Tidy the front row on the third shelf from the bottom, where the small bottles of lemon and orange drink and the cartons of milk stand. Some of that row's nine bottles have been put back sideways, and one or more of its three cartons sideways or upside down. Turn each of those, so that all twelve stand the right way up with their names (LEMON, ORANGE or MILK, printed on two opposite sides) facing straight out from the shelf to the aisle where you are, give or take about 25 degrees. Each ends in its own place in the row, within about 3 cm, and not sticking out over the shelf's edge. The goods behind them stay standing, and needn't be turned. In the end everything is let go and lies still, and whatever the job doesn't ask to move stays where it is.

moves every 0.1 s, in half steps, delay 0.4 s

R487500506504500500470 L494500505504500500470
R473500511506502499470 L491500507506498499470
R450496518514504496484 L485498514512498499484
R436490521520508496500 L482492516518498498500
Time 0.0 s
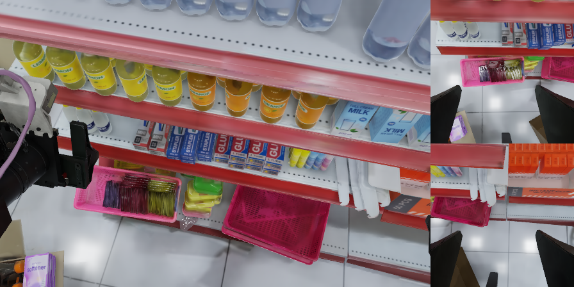C561 R592632288514555583599500483087 L440632320517554582598501479087

R434490520522514496500 L481490514520500498500
R442492521522520498500 L481488512522502498500
R448494522522524498500 L482486516524504497500
R452494521522526498500 L482488516526504497500
R454492521524526497500 L484490516526506497500
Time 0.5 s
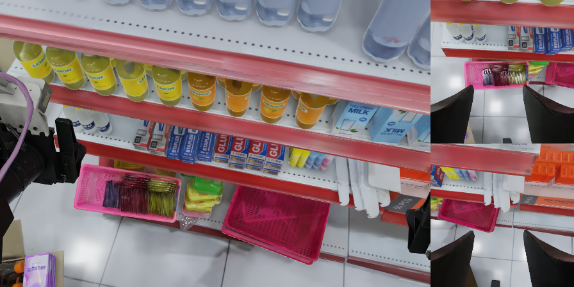C561 R580633293509549586600498490058 L436634323514551585599501483057

R454490523524528497500 L483490514524506497500
R455494525522526498500 L485490514524506497500
R453494525522526498500 L486488516524506497500
R451498526522524496500 L485490514524504497500
R450500524520522496500 L485490514522504496500
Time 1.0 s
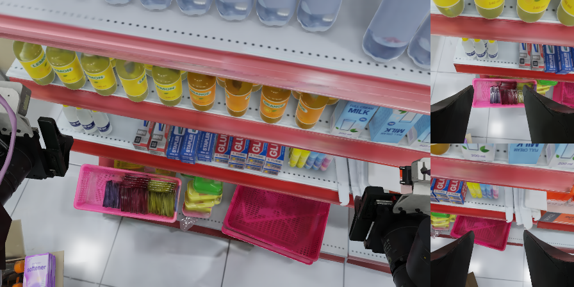C561 R562633298512536593599496489058 L430634328511537592599502488057

R450496522522522496500 L485492514522504496500
R448496524522520496500 L486490516524504495500
R448500522519518494500 L488492517521504494500
R448502522517518490500 L488496519519502494500
R444502520517516488500 L487498524519502492500
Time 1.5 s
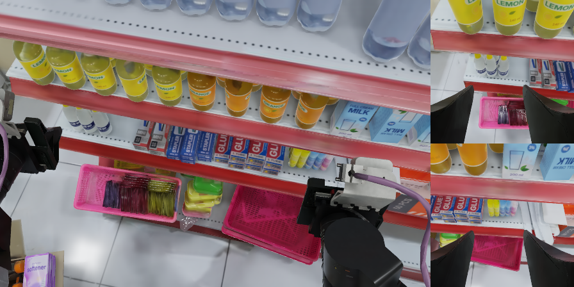C561 R545633305518522596598496483058 L423634333509522597599504490058

R444504520515516486500 L485504524517502492500
R442506521514514484500 L485504526517502492500
R440506521514514484500 L489502527517502492500
R440504521512514483500 L491498527515500492500
R441500529510512481500 L493500525513500492500
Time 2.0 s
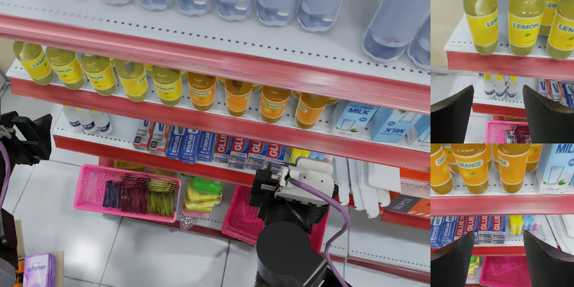C561 R529632312523505597597501477058 L419632338508504600600505492058

R443490535510512481500 L495498523513498494500
R449478534512510485500 L496498521511498495500
R461480527508508485500 L496500517508498495500
R475480527504506485500 L500498514508498495500
R483476528505504489500 L501498512508500497500
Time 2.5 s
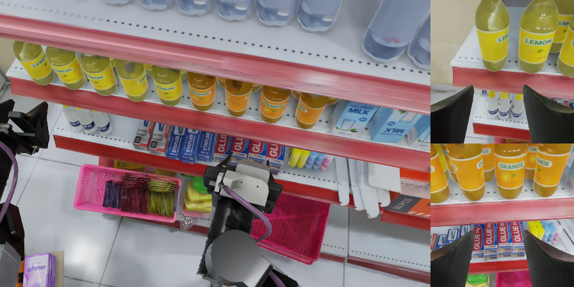C561 R514634318528491595596502472058 L416631344507491599600503493058

R487472530509502495500 L501496512506500497500
R487474530510502499500 L501498510504500498500
R491476529508500497500 L501496508506500497500
R495476529508500497500 L503492508506500499500
R497472528510500501500 L503496508506498497500
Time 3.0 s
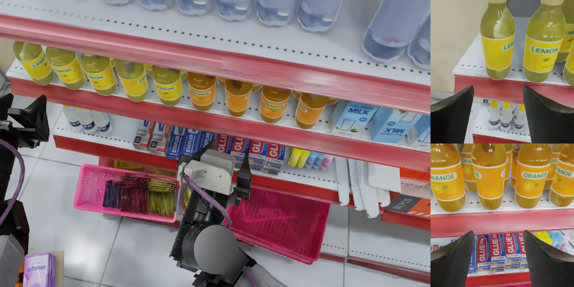C561 R507634323531484594595497468058 L415631347506485599600502495058

R495474529510500501500 L503496510
R495476529508500499500 L501496510506498499500
R496478523508498499500 L501498506
R498476516508498501500 L500498504
R498478514506498503500
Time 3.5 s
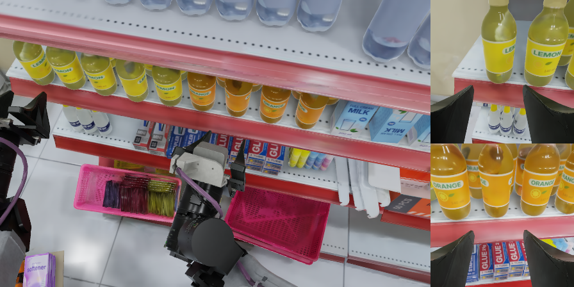C561 R506633327532481593594496467058 L415631348505482598600501495058

R497480512506500501500 L502496502
R497480512506500503500 L502496502
R497480512506500501500 L502498502
R501484510
R501488506
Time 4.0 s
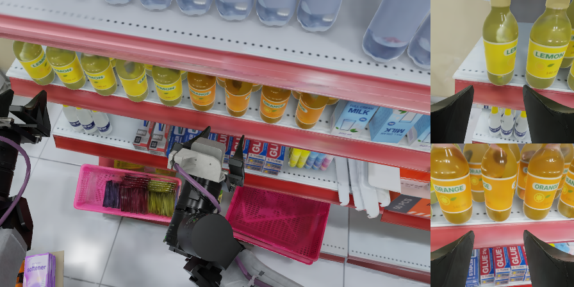C561 R505633328532480593594496467058 L414631349504481598600501496058

R500494504
R498498502
hold
hold
hold
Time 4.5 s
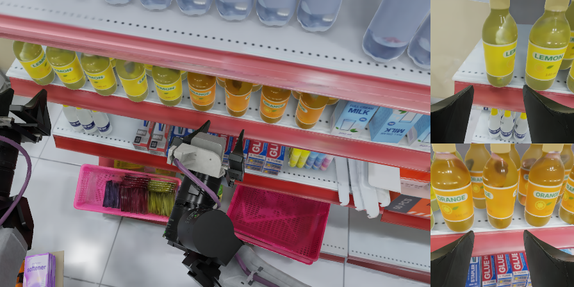C561 R505630330532478592594497467058 L415631349504480598600501496058

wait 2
R503502512498498502500 L500480514504500502500
R507506525498496500500 L499462526509498505500
R517504544498502502500 L497458547509496505500
R523498558500508504500 L495448561513494507500
R527500559500518504500 L493454563511492507500
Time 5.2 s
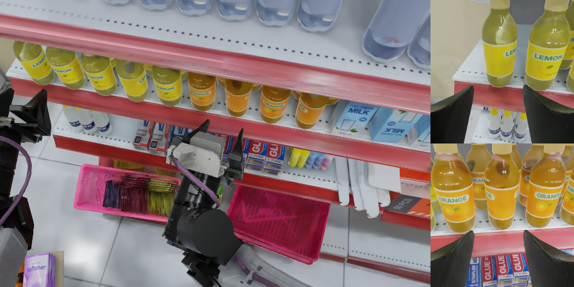C561 R505630330532477592594496467058 L415631349504480598600501496058

R528506555498524502500 L493464561509492505500
R526508537498530500500 L493464549507492507500
R529506523496534500500 L495462541509492507500
R521508512492528499495 L495460527509492507500
R515512506489522495495 L496462519509494507500
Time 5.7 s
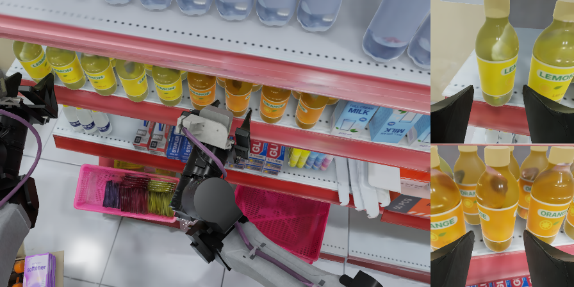C561 R509630341538478590592497461058 L416631360504480598600500496058

R508512501491510495480 L489462509509496505479
R504514498491502495483 L482462504509498505479
R494518499494484497491 L494462499507516505488
R486520502494468501492 L510460497507534505493
R485522496496456504492 L513460490507546505493
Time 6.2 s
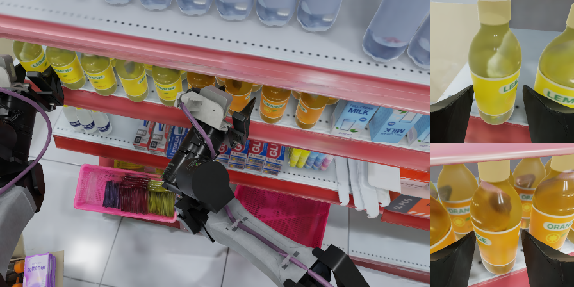C561 R512629346551477583585499447050 L416631366501481598600500499053

R487524489499450510492 L519460486507556507492
R484522486499446510490 L518460484507558507490
R484522484497444508490 L518462482507560507490
R482522482497444506490 L518462478507558507490
R480524480496444504490 L515464476505558508490
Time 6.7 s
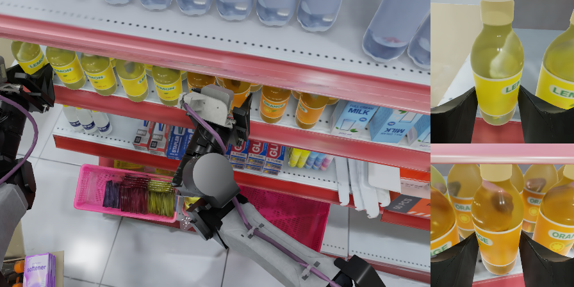C561 R511629347537478590592494461045 L415631365513481597599500487045

R477524478494442503490 L509466477503550508490
R475526477492440503490 L504468481503544506490
R479526476492446503490 L505474487500524504514
R481528476492452501490 L506480495498508500510
R482520482496472500514 L494482503500484502508
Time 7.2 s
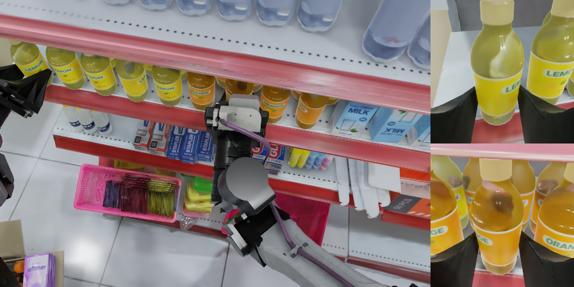C561 R512629346507478597600498492045 L416631364543479588590501456045

R480510486498490500509 L483482506503466506500
R494510487496514500508 L478474502509450509500
R515510490496534500500 L476466499514444515500
R519510490496548500500 L473464497514438515505
R523506489496558500500 L469468495511436513505
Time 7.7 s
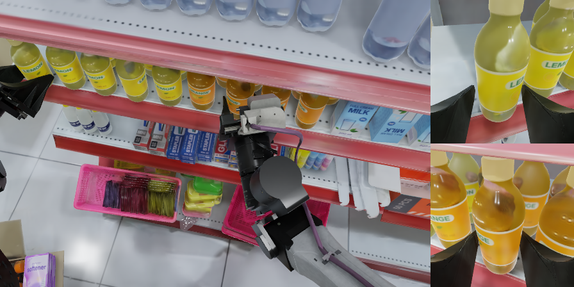C561 R511629346483477596599498517051 L416634364550482585586494448055

R523504485496562500500 L469470493509434511500
R522506483494566501500 L467472490507432509500
R520510482492566501500 L464472488507432509500
R520514480490566499500 L462474486507430507500
R519516476488564497500 L462478484505434508494
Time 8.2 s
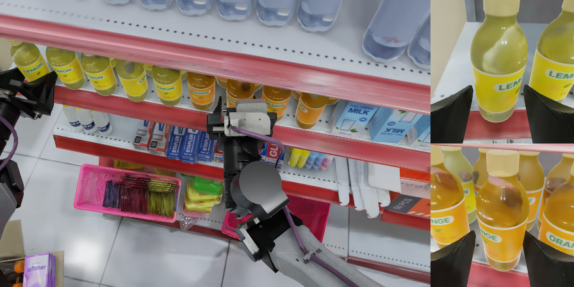C561 R510630345502477597600498498055 L416633364522483596597497477059

R517520474483562496500 L466482482503440506494
R513524474481558494500 L473474489504464504479
R507528477477552491500 L481466496506486503482
R503532490472530483481 L500466500506514503491
R498532504471512475481 L516466502504532504493
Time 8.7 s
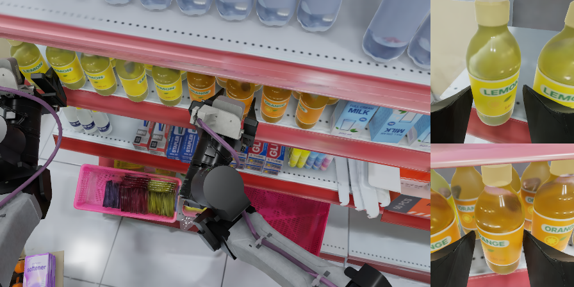C561 R512628344538474589592504461055 L416631364489481598599501512056

R491522507485488488489 L522462502507548505492
R479524510490470497492 L526458501507556505492
R486528504495460507492 L527458503507564505490
R490530501500454518492 L526458501509566507490
R492528499502452518490 L526460497509570507490
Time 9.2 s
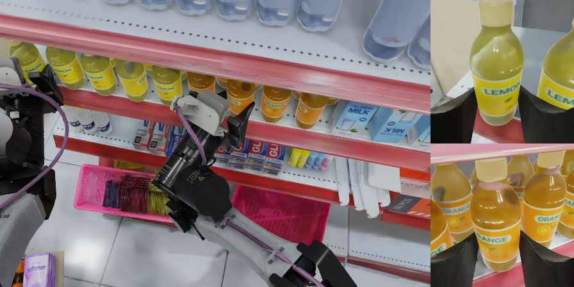C561 R512629344555475580582499443045 L415631363486481597599501514045

R490526497502450514490 L525462493507570507490
R487526495499448510490 L525464491505570508490
R485524496497448506490 L523466487503570508490
R485526494494452505490 L519476492500554504490
R483528492494458503490 L514486496498538502490
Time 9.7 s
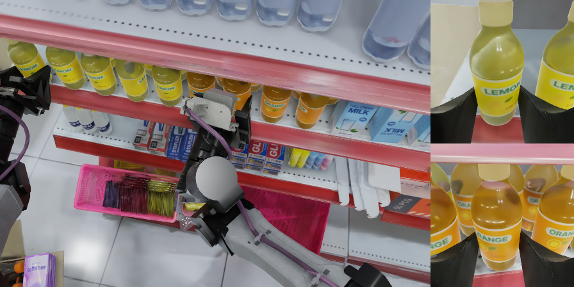C561 R511629346533478592594495465045 L415631365519480596598500481045

R483528490494464501490 L510490499498526500490
R483528490494470501490 L502494502498518500490
R489526491494476499490 L498494502498512500490
R495522492494482499490 L496494500498508500490
R501518494494486499490 L496494500
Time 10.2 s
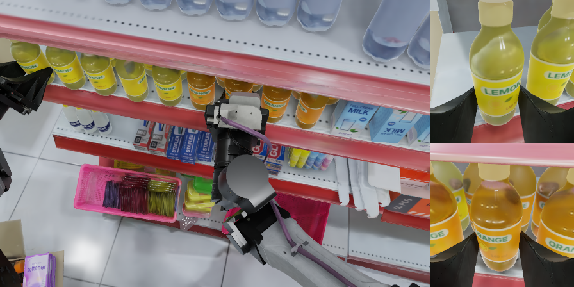C561 R511629347508477597600498491045 L417631365548478585587500451045

R507514493496490498490 L494494501
R509514491496494498490 L494494501
R509514489496496498490 L494494501
R511514487 L496494498
R511514487 L496494498
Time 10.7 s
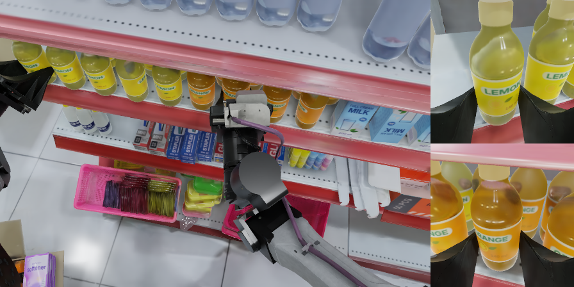C561 R510629348497476597600499503045 L417631366551478583585498448045

R511514487 L496494498
R511514487 L496494500
R509514489 L496494500
R506514495 L496494502
R506514495 L496494502
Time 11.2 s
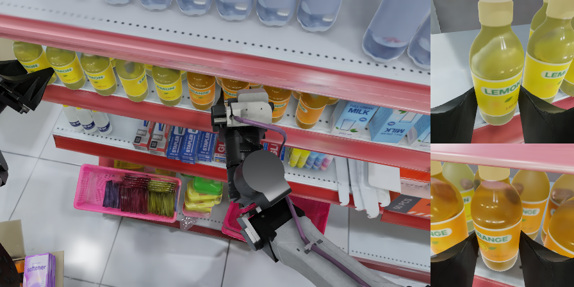C561 R510629349494476597600498505045 L418631365554479582583499445045

R504514498 L496494502
R502512500 L496494502
R502512502 L496494502
R500512502 L496494500
R500512500 L498494500
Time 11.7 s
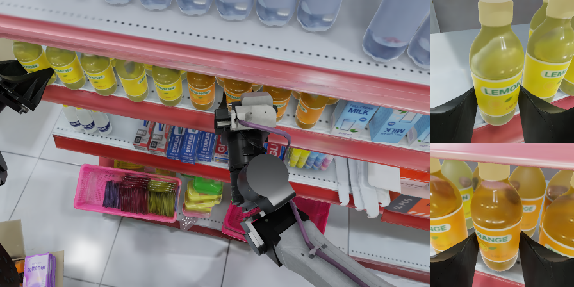C561 R511629347494476597600499506045 L418631365554480581583499444045

R500512500 L498494500
R500510502 L498496502
R500510502 L498494500
R500508502 L498494500
R500508502 L498496502
R500508502 L500496502
R500508502 L500496500
R500508502 L500496500
R500508502 L502496500
R500508502
R500508502
R500508502
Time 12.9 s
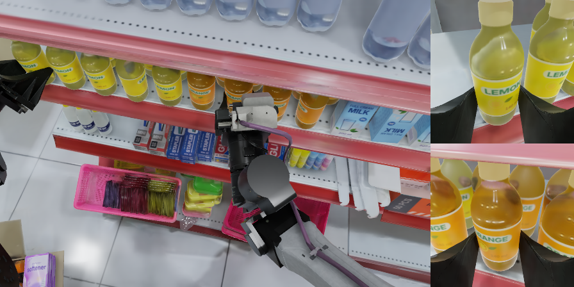C561 R511629347494477597600499506045 L417631366554480582583498445045

R495492494500500500514 L502520500496498498514
R491476489504500502509 L502544500489498495510
R497470476506514503508 L489550493487480495508
R506444465513526509500 L478556484486466500500
R507440439513530511500 L475546455490460501500
R509438418513530511500 L476522430499462508500
R511434418513524511500 L480520428499468506500
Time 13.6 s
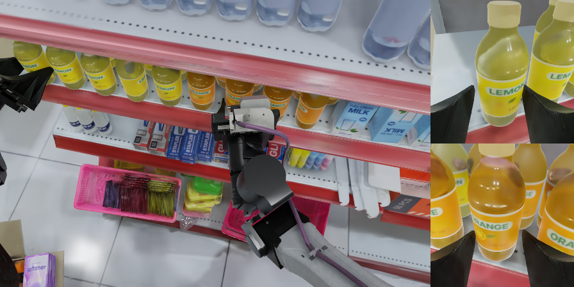C561 R512634347496482598600496504055 L416631366551479584585497447055

R508432429515516510500 L490508425501484506500
R501442439513508509500 L499502424503498506500
R490462445509500505500 L509498418503506506500
R487462455509496507500 L520506431498512502500
R499446452513500511500 L549522430494516499500
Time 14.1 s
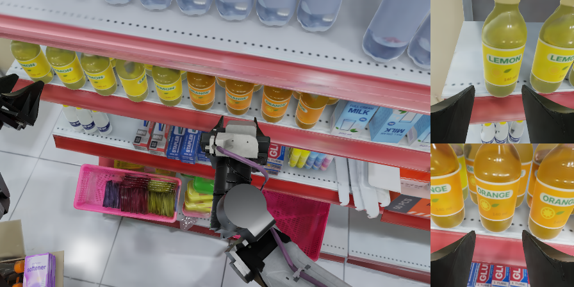C561 R512635336511482598599495487055 L411633357530481593595496468055

R512430442518504514500 L564536426490514497500
R519426434518506514500 L575540419490514497500
R515430450516502514500 L558536441490512497500
R526436459513504513500 L564544463488510497500
R536440462513504513500 L578558475485508494500
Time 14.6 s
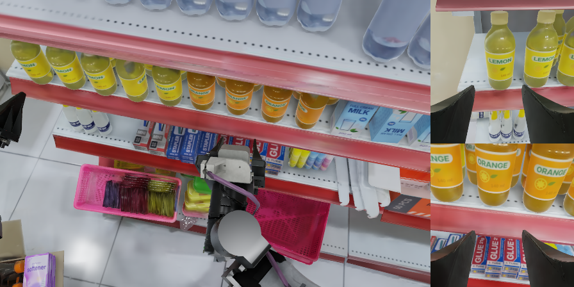C561 R511640328514484598598490484055 L410626344527475593596502472055

R544440459516504514500 L594554473488506497500
R529436469516502514500 L564540481494502501500
R532438478516502514500 L557540484
R540442483515504512500 L563552487492498501500
R553442484515504512500 L580556481490500501500
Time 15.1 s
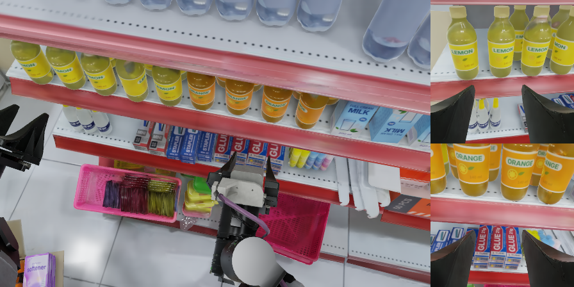C561 R518639320520483596597490478055 L424626335531477592595500468055

R543438489516502514500 L553544486494496503500
R540436498518502514500 L548544497494494503500
R535440506515502512500 L555554504488494501500
R537444510515502512500 L563558505486496504500
R527442507517498512500 L545552503491494505500
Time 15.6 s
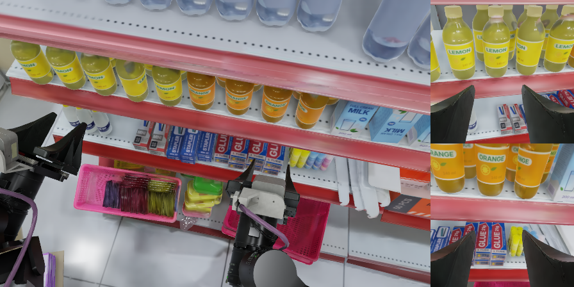C561 R526639316525483595596490473055 L440625330534476591594501465055

R517438508518496514500 L528548515491492505500
R510438513518494514500 L521548524491494505500
R506434513518494514500 L519546528489496505500
R502430514520492516500 L519540526491498505500
R497426512522492516500 L518528518494500505500
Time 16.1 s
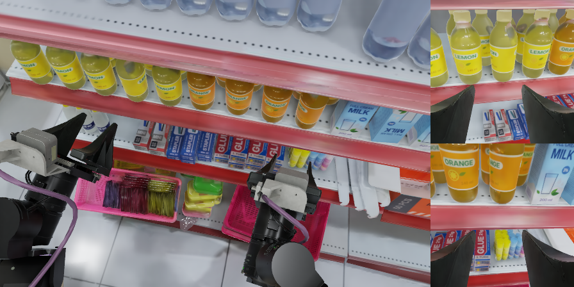C561 R534638318532483593594489466055 L452625330533475591594500466055

R495422513524492517500 L519514512499502506500
R493422513522492516500 L519510512499504506500
R494422515522492516500 L520510514499504506500
R492420517522492516500 L522510514499506506500
R490422515524492517500 L519514508497506506500
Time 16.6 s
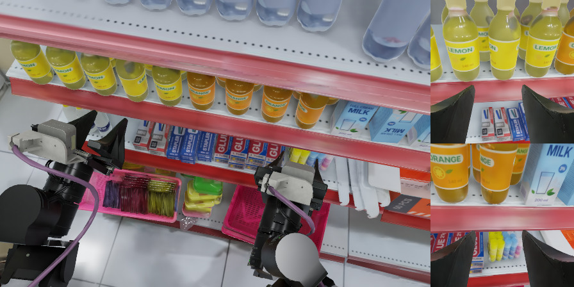C561 R538639320533484593593487465055 L454629335529479593595499470055

R487424511522492516500 L516514502497506506500
R485428510522490516500 L516514498498506504500
R485428510522490516500 L516516498496506504500
R485428510522492516500 L516518498497508506500
R487428510522492516500 L516518498497508506500
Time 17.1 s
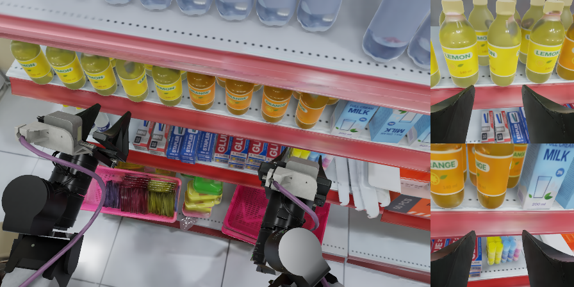C561 R539639321534484593592488464055 L455629337528479594596499471055

R489438505517492512500 L514518498496508504500
R494460503511494509500 L512516499496506504500
R498474498509498505500 L510514497498506502500
R502480496506500503500 L508512497
R504486496 L504514498
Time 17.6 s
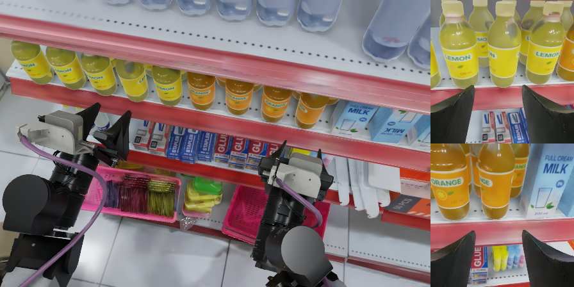C561 R538634322533481593594493465055 L456628338528479594596500471055

R502492498 L502512500
R502496498 L500512500
L498512500
L498510500
L498506500
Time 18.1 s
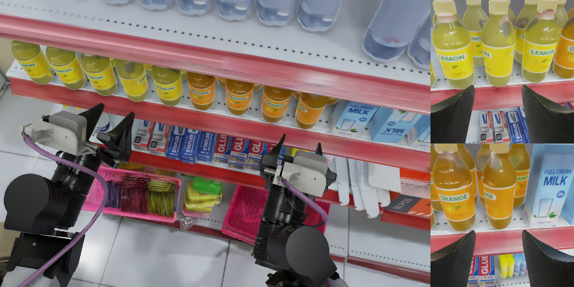C561 R537630323532478592594498467055 L457629337531479593595501469055

hold
hold
hold
hold
R500512516498498498500 L502478514506498499500
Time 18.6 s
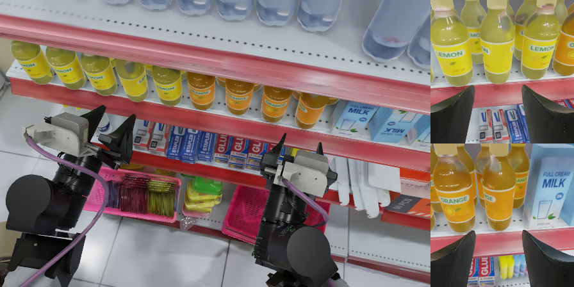C561 R537630323532477592594498467055 L457630337531480593595501468055

R500520532496496498500 L505456526512498499500
R506520556496498498500 L511456547510506497500
R506522572494500499500 L519450562512514497500
R508522576496502498500 L525458566508522497500
R510520573496504500500 L527472561504526498500
R513518559496508500500 L527472545504530500500
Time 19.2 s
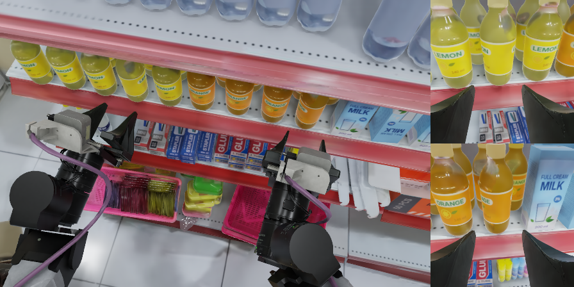C561 R539629324532477592594497466055 L458631340532479593595501468055

R515518545496512500500 L526470533504534500500
R510520531496510500500 L516468520504526500500
R507520523496510500500 L510470515504518498500
R505526511494506499482 L508478503502510498481
R504532504494502499482 L506488497500502500481
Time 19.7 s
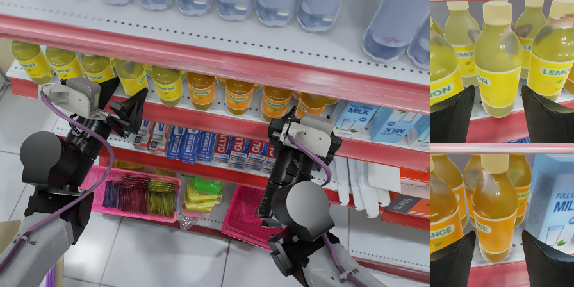C561 R543629336537477590592496461055 L462630353543479588590501456055

R494536505492484499489 L492488501500482500490
R483538506490468499491 L479488506500466500492
R478538502490452499492 L470488505500450500492
R472540499492444501492 L462488502502442500492
R469538495492440503490 L460484498504434500490
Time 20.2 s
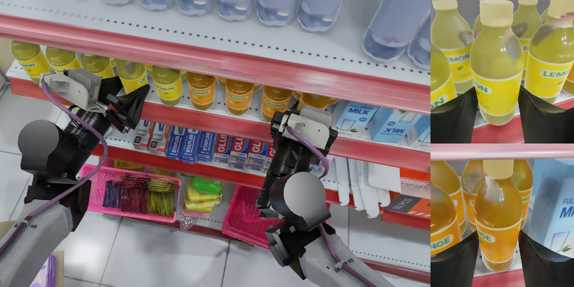C561 R543629339539477589591497460046 L464631355550480584586501449045

R467538494492438503490 L457480495504430500490
R467540492490434503490 L457470497506428497490
R464540488490432503490 L456460501508426495490
R466540488490434503490 L457462497508426495490
R468540487490438503490 L457462497508426495490
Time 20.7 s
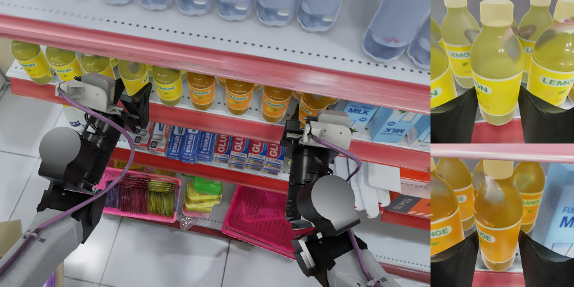C561 R543629339515478597599496484046 L464631355529481594596501470045

R473536493490460503514 L463462496506430495490
R482536498490482501509 L469464495505434493490
R496534500490510501507 L473476495502456496514
R514536502490532501500 L477486495500480498509
R521526504492548501500 L492488499500508498508
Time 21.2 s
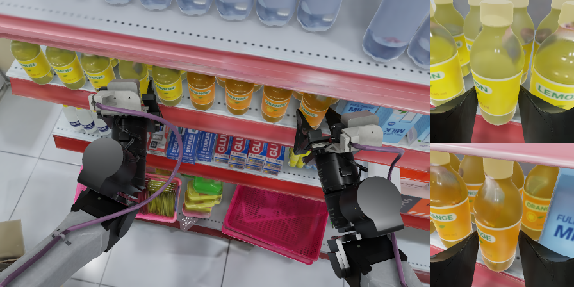C561 R542629338482478596598497517047 L464631354494479598600502506045

R525518507496556500500 L512490501500530498500
R525516507496560500500 L520486496502546498500
R523520507494560501500 L525482491503556494500
R520520502492560501500 L529480489503562494500
R520522500492558499500 L531480486505564493500
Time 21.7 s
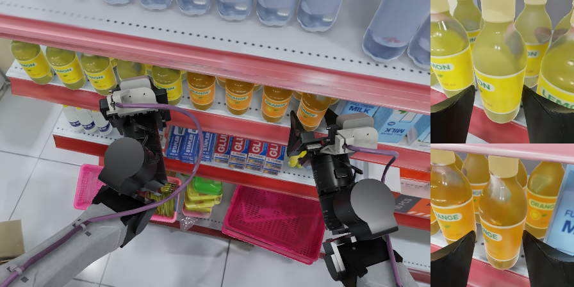C561 R541629337490477597599498510055 L462632354479481596597504522055

R518522498492558499500 L530482485504566496500
R518526496490558499500 L530484481502568496500
R513530494488556499500 L532474484506570497500
R511530491488556497500 L533462486508570497500
R507532493488550497500 L530466485508570499500
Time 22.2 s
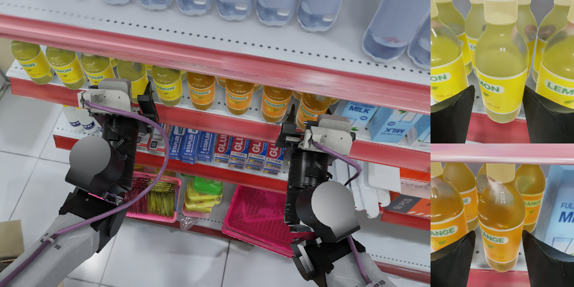C561 R542628337520475595598499479055 L462631354507481598600503493055

R503536494483546496500 L528470485506570499500
R504544500481528492481 L525472485504566500500
R503548506481510488481 L521474486502560502500
R493544513483488492489 L517486488498536500481
R482548518483472494492 L509498493496512500481
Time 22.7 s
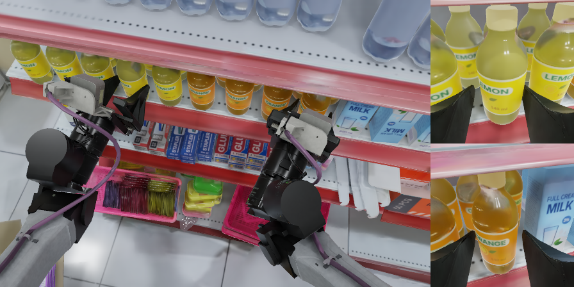C561 R543627336550474583586503449055 L462630354542479588591502458055

R480548516488456499492 L496494504498484500490
R477550515492448503492 L481494514498466500492
R475550513492444503490 L474494515498452500492
R473550513492442501490 L468494516500442500492
R471552511490440501490 L463492514502434500490
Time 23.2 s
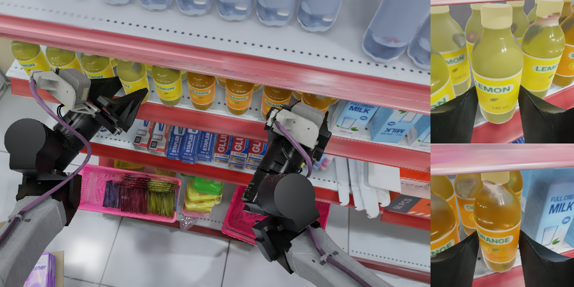C561 R543628337548477585587496450045 L463630353560479577579501438045

R469552510490440501490 L461490510502430500490
R467552508490440501490 L461480514504428500490
R464554506488438501490 L460468517506426497490
R477538507490450501490 L457468513506428497490
R485526508492464501490 L457468511508432497490
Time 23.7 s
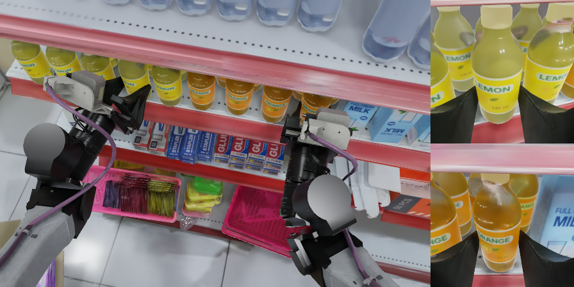C561 R544628338520477595598497478045 L464630354541481589591500458045

R491520505494476503490 L459468511508440497490
R492522503494484503490 L467476508504454498490
R494522501494490503490 L477482507502464500490
R494522499494494503490 L485486506502474500490
R496522498494496503490 L491490507500478500490
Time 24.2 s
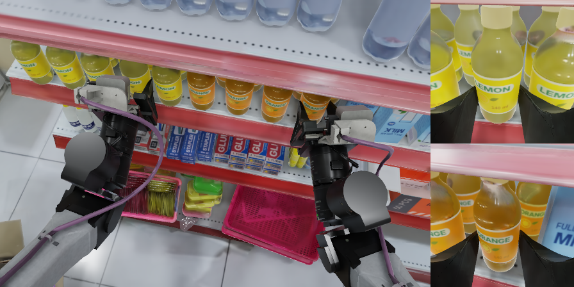C561 R544628341495476597600498504045 L464630355509480597600501491045

R496522498494496503490 L495494507498482502490
R496522498494496503490 L499498506498484502490
R496522498494498503490 L503502506496488502490
R496522498494498501490 L503504506496490502490
R498522500494498501490 L503502506496492502490
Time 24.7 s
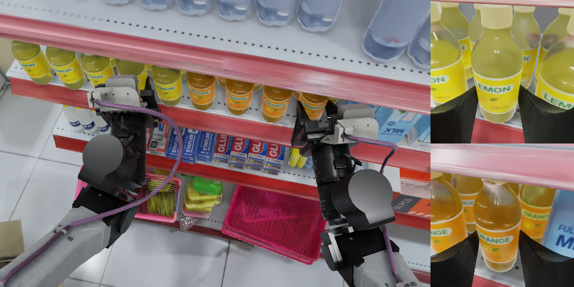C561 R543628341491476597600498508045 L463630355494479598600501506045

R498520500 L503504506496494502490
R498520502494500499490 L503502508496496502490
R498520502 L503502508496496502490
R498518502 L503502508496496504490
R498518502 L503502506
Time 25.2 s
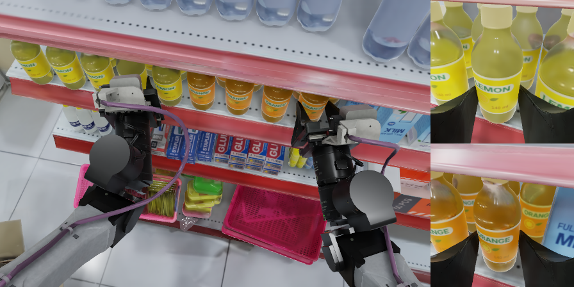C561 R543628341491476597600500509045 L463630355489479597599501511045

R498518502
R498516502
R498516502
R500514502
R500514502
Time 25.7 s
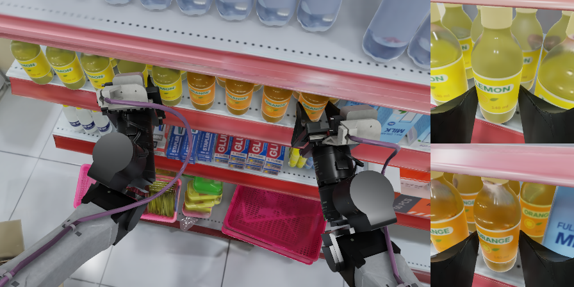C561 R543628341491476597600500510045 L463630356488479597599502513045

R497490494504500498514 L492488497504500498514
R492466487510500499509 L485474494505500493509
R505464477508518501507 L496476482505516493507
R522444467514536502500 L509472469507534493500
R528446441515544504500 L505468439509540491500
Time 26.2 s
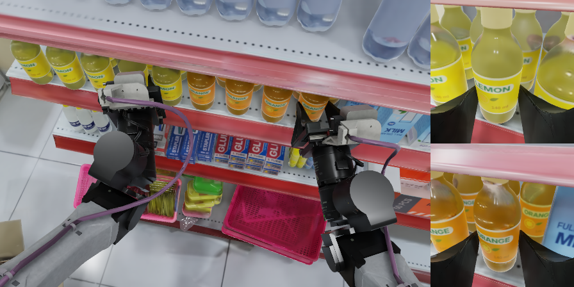C561 R543628340491477597600500510047 L463630356488480597599503513046

R531446418513546505500 L503476415509540491500
R534442426515542506500 L503482423507534491500
R526458445511526505510 L499488436498528482533
R512488462502510502510 L496500444487524475533
R505488459502504502506 L493498438482526466518
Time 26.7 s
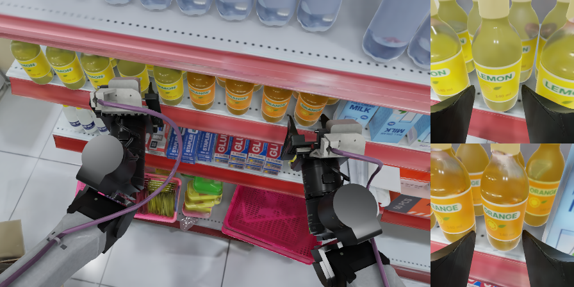C561 R541633334498481598600498501055 L463632351498484599600505503054

R503468451508504503500 L494484432481530458500
R512446448513506507500 L504474429483534454500
R522444449513508507500 L516458430484536449500
R535448454513510507500 L533444434486538449500
R539450457511510505500 L541434435488538449500
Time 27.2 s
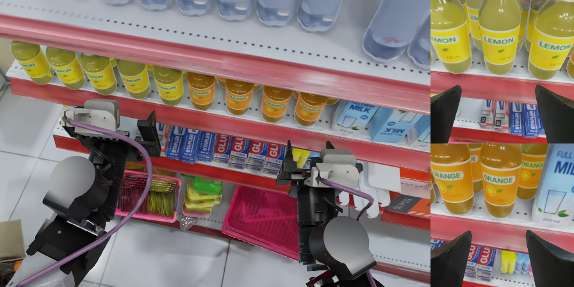C561 R541637324505485599600495494064 L460635339511497599599498489087

R542452461511510505500 L551434438486538449500
R544450463513508507500 L558438441484536451500
R551450470513508507500 L562440447483536452500
R558452477511508505500 L563442449483534452500
R560450483511508507500 L563446449479534454500
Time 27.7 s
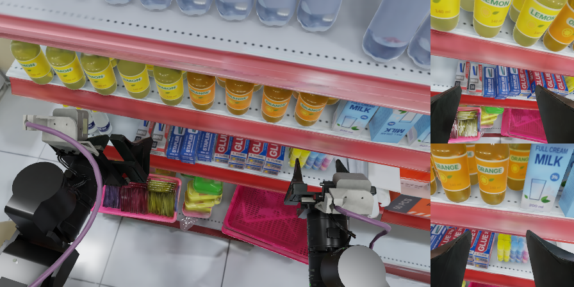C561 R544635315506485599600495493064 L462637327528515595593471477087

R555448484513504507500 L563450449477534454500
R553448486513502509500 L563450449477534454500
R549450488513500507500 L562450447475534455500
R548448495513500507500 L564452444473536457500
R546448497515500506500 L564452443473536457500
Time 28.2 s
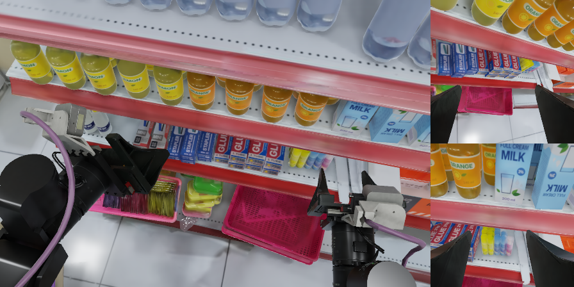C561 R554634310511487599599494488064 L471634319549523584578445470087

R544446499515498506500 L562452441473536457500
R544442497515498506500 L562452439473536457500
R533440504515498504500 L560450441471536457500
R521432512517496504500 L558448441471536457500
R516428518519498504500 L556452441471534457500
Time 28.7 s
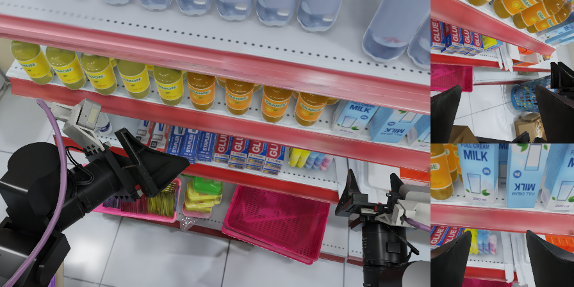C561 R566634309514489598599495485064 L482632313568526569558423472087

R519422522518500502500 L554456440469534457500
R514418515520500502500 L537472452474526469500
R513410511524500501500 L531490456469524475500
R511410509524500501500 L530494460473524477500
R513412511522502502500 L530492458475524477500
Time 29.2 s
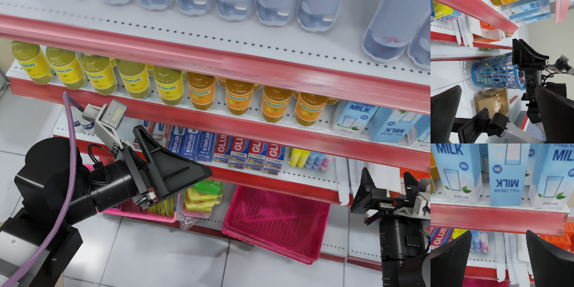C561 R572637311514493599599496486064 L494626305585518550533408478087

R511412509522502502500 L518496466480518482500
R511412507524504501500 L515496468480516484500
R511416505522504502500 L513492470484514486500
R511416505522504502500 L513494470484514486500
R511414505524504501500 L513496472484514486500
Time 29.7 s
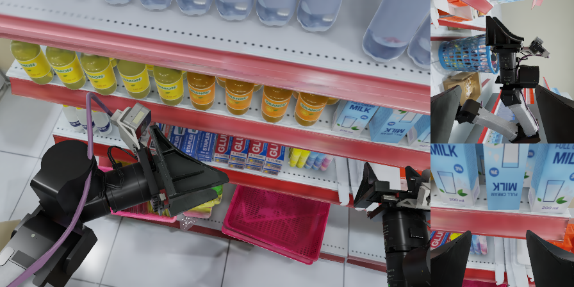C561 R573637314513494599599497487064 L501623300593511536517402488087

R512414503524504501500 L509496475487514487500
R513414505522504502500 L509498475487514489500
R515414506522504502500 L509496473489514489500
R513414507522504502500 L505498475491510491500
R511418505522504502500 L500500480493508493500
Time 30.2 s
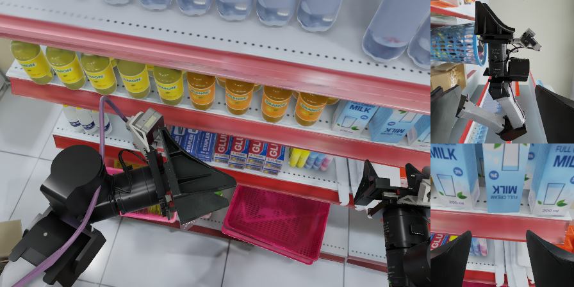C561 R573636315513494599599497487064 L504622297595507530509401495087

R510418503522504502500 L496500484495506494500
R510416501522504502500 L496498484497506494500
R510416501522504502500 L496498484500506496500
R510416501522504502500 L496498484500506496500
R508430501520502500500 L496498486
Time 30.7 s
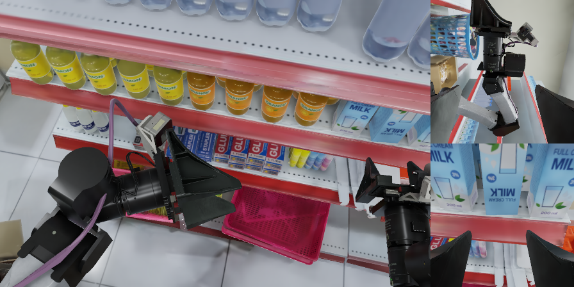C561 R574636315513494599599497486064 L506622296596505526505400500087

R506456499512502501500 L497494488
R504480498 L495492492
R500490498 L497492494
R500496498 L498496498
hold
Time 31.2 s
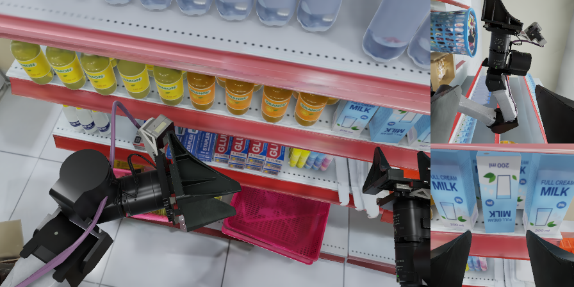C561 R575627316515486598599499485064 L506623295597504524504400502087

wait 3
R501498508
R504498518502498500500
R505498528502496500500
R503508530
R499510528498494500500
R499508526498492500500
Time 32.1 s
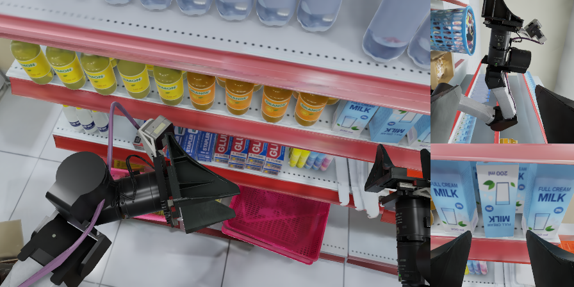C561 R575625316515484598599499485064 L506622294597503523503400501087

R499506524500494500500
R496508519500494500500
R496508519
R498508520
R500508518
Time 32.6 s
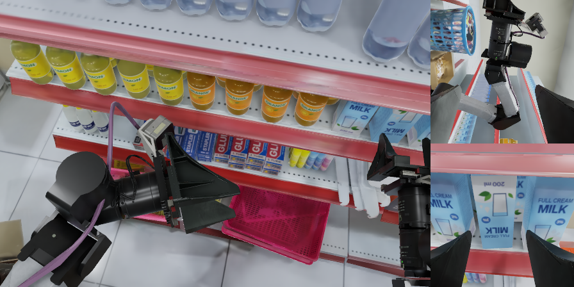C561 R577625321514482597599500486064 L506622294597503523503400501087

R499510512
R499508508
R499506506
R501506506
R499508506
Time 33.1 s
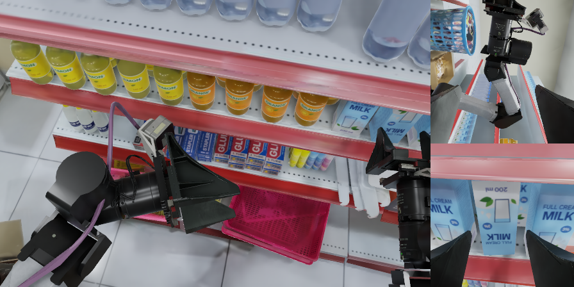C561 R576625323512482598599500487064 L506622294597503523503400501087

R501508506
R498506504
hold
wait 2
R501498510
R500496522
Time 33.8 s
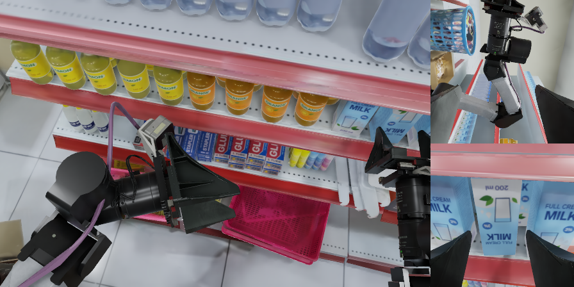C561 R576626324512483598599500488064 L506622294597503523503400501087

R502498532
R504498536
R504500534
R506500532
R504500522500500500492
R504502516500500500492
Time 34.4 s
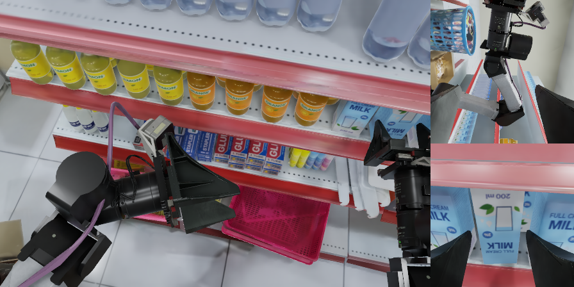C561 R576625328511482598599500488064 L506622294597503523503400501087

R503502508500500500479
R502500504500500500484
R502492496500500500479
R499486490502500500483
R498484484500500500484
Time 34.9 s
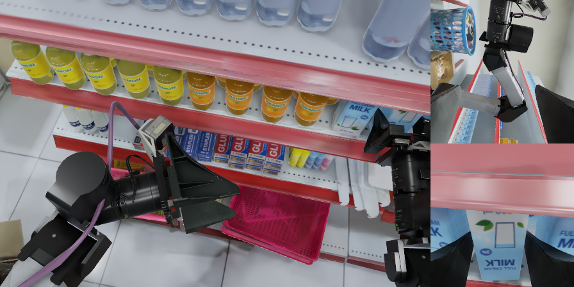C561 R577626334511483598599500489054 L506622294597503523503400501087

R497482476498500500484
R491500455496500500490
R487520437494500501490
R486522445
R487526437
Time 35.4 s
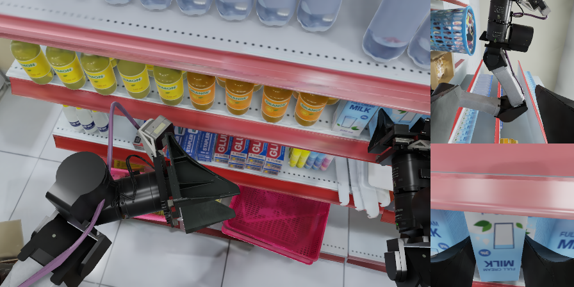C561 R577626333511484598599500489045 L506622294597503523503400501087

R486530427494500499490
R487530435494502499490
R494510446498500514490
R499480456506498532490
R496474444507494544490
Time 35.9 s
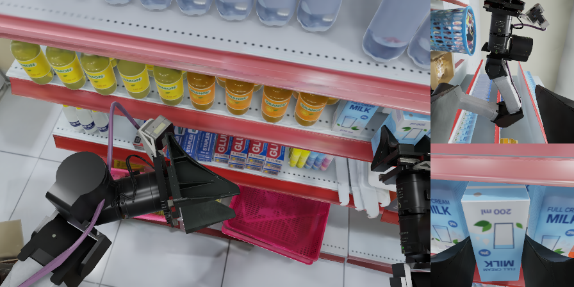C561 R576626324511485598599500489045 L506622294597503523503400501087

R495476436508494551490
R481482440506492554490
R471488443504490556490
R459494454502490556490
R448494464502488556490
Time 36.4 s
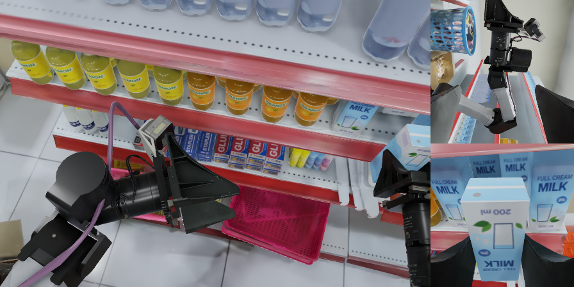C561 R575627313512489599599513490045 L506622294597503523503400501087

R441492476502490556490
R444490482502494558490
R448484486502498558490
R452480487502500558490
R454474489504500558490
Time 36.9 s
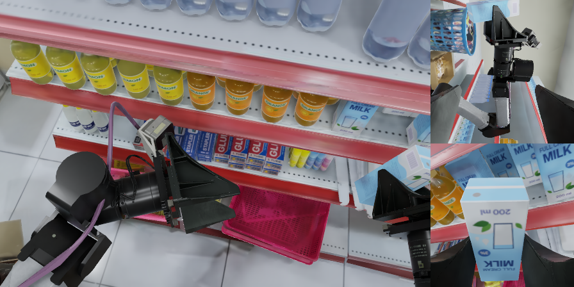C561 R568626304508494600589545496045 L506622294597503523503400501087

R456470489504500558490
R455470491502500558490
R453472493502500558490
R453472493503500560490
R455470493501502560490
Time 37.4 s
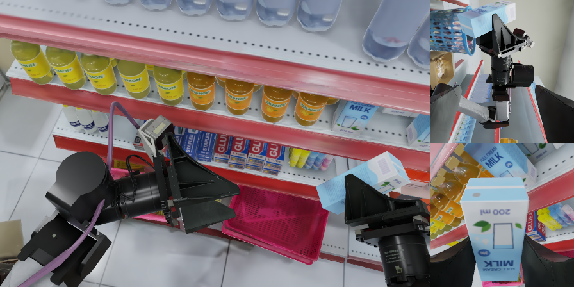C561 R555628303502499600569572499045 L506622294597503523503400501087

R457468493503502560490
R463466494504502556490
R477466495505504546490
R481470496504504538490
R483470496504502534490
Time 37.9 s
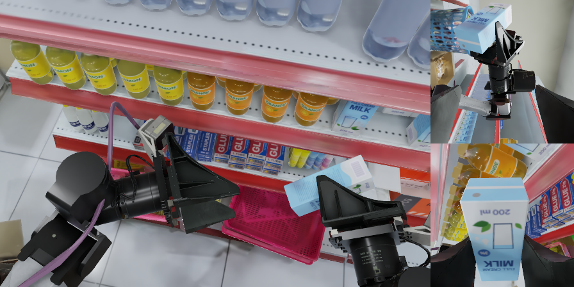C561 R542628302497504600542591498045 L506622294597503523503400501087

R483470494505502530490
R485468494505502528490
R487468493507502525490
R493470495506502521490
R491470495506502519490
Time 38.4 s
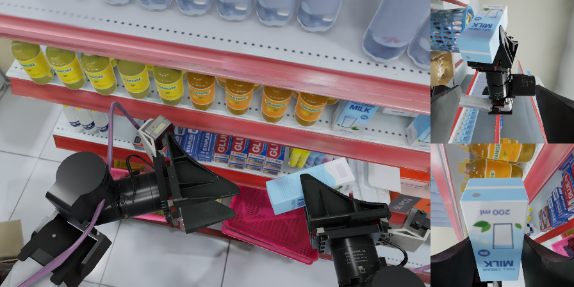C561 R535628302495505600520598496045 L506622294597503523503400501087

R489474493504502520490
R491474493506502515490
R497472494508502513490
R504472496507504509490
R503478494505502506490
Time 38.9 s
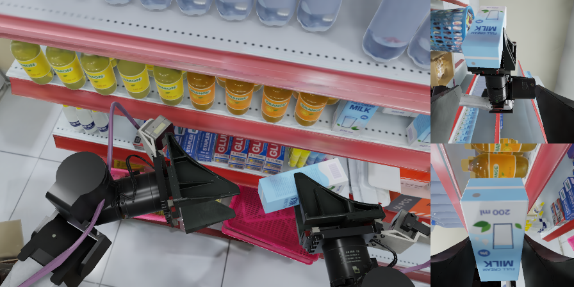C561 R531627302494505600508600496045 L506622294597503523503400501087

R503478494505502506490
R503478494505502506490
R503478494504502504490
R504482496
R504488496
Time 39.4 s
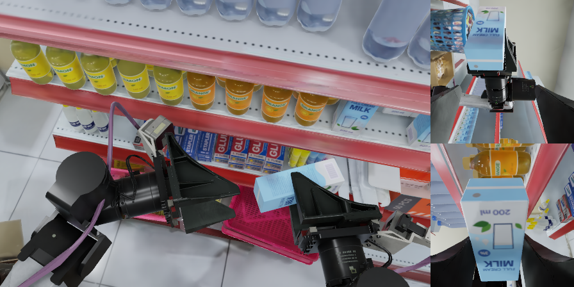C561 R530626302494504600504600496046 L506622294597503523503400501087

R502494496
R500496498
hold
hold
hold
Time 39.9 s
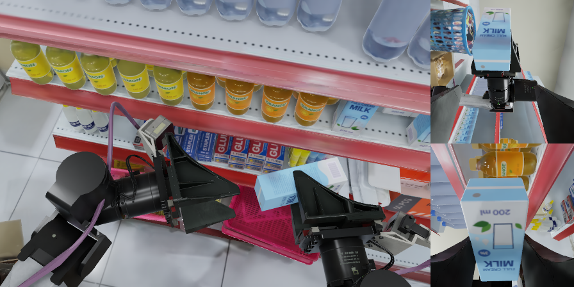C561 R531624302495502600502600498046 L506622294597503523503400501087

hold
L513510513498496500500
L527520523498494500500
L546518531498494498500
L554518532496494498500
L543510527496494498500
L539504522496494496500
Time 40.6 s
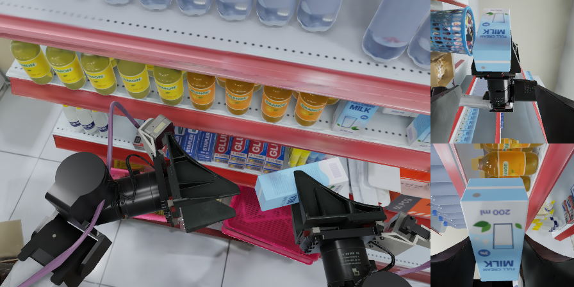C561 R531623301495502600502600498046 L507621294597502523502400499087

L534496518498494496500
L534496516496496496500
L530494517496496498500
L528488515
L521480512
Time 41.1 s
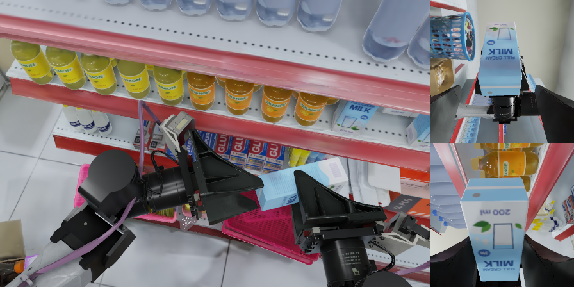C561 R531623301495502600502600498046 L515624297597500524501400497087

L519474506499500494488
L516470498501504494488
L517472494500506496493
L515474494500506496500
L512474497500504496500
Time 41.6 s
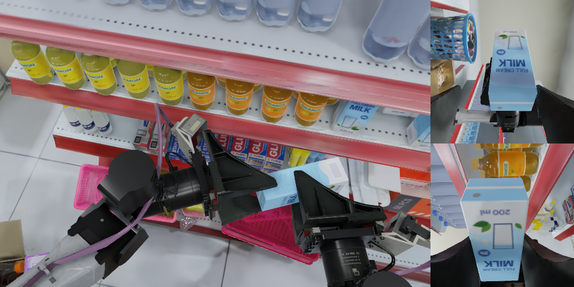C561 R531623301495502600502600498046 L519627298597502525502400499084

L510478501
L510480503
L510478503
L510478501
L506484501
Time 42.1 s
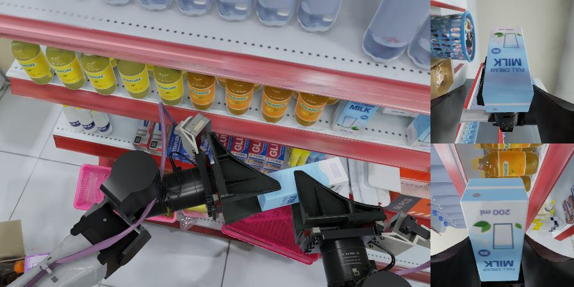C561 R531623301495502600502600498046 L521626297597501523501400498075

L502492500
hold
hold
hold
hold
hold
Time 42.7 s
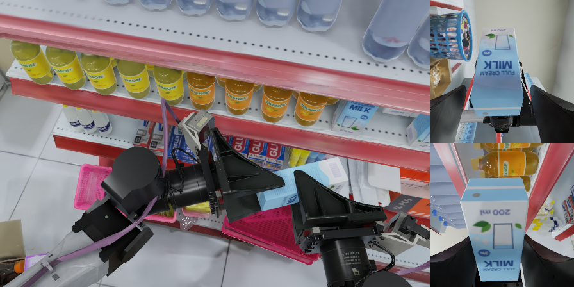C561 R531623301495502600502600498046 L522623298597499523499400499075

L500500500500500500477
L500500500500500500477
L500500502500500500488
L500500502
L500500500
hold
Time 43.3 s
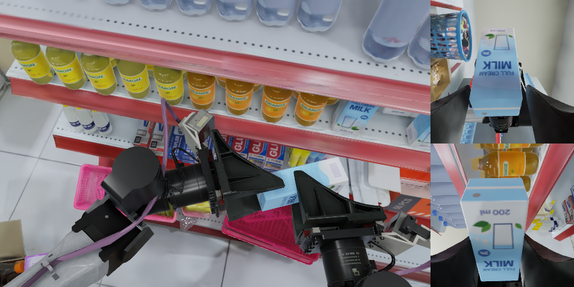C561 R531623301495502600502600498046 L522623298597499523499400499059

L500500500500500500478
L500500500500500500478
L500500500500500500485
L500500500500500500486
L500500500500500500486
R500502500500500500518
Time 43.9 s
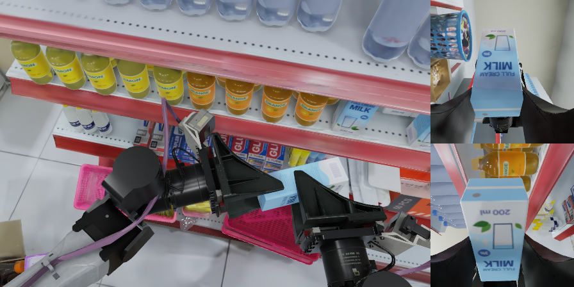C561 R531623301495502600502600498046 L522623298597499523499400499046

R500502500500500500518
R500502500500500500514
R500508500 L498494498
R500508500 L498494498
R500508500 L498494498
R503508490500502500525 L498494498
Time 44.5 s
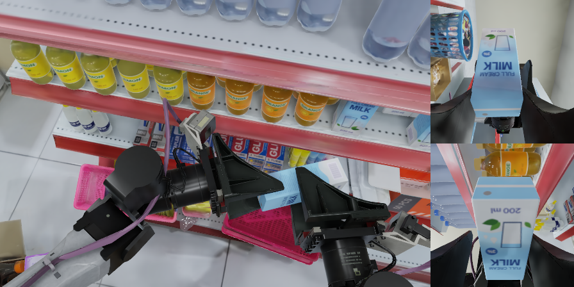C561 R531623301495501600501600499062 L522624298597500523500400500045

R506508479500506500525 L498494498
R508510465501506492514 L498494498
R514522460500508484500 L498494498
R516532464498508480500 L498496498
R515532472498510480500 L498496498
R512534483496508482500
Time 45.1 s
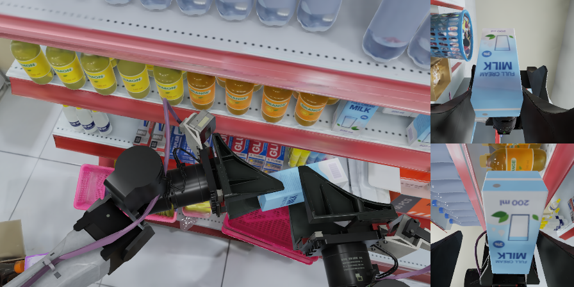C561 R530620299494499600500600501086 L522624298597500522500400500045

R511534487496508478500
R509538489495506474500
R507540487495506470500
R503544488494504468500
R503544488494504468500
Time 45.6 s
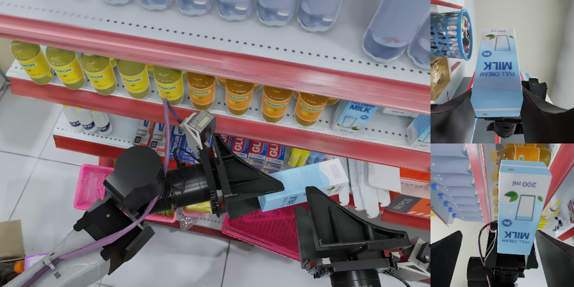C561 R532618292496494600505600506087 L522624298598500522500400500045

R503544492495504472500
R502542498498506450500
R500542502504506427500
R500538504514506392500
R498540504517508363500
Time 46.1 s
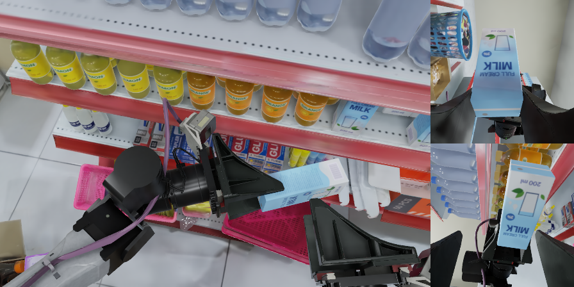C561 R533617288496492600515598509087 L522624298598500522500400500045

R496542504521508343500
R492544503521506333500
R489546505521506329500
R486544504523504326500
R487540506525504328500
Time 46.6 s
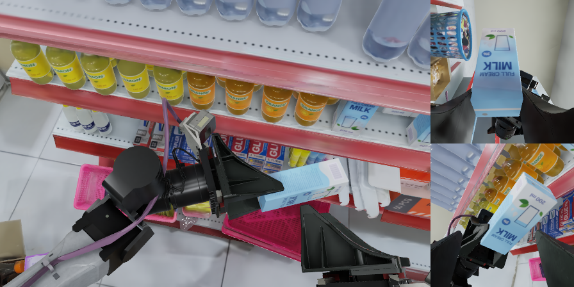C561 R535616287495483598559579516087 L522623297598499522499400500045

R487536506527502328500
R487536506527502328500
R485534506527500330500
R484526504527500332500
R486518504530498336500
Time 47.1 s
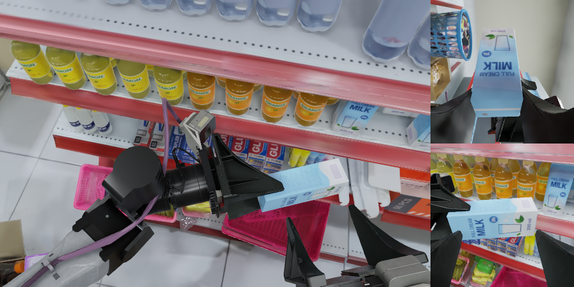C561 R536617287481478596598492518087 L522623297598499522499400499045

R486508502528498356500
R488498501528496376500
R490492501519496417500
R490494501513496452500
R492496501505498477500
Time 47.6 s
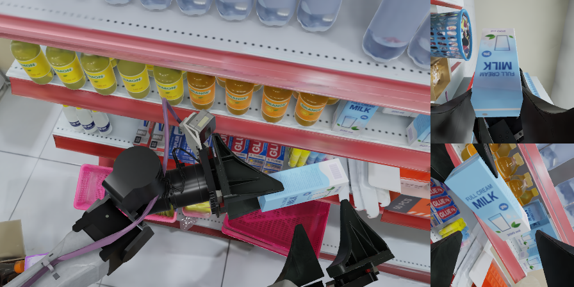C561 R535621288466494594542410509087 L522623297598499522500400499045

R492500501503498488500
R492502501499498492500
R492502501
R494502501
R496504500
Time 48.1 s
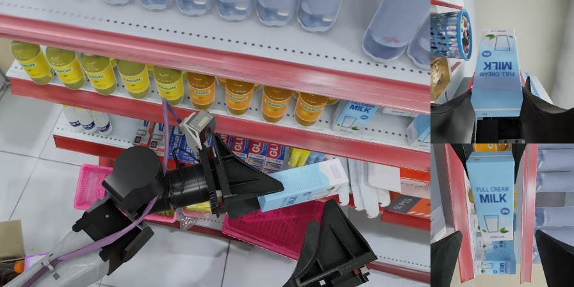C561 R534620287463499593501400499087 L522623297598499522500400499045

R498504500
hold
hold
hold
hold
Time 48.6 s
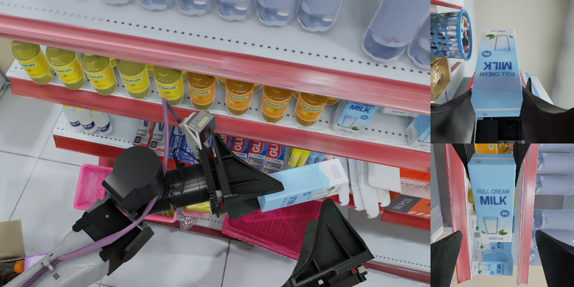C561 R533620288463500593498400499087 L522623297598499522500400499045

R499502512502500504500
R498502522
R494498537505496506500
R491496543504494504500
R490496533504494504500
R489496527504494502500
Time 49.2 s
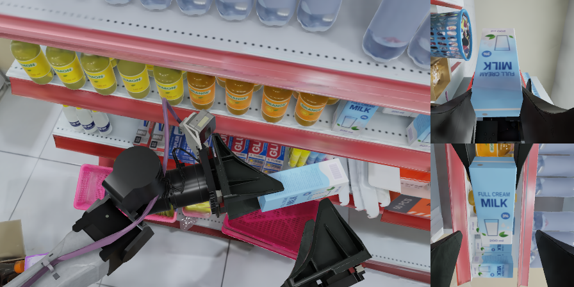C561 R532620288462500592498400499087 L522623297598499522500400499045

R495492527504496502500
R501492526
R500492522
R502490516
R504496514502500502488
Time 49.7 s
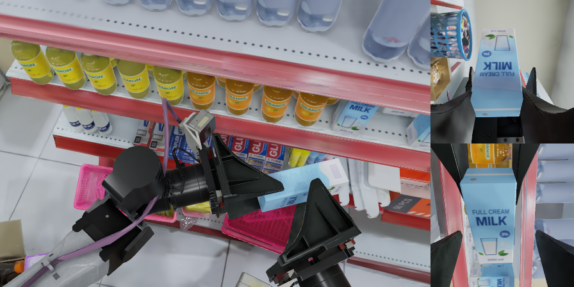C561 R530620295460498591500400497087 L522623297598499522500400499045

R505498511500502500488
R505502511500502500492
R507500509
R509500507
R511496505
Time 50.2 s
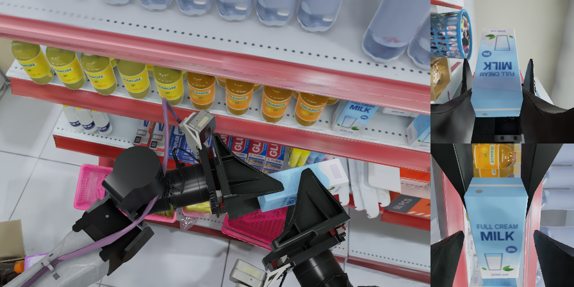C561 R528622299458500591498400499079 L522623297598499522500400499045

R511496505
R511496505
R511496505
R508498503
R504500502
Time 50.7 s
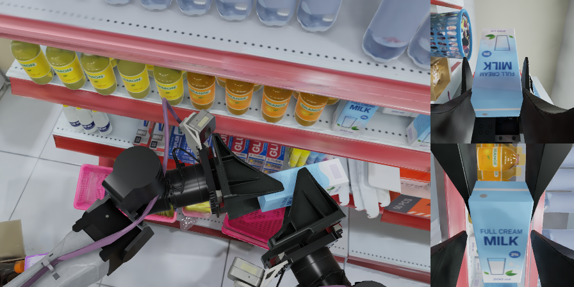C561 R528622300457501590498400500075 L522623297598499522500400499045

hold
hold
hold
hold
R502504500
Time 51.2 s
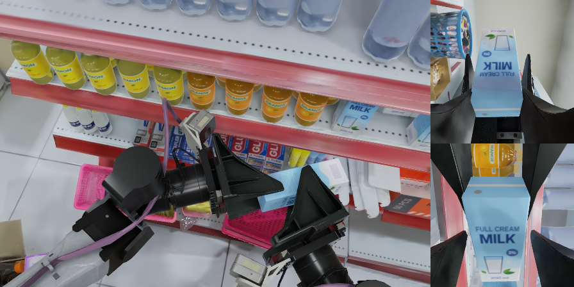C561 R529621301459499591499400499075 L522623297598499522500400499045

R502504500
hold
hold
R502504500
R500504500
hold
hold
hold
hold
R500504500
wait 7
R500500500498500500476
R500500500498502498476
R500498500500500500467
R500498498500500500479
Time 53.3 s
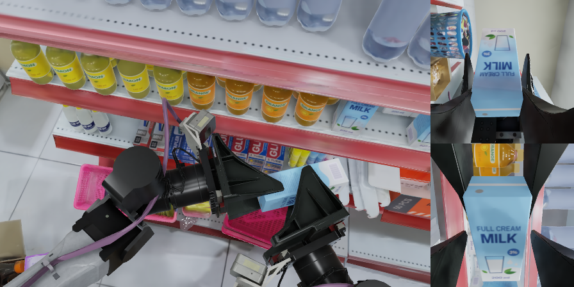C561 R529622301459499591499400499075 L522623297598499522500400499045

R498498498500500500485
R498498498500500500485
R498498498500500500486
L500498500500500500518
L500498500500500500518
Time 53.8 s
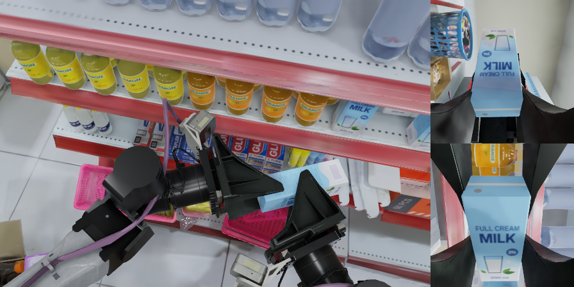C561 R529622301459499591498400499046 L522624297598500522500400500045

L500500500500500500514
R502490500 L502504502
R502490500 L502504502
R500492500 L502504504
R504492502 L488504499498500500525
R510492503 L475506497498500500525
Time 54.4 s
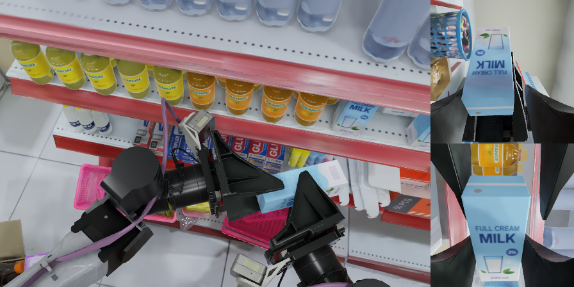C561 R529623301459501591497400500045 L522623297598499522499400499062

R523492505 L448506488498500500514
R537492508 L428516482
R530492503 L441528480494504505500
R524496497500496516490 L456548481493508507500
R520504496499498530490 L462568482489508507500
R526510497499502542490 L458578485489508507500
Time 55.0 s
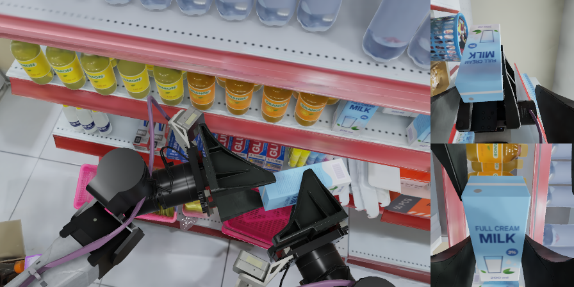C561 R532623302461501592498400500045 L516620297597496524497400496087

R530512497498504551490 L456570481492508505500
R534512498496506553490 L458564481492508505500
R536512498496506555490 L459564478492508505500
R538512498498508555490 L466558480492508505500
R540512500496508555490 L470556481492508505500
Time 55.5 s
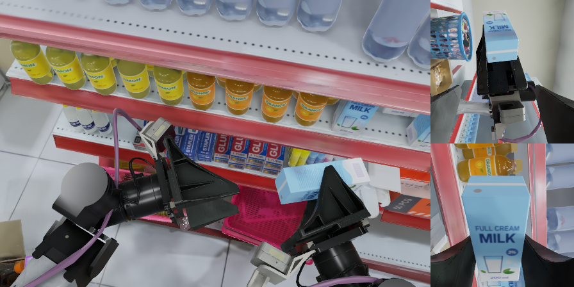C561 R538622302464494593513401498045 L506625295597496525497400496087

R542514499496510555490 L474548483492508503500
R542512499496510555490 L478546486492506503500
R542512497498510557490 L485540488490506503500
R544512499498510557490 L489534489490506503500
R544512499498510557490 L493530491490504503500
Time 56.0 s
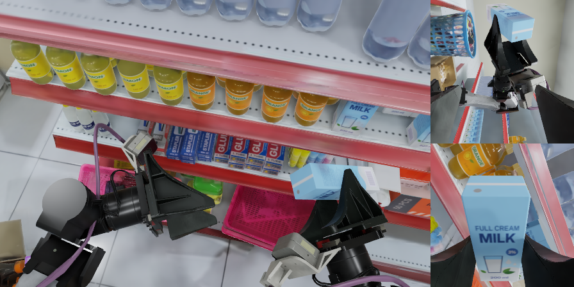C561 R544623303473484595545411498045 L498632293597496525497400495087

R542512499498510557490 L495528492492504503500
R540512498498510557490 L497526494492504503500
R542510497498510557490 L498528496490502503500
R542510497500510556490 L498528498490502503500
R542510499501510558490 L498528498490502503500
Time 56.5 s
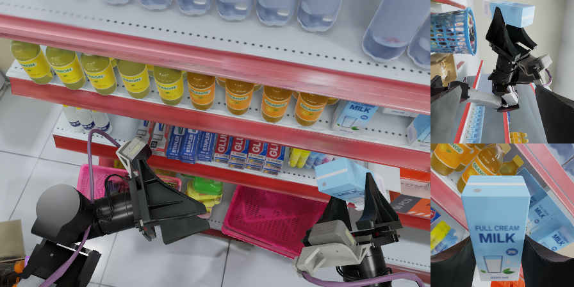C561 R552625303486479597572431495045 L495634292597496523497400496087

R540512502501510558490 L498520498492502503500
R539510504501510558490 L500512500
R537508506500510556490 L500508500
R537506510500508556490 L500508502
R534496514502508550490 L500506502
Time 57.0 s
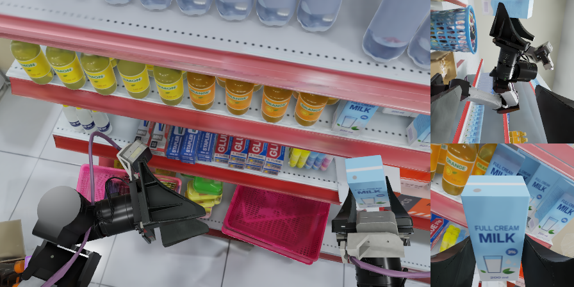C561 R560627303502478597590459489045 L495636291597497523498400497087

R530484519503506542490 L500504502
R525468525507502529490
R523458528510500519490
R515460526509496511490
R505458524509494505490
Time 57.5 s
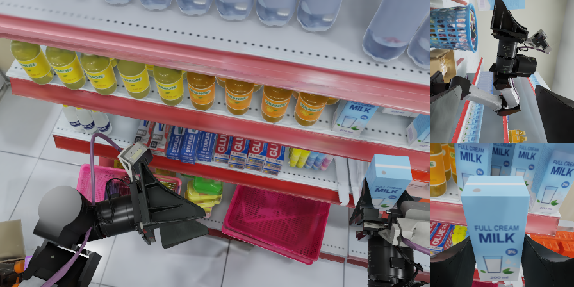C561 R567633305516484597598488482045 L495637291598498522498400499087

R502456520510492503490
R502454518510492503490
R504456518510494503490
R500458514510494501490
R500460514510494501490
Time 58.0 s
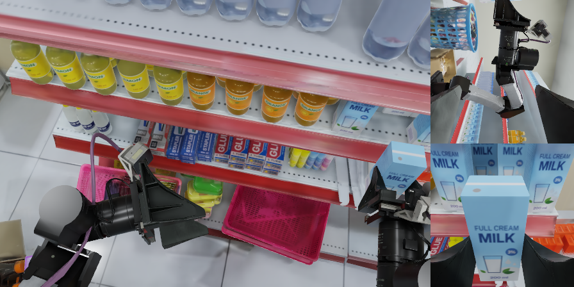C561 R572633310522487597597497478045 L495637291598498522499400499087

R502458514510496501490
R503458512510496501490
R501460506510496501490
R500462504508496501490
R498462502508496501490
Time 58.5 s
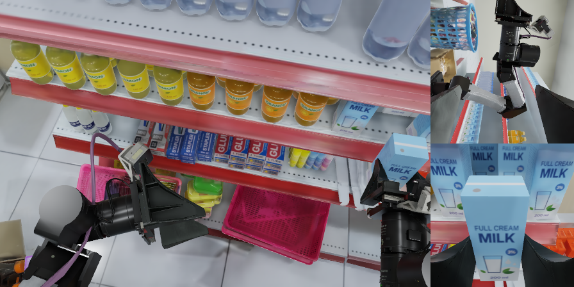C561 R573632313521487597598498479045 L495637291598499522499400499087

R498462502510496501490
R498466502508496501490
R500474502506498501490
R500482502
R500492500
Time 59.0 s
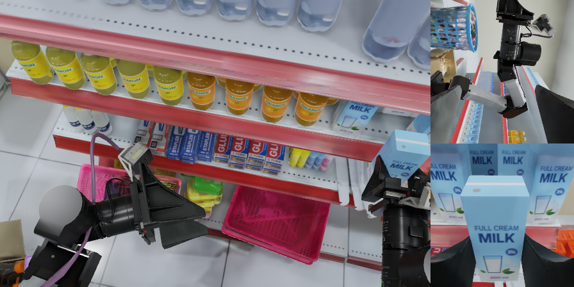C561 R574630314520486597598498479045 L495637291598499522499400499087

hold
hold
hold
R501498506
R501498512
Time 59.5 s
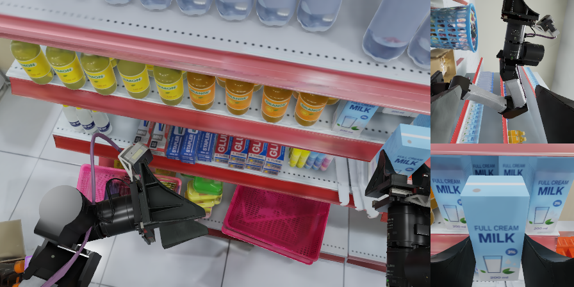C561 R573626314519483597598499480045 L495637291598499522499400499087

R502498514
R504496514500498500490
R504492514
R502490516
R500492514
R500494514
R502494514
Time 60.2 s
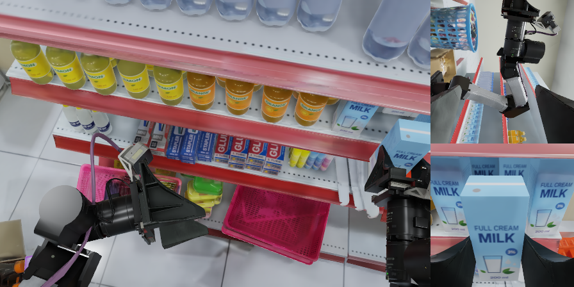C561 R574627316519484597598499480045 L495637291598499522499400499087

R502492516500500500490
R504492516
R504492514498500500490
R504494514
R502496514
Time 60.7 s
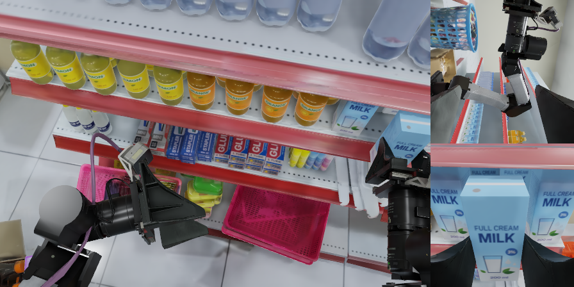C561 R574625319519484597598499481045 L495637291598499522499400499087

R502498516500500500490
R504498516
R504494516504500500490
R504490516
R501492510
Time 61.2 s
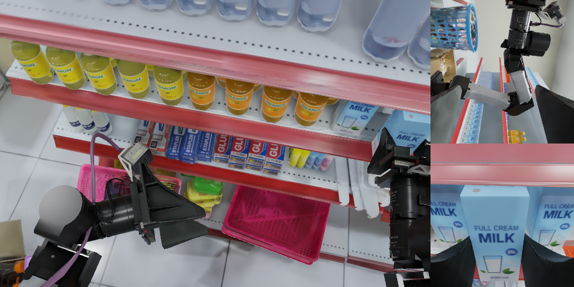C561 R575623323519484597598499481045 L495637291598499522499400499087

R501494510
R501494512
R504494516504500500490
R504496518
R504500518
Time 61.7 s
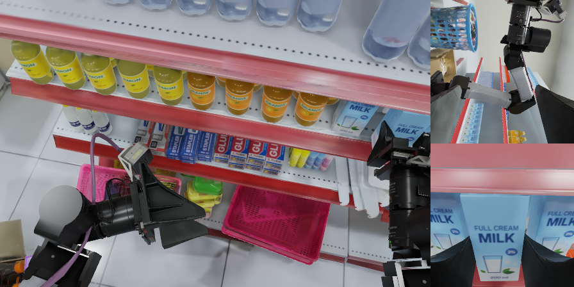C561 R575624326519484597598499481045 L495637291598499522499400499087

R502502518
R504502516502500500490
R503500512
R503502512
R504504514
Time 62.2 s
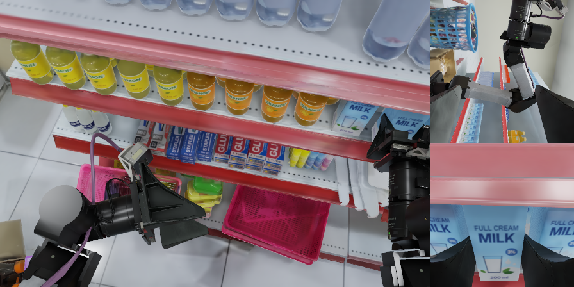C561 R576623329519483597598499481045 L495637291598499522499400499087

R504506516
R504508516
R504506514
R503504512498500500490
R503506512
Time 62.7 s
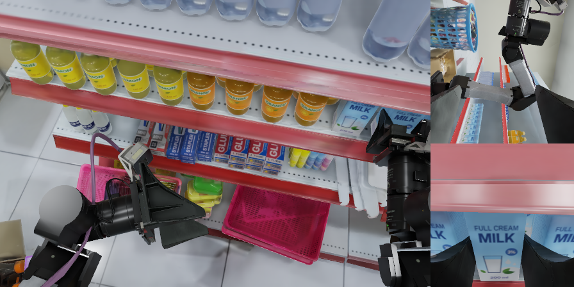C561 R577624332519482597598500481045 L495637291598499522499400500087

R503502508
R500506504
hold
hold
hold
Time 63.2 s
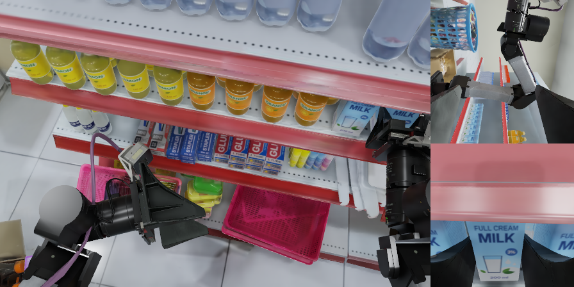C561 R578625335519482597598500481045 L495637291598499522499400500087

R500522498496502500506
R502540496494502501500
R500536498492500501514
R500534498492500501513
R496534482490500499512
R490532467490500499500
R485534439488502499506
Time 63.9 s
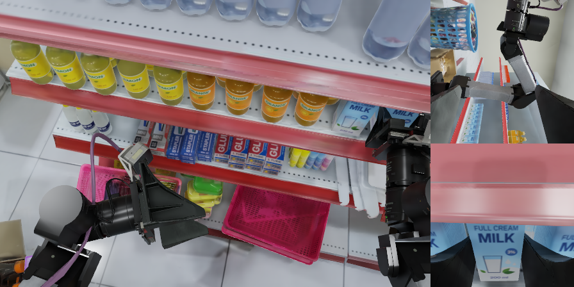C561 R578625335519482596598500481047 L495637291598499522499400500087

R481544418484504498500
R482552428484504498500
R488540429492504497500
R492534428496504498500
R491536439496502496500
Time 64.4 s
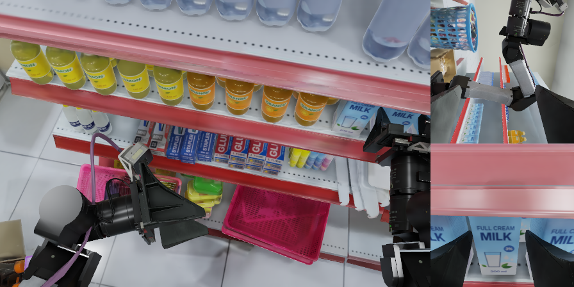C561 R577623329518481596598500481063 L495637291598499522499400500087

R489558439494502497500
R488588445487504495500
R488600447485504494500
R496582466485506494500
R499576472487506495500
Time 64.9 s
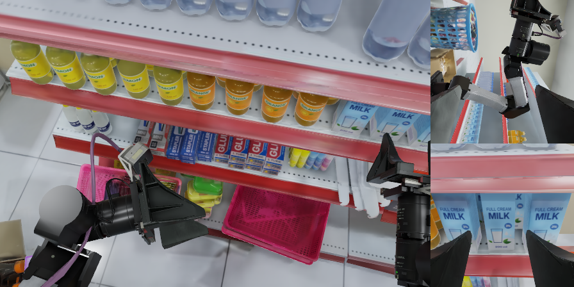C561 R574618315518475595598503482064 L495637291598499522499400500087

R497578476487504495500
R497582474487504493500
R498574478487504493500
R498570484485504494500
R498568486485504496500
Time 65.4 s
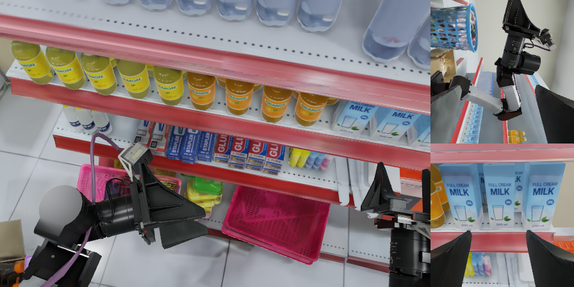C561 R572624306518474595598503482064 L495637291598499522499400500087

R499566492485504496500
R499570492485504494500
R497570490485504494500
R497570488485502494500
R499566492485502494500
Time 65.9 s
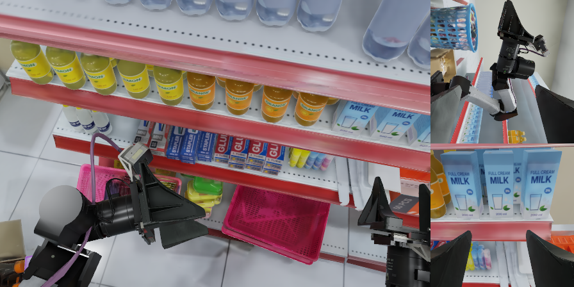C561 R571627301518473594598503482064 L495637291598499522499400499087

R500560496485504494500
R500560498485504494500
R500562500485502494500
R500560502485502494500
R498558502485502494500
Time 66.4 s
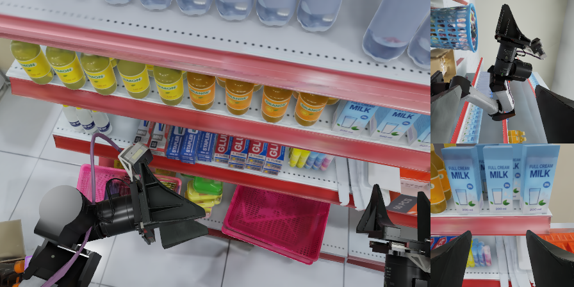C561 R571629299518472594598503482064 L495637291598499522499400499087

R500544500487502495500
R500528500492502497500
R500518500
R500512500
R500506500
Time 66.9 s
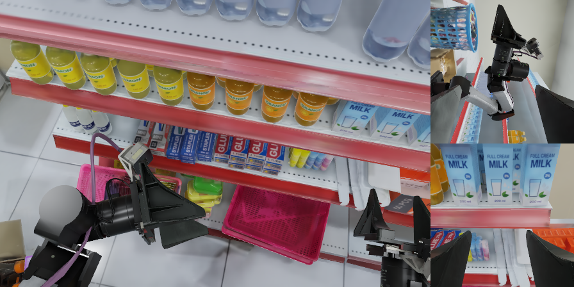C561 R571633299518475595598501481064 L495637291598499522499400499087

hold
hold
hold
hold
hold
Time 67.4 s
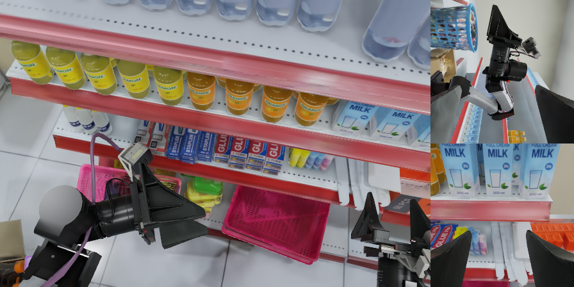C561 R571636299519477596598499480064 L495637291598499522499400499087

hold
hold
hold
hold
hold
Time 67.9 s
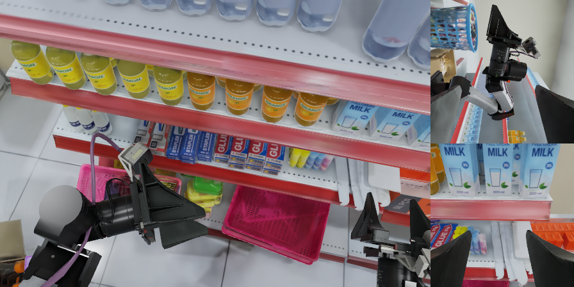C561 R571636299519478596598499480064 L495637291598499522499400499087

hold
hold
hold
hold
hold
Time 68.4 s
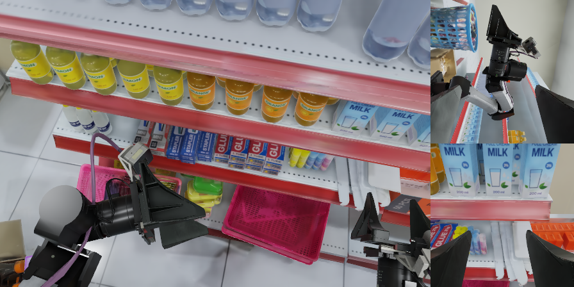C561 R571636299519478596598499480064 L495637291598499522499400499087

done
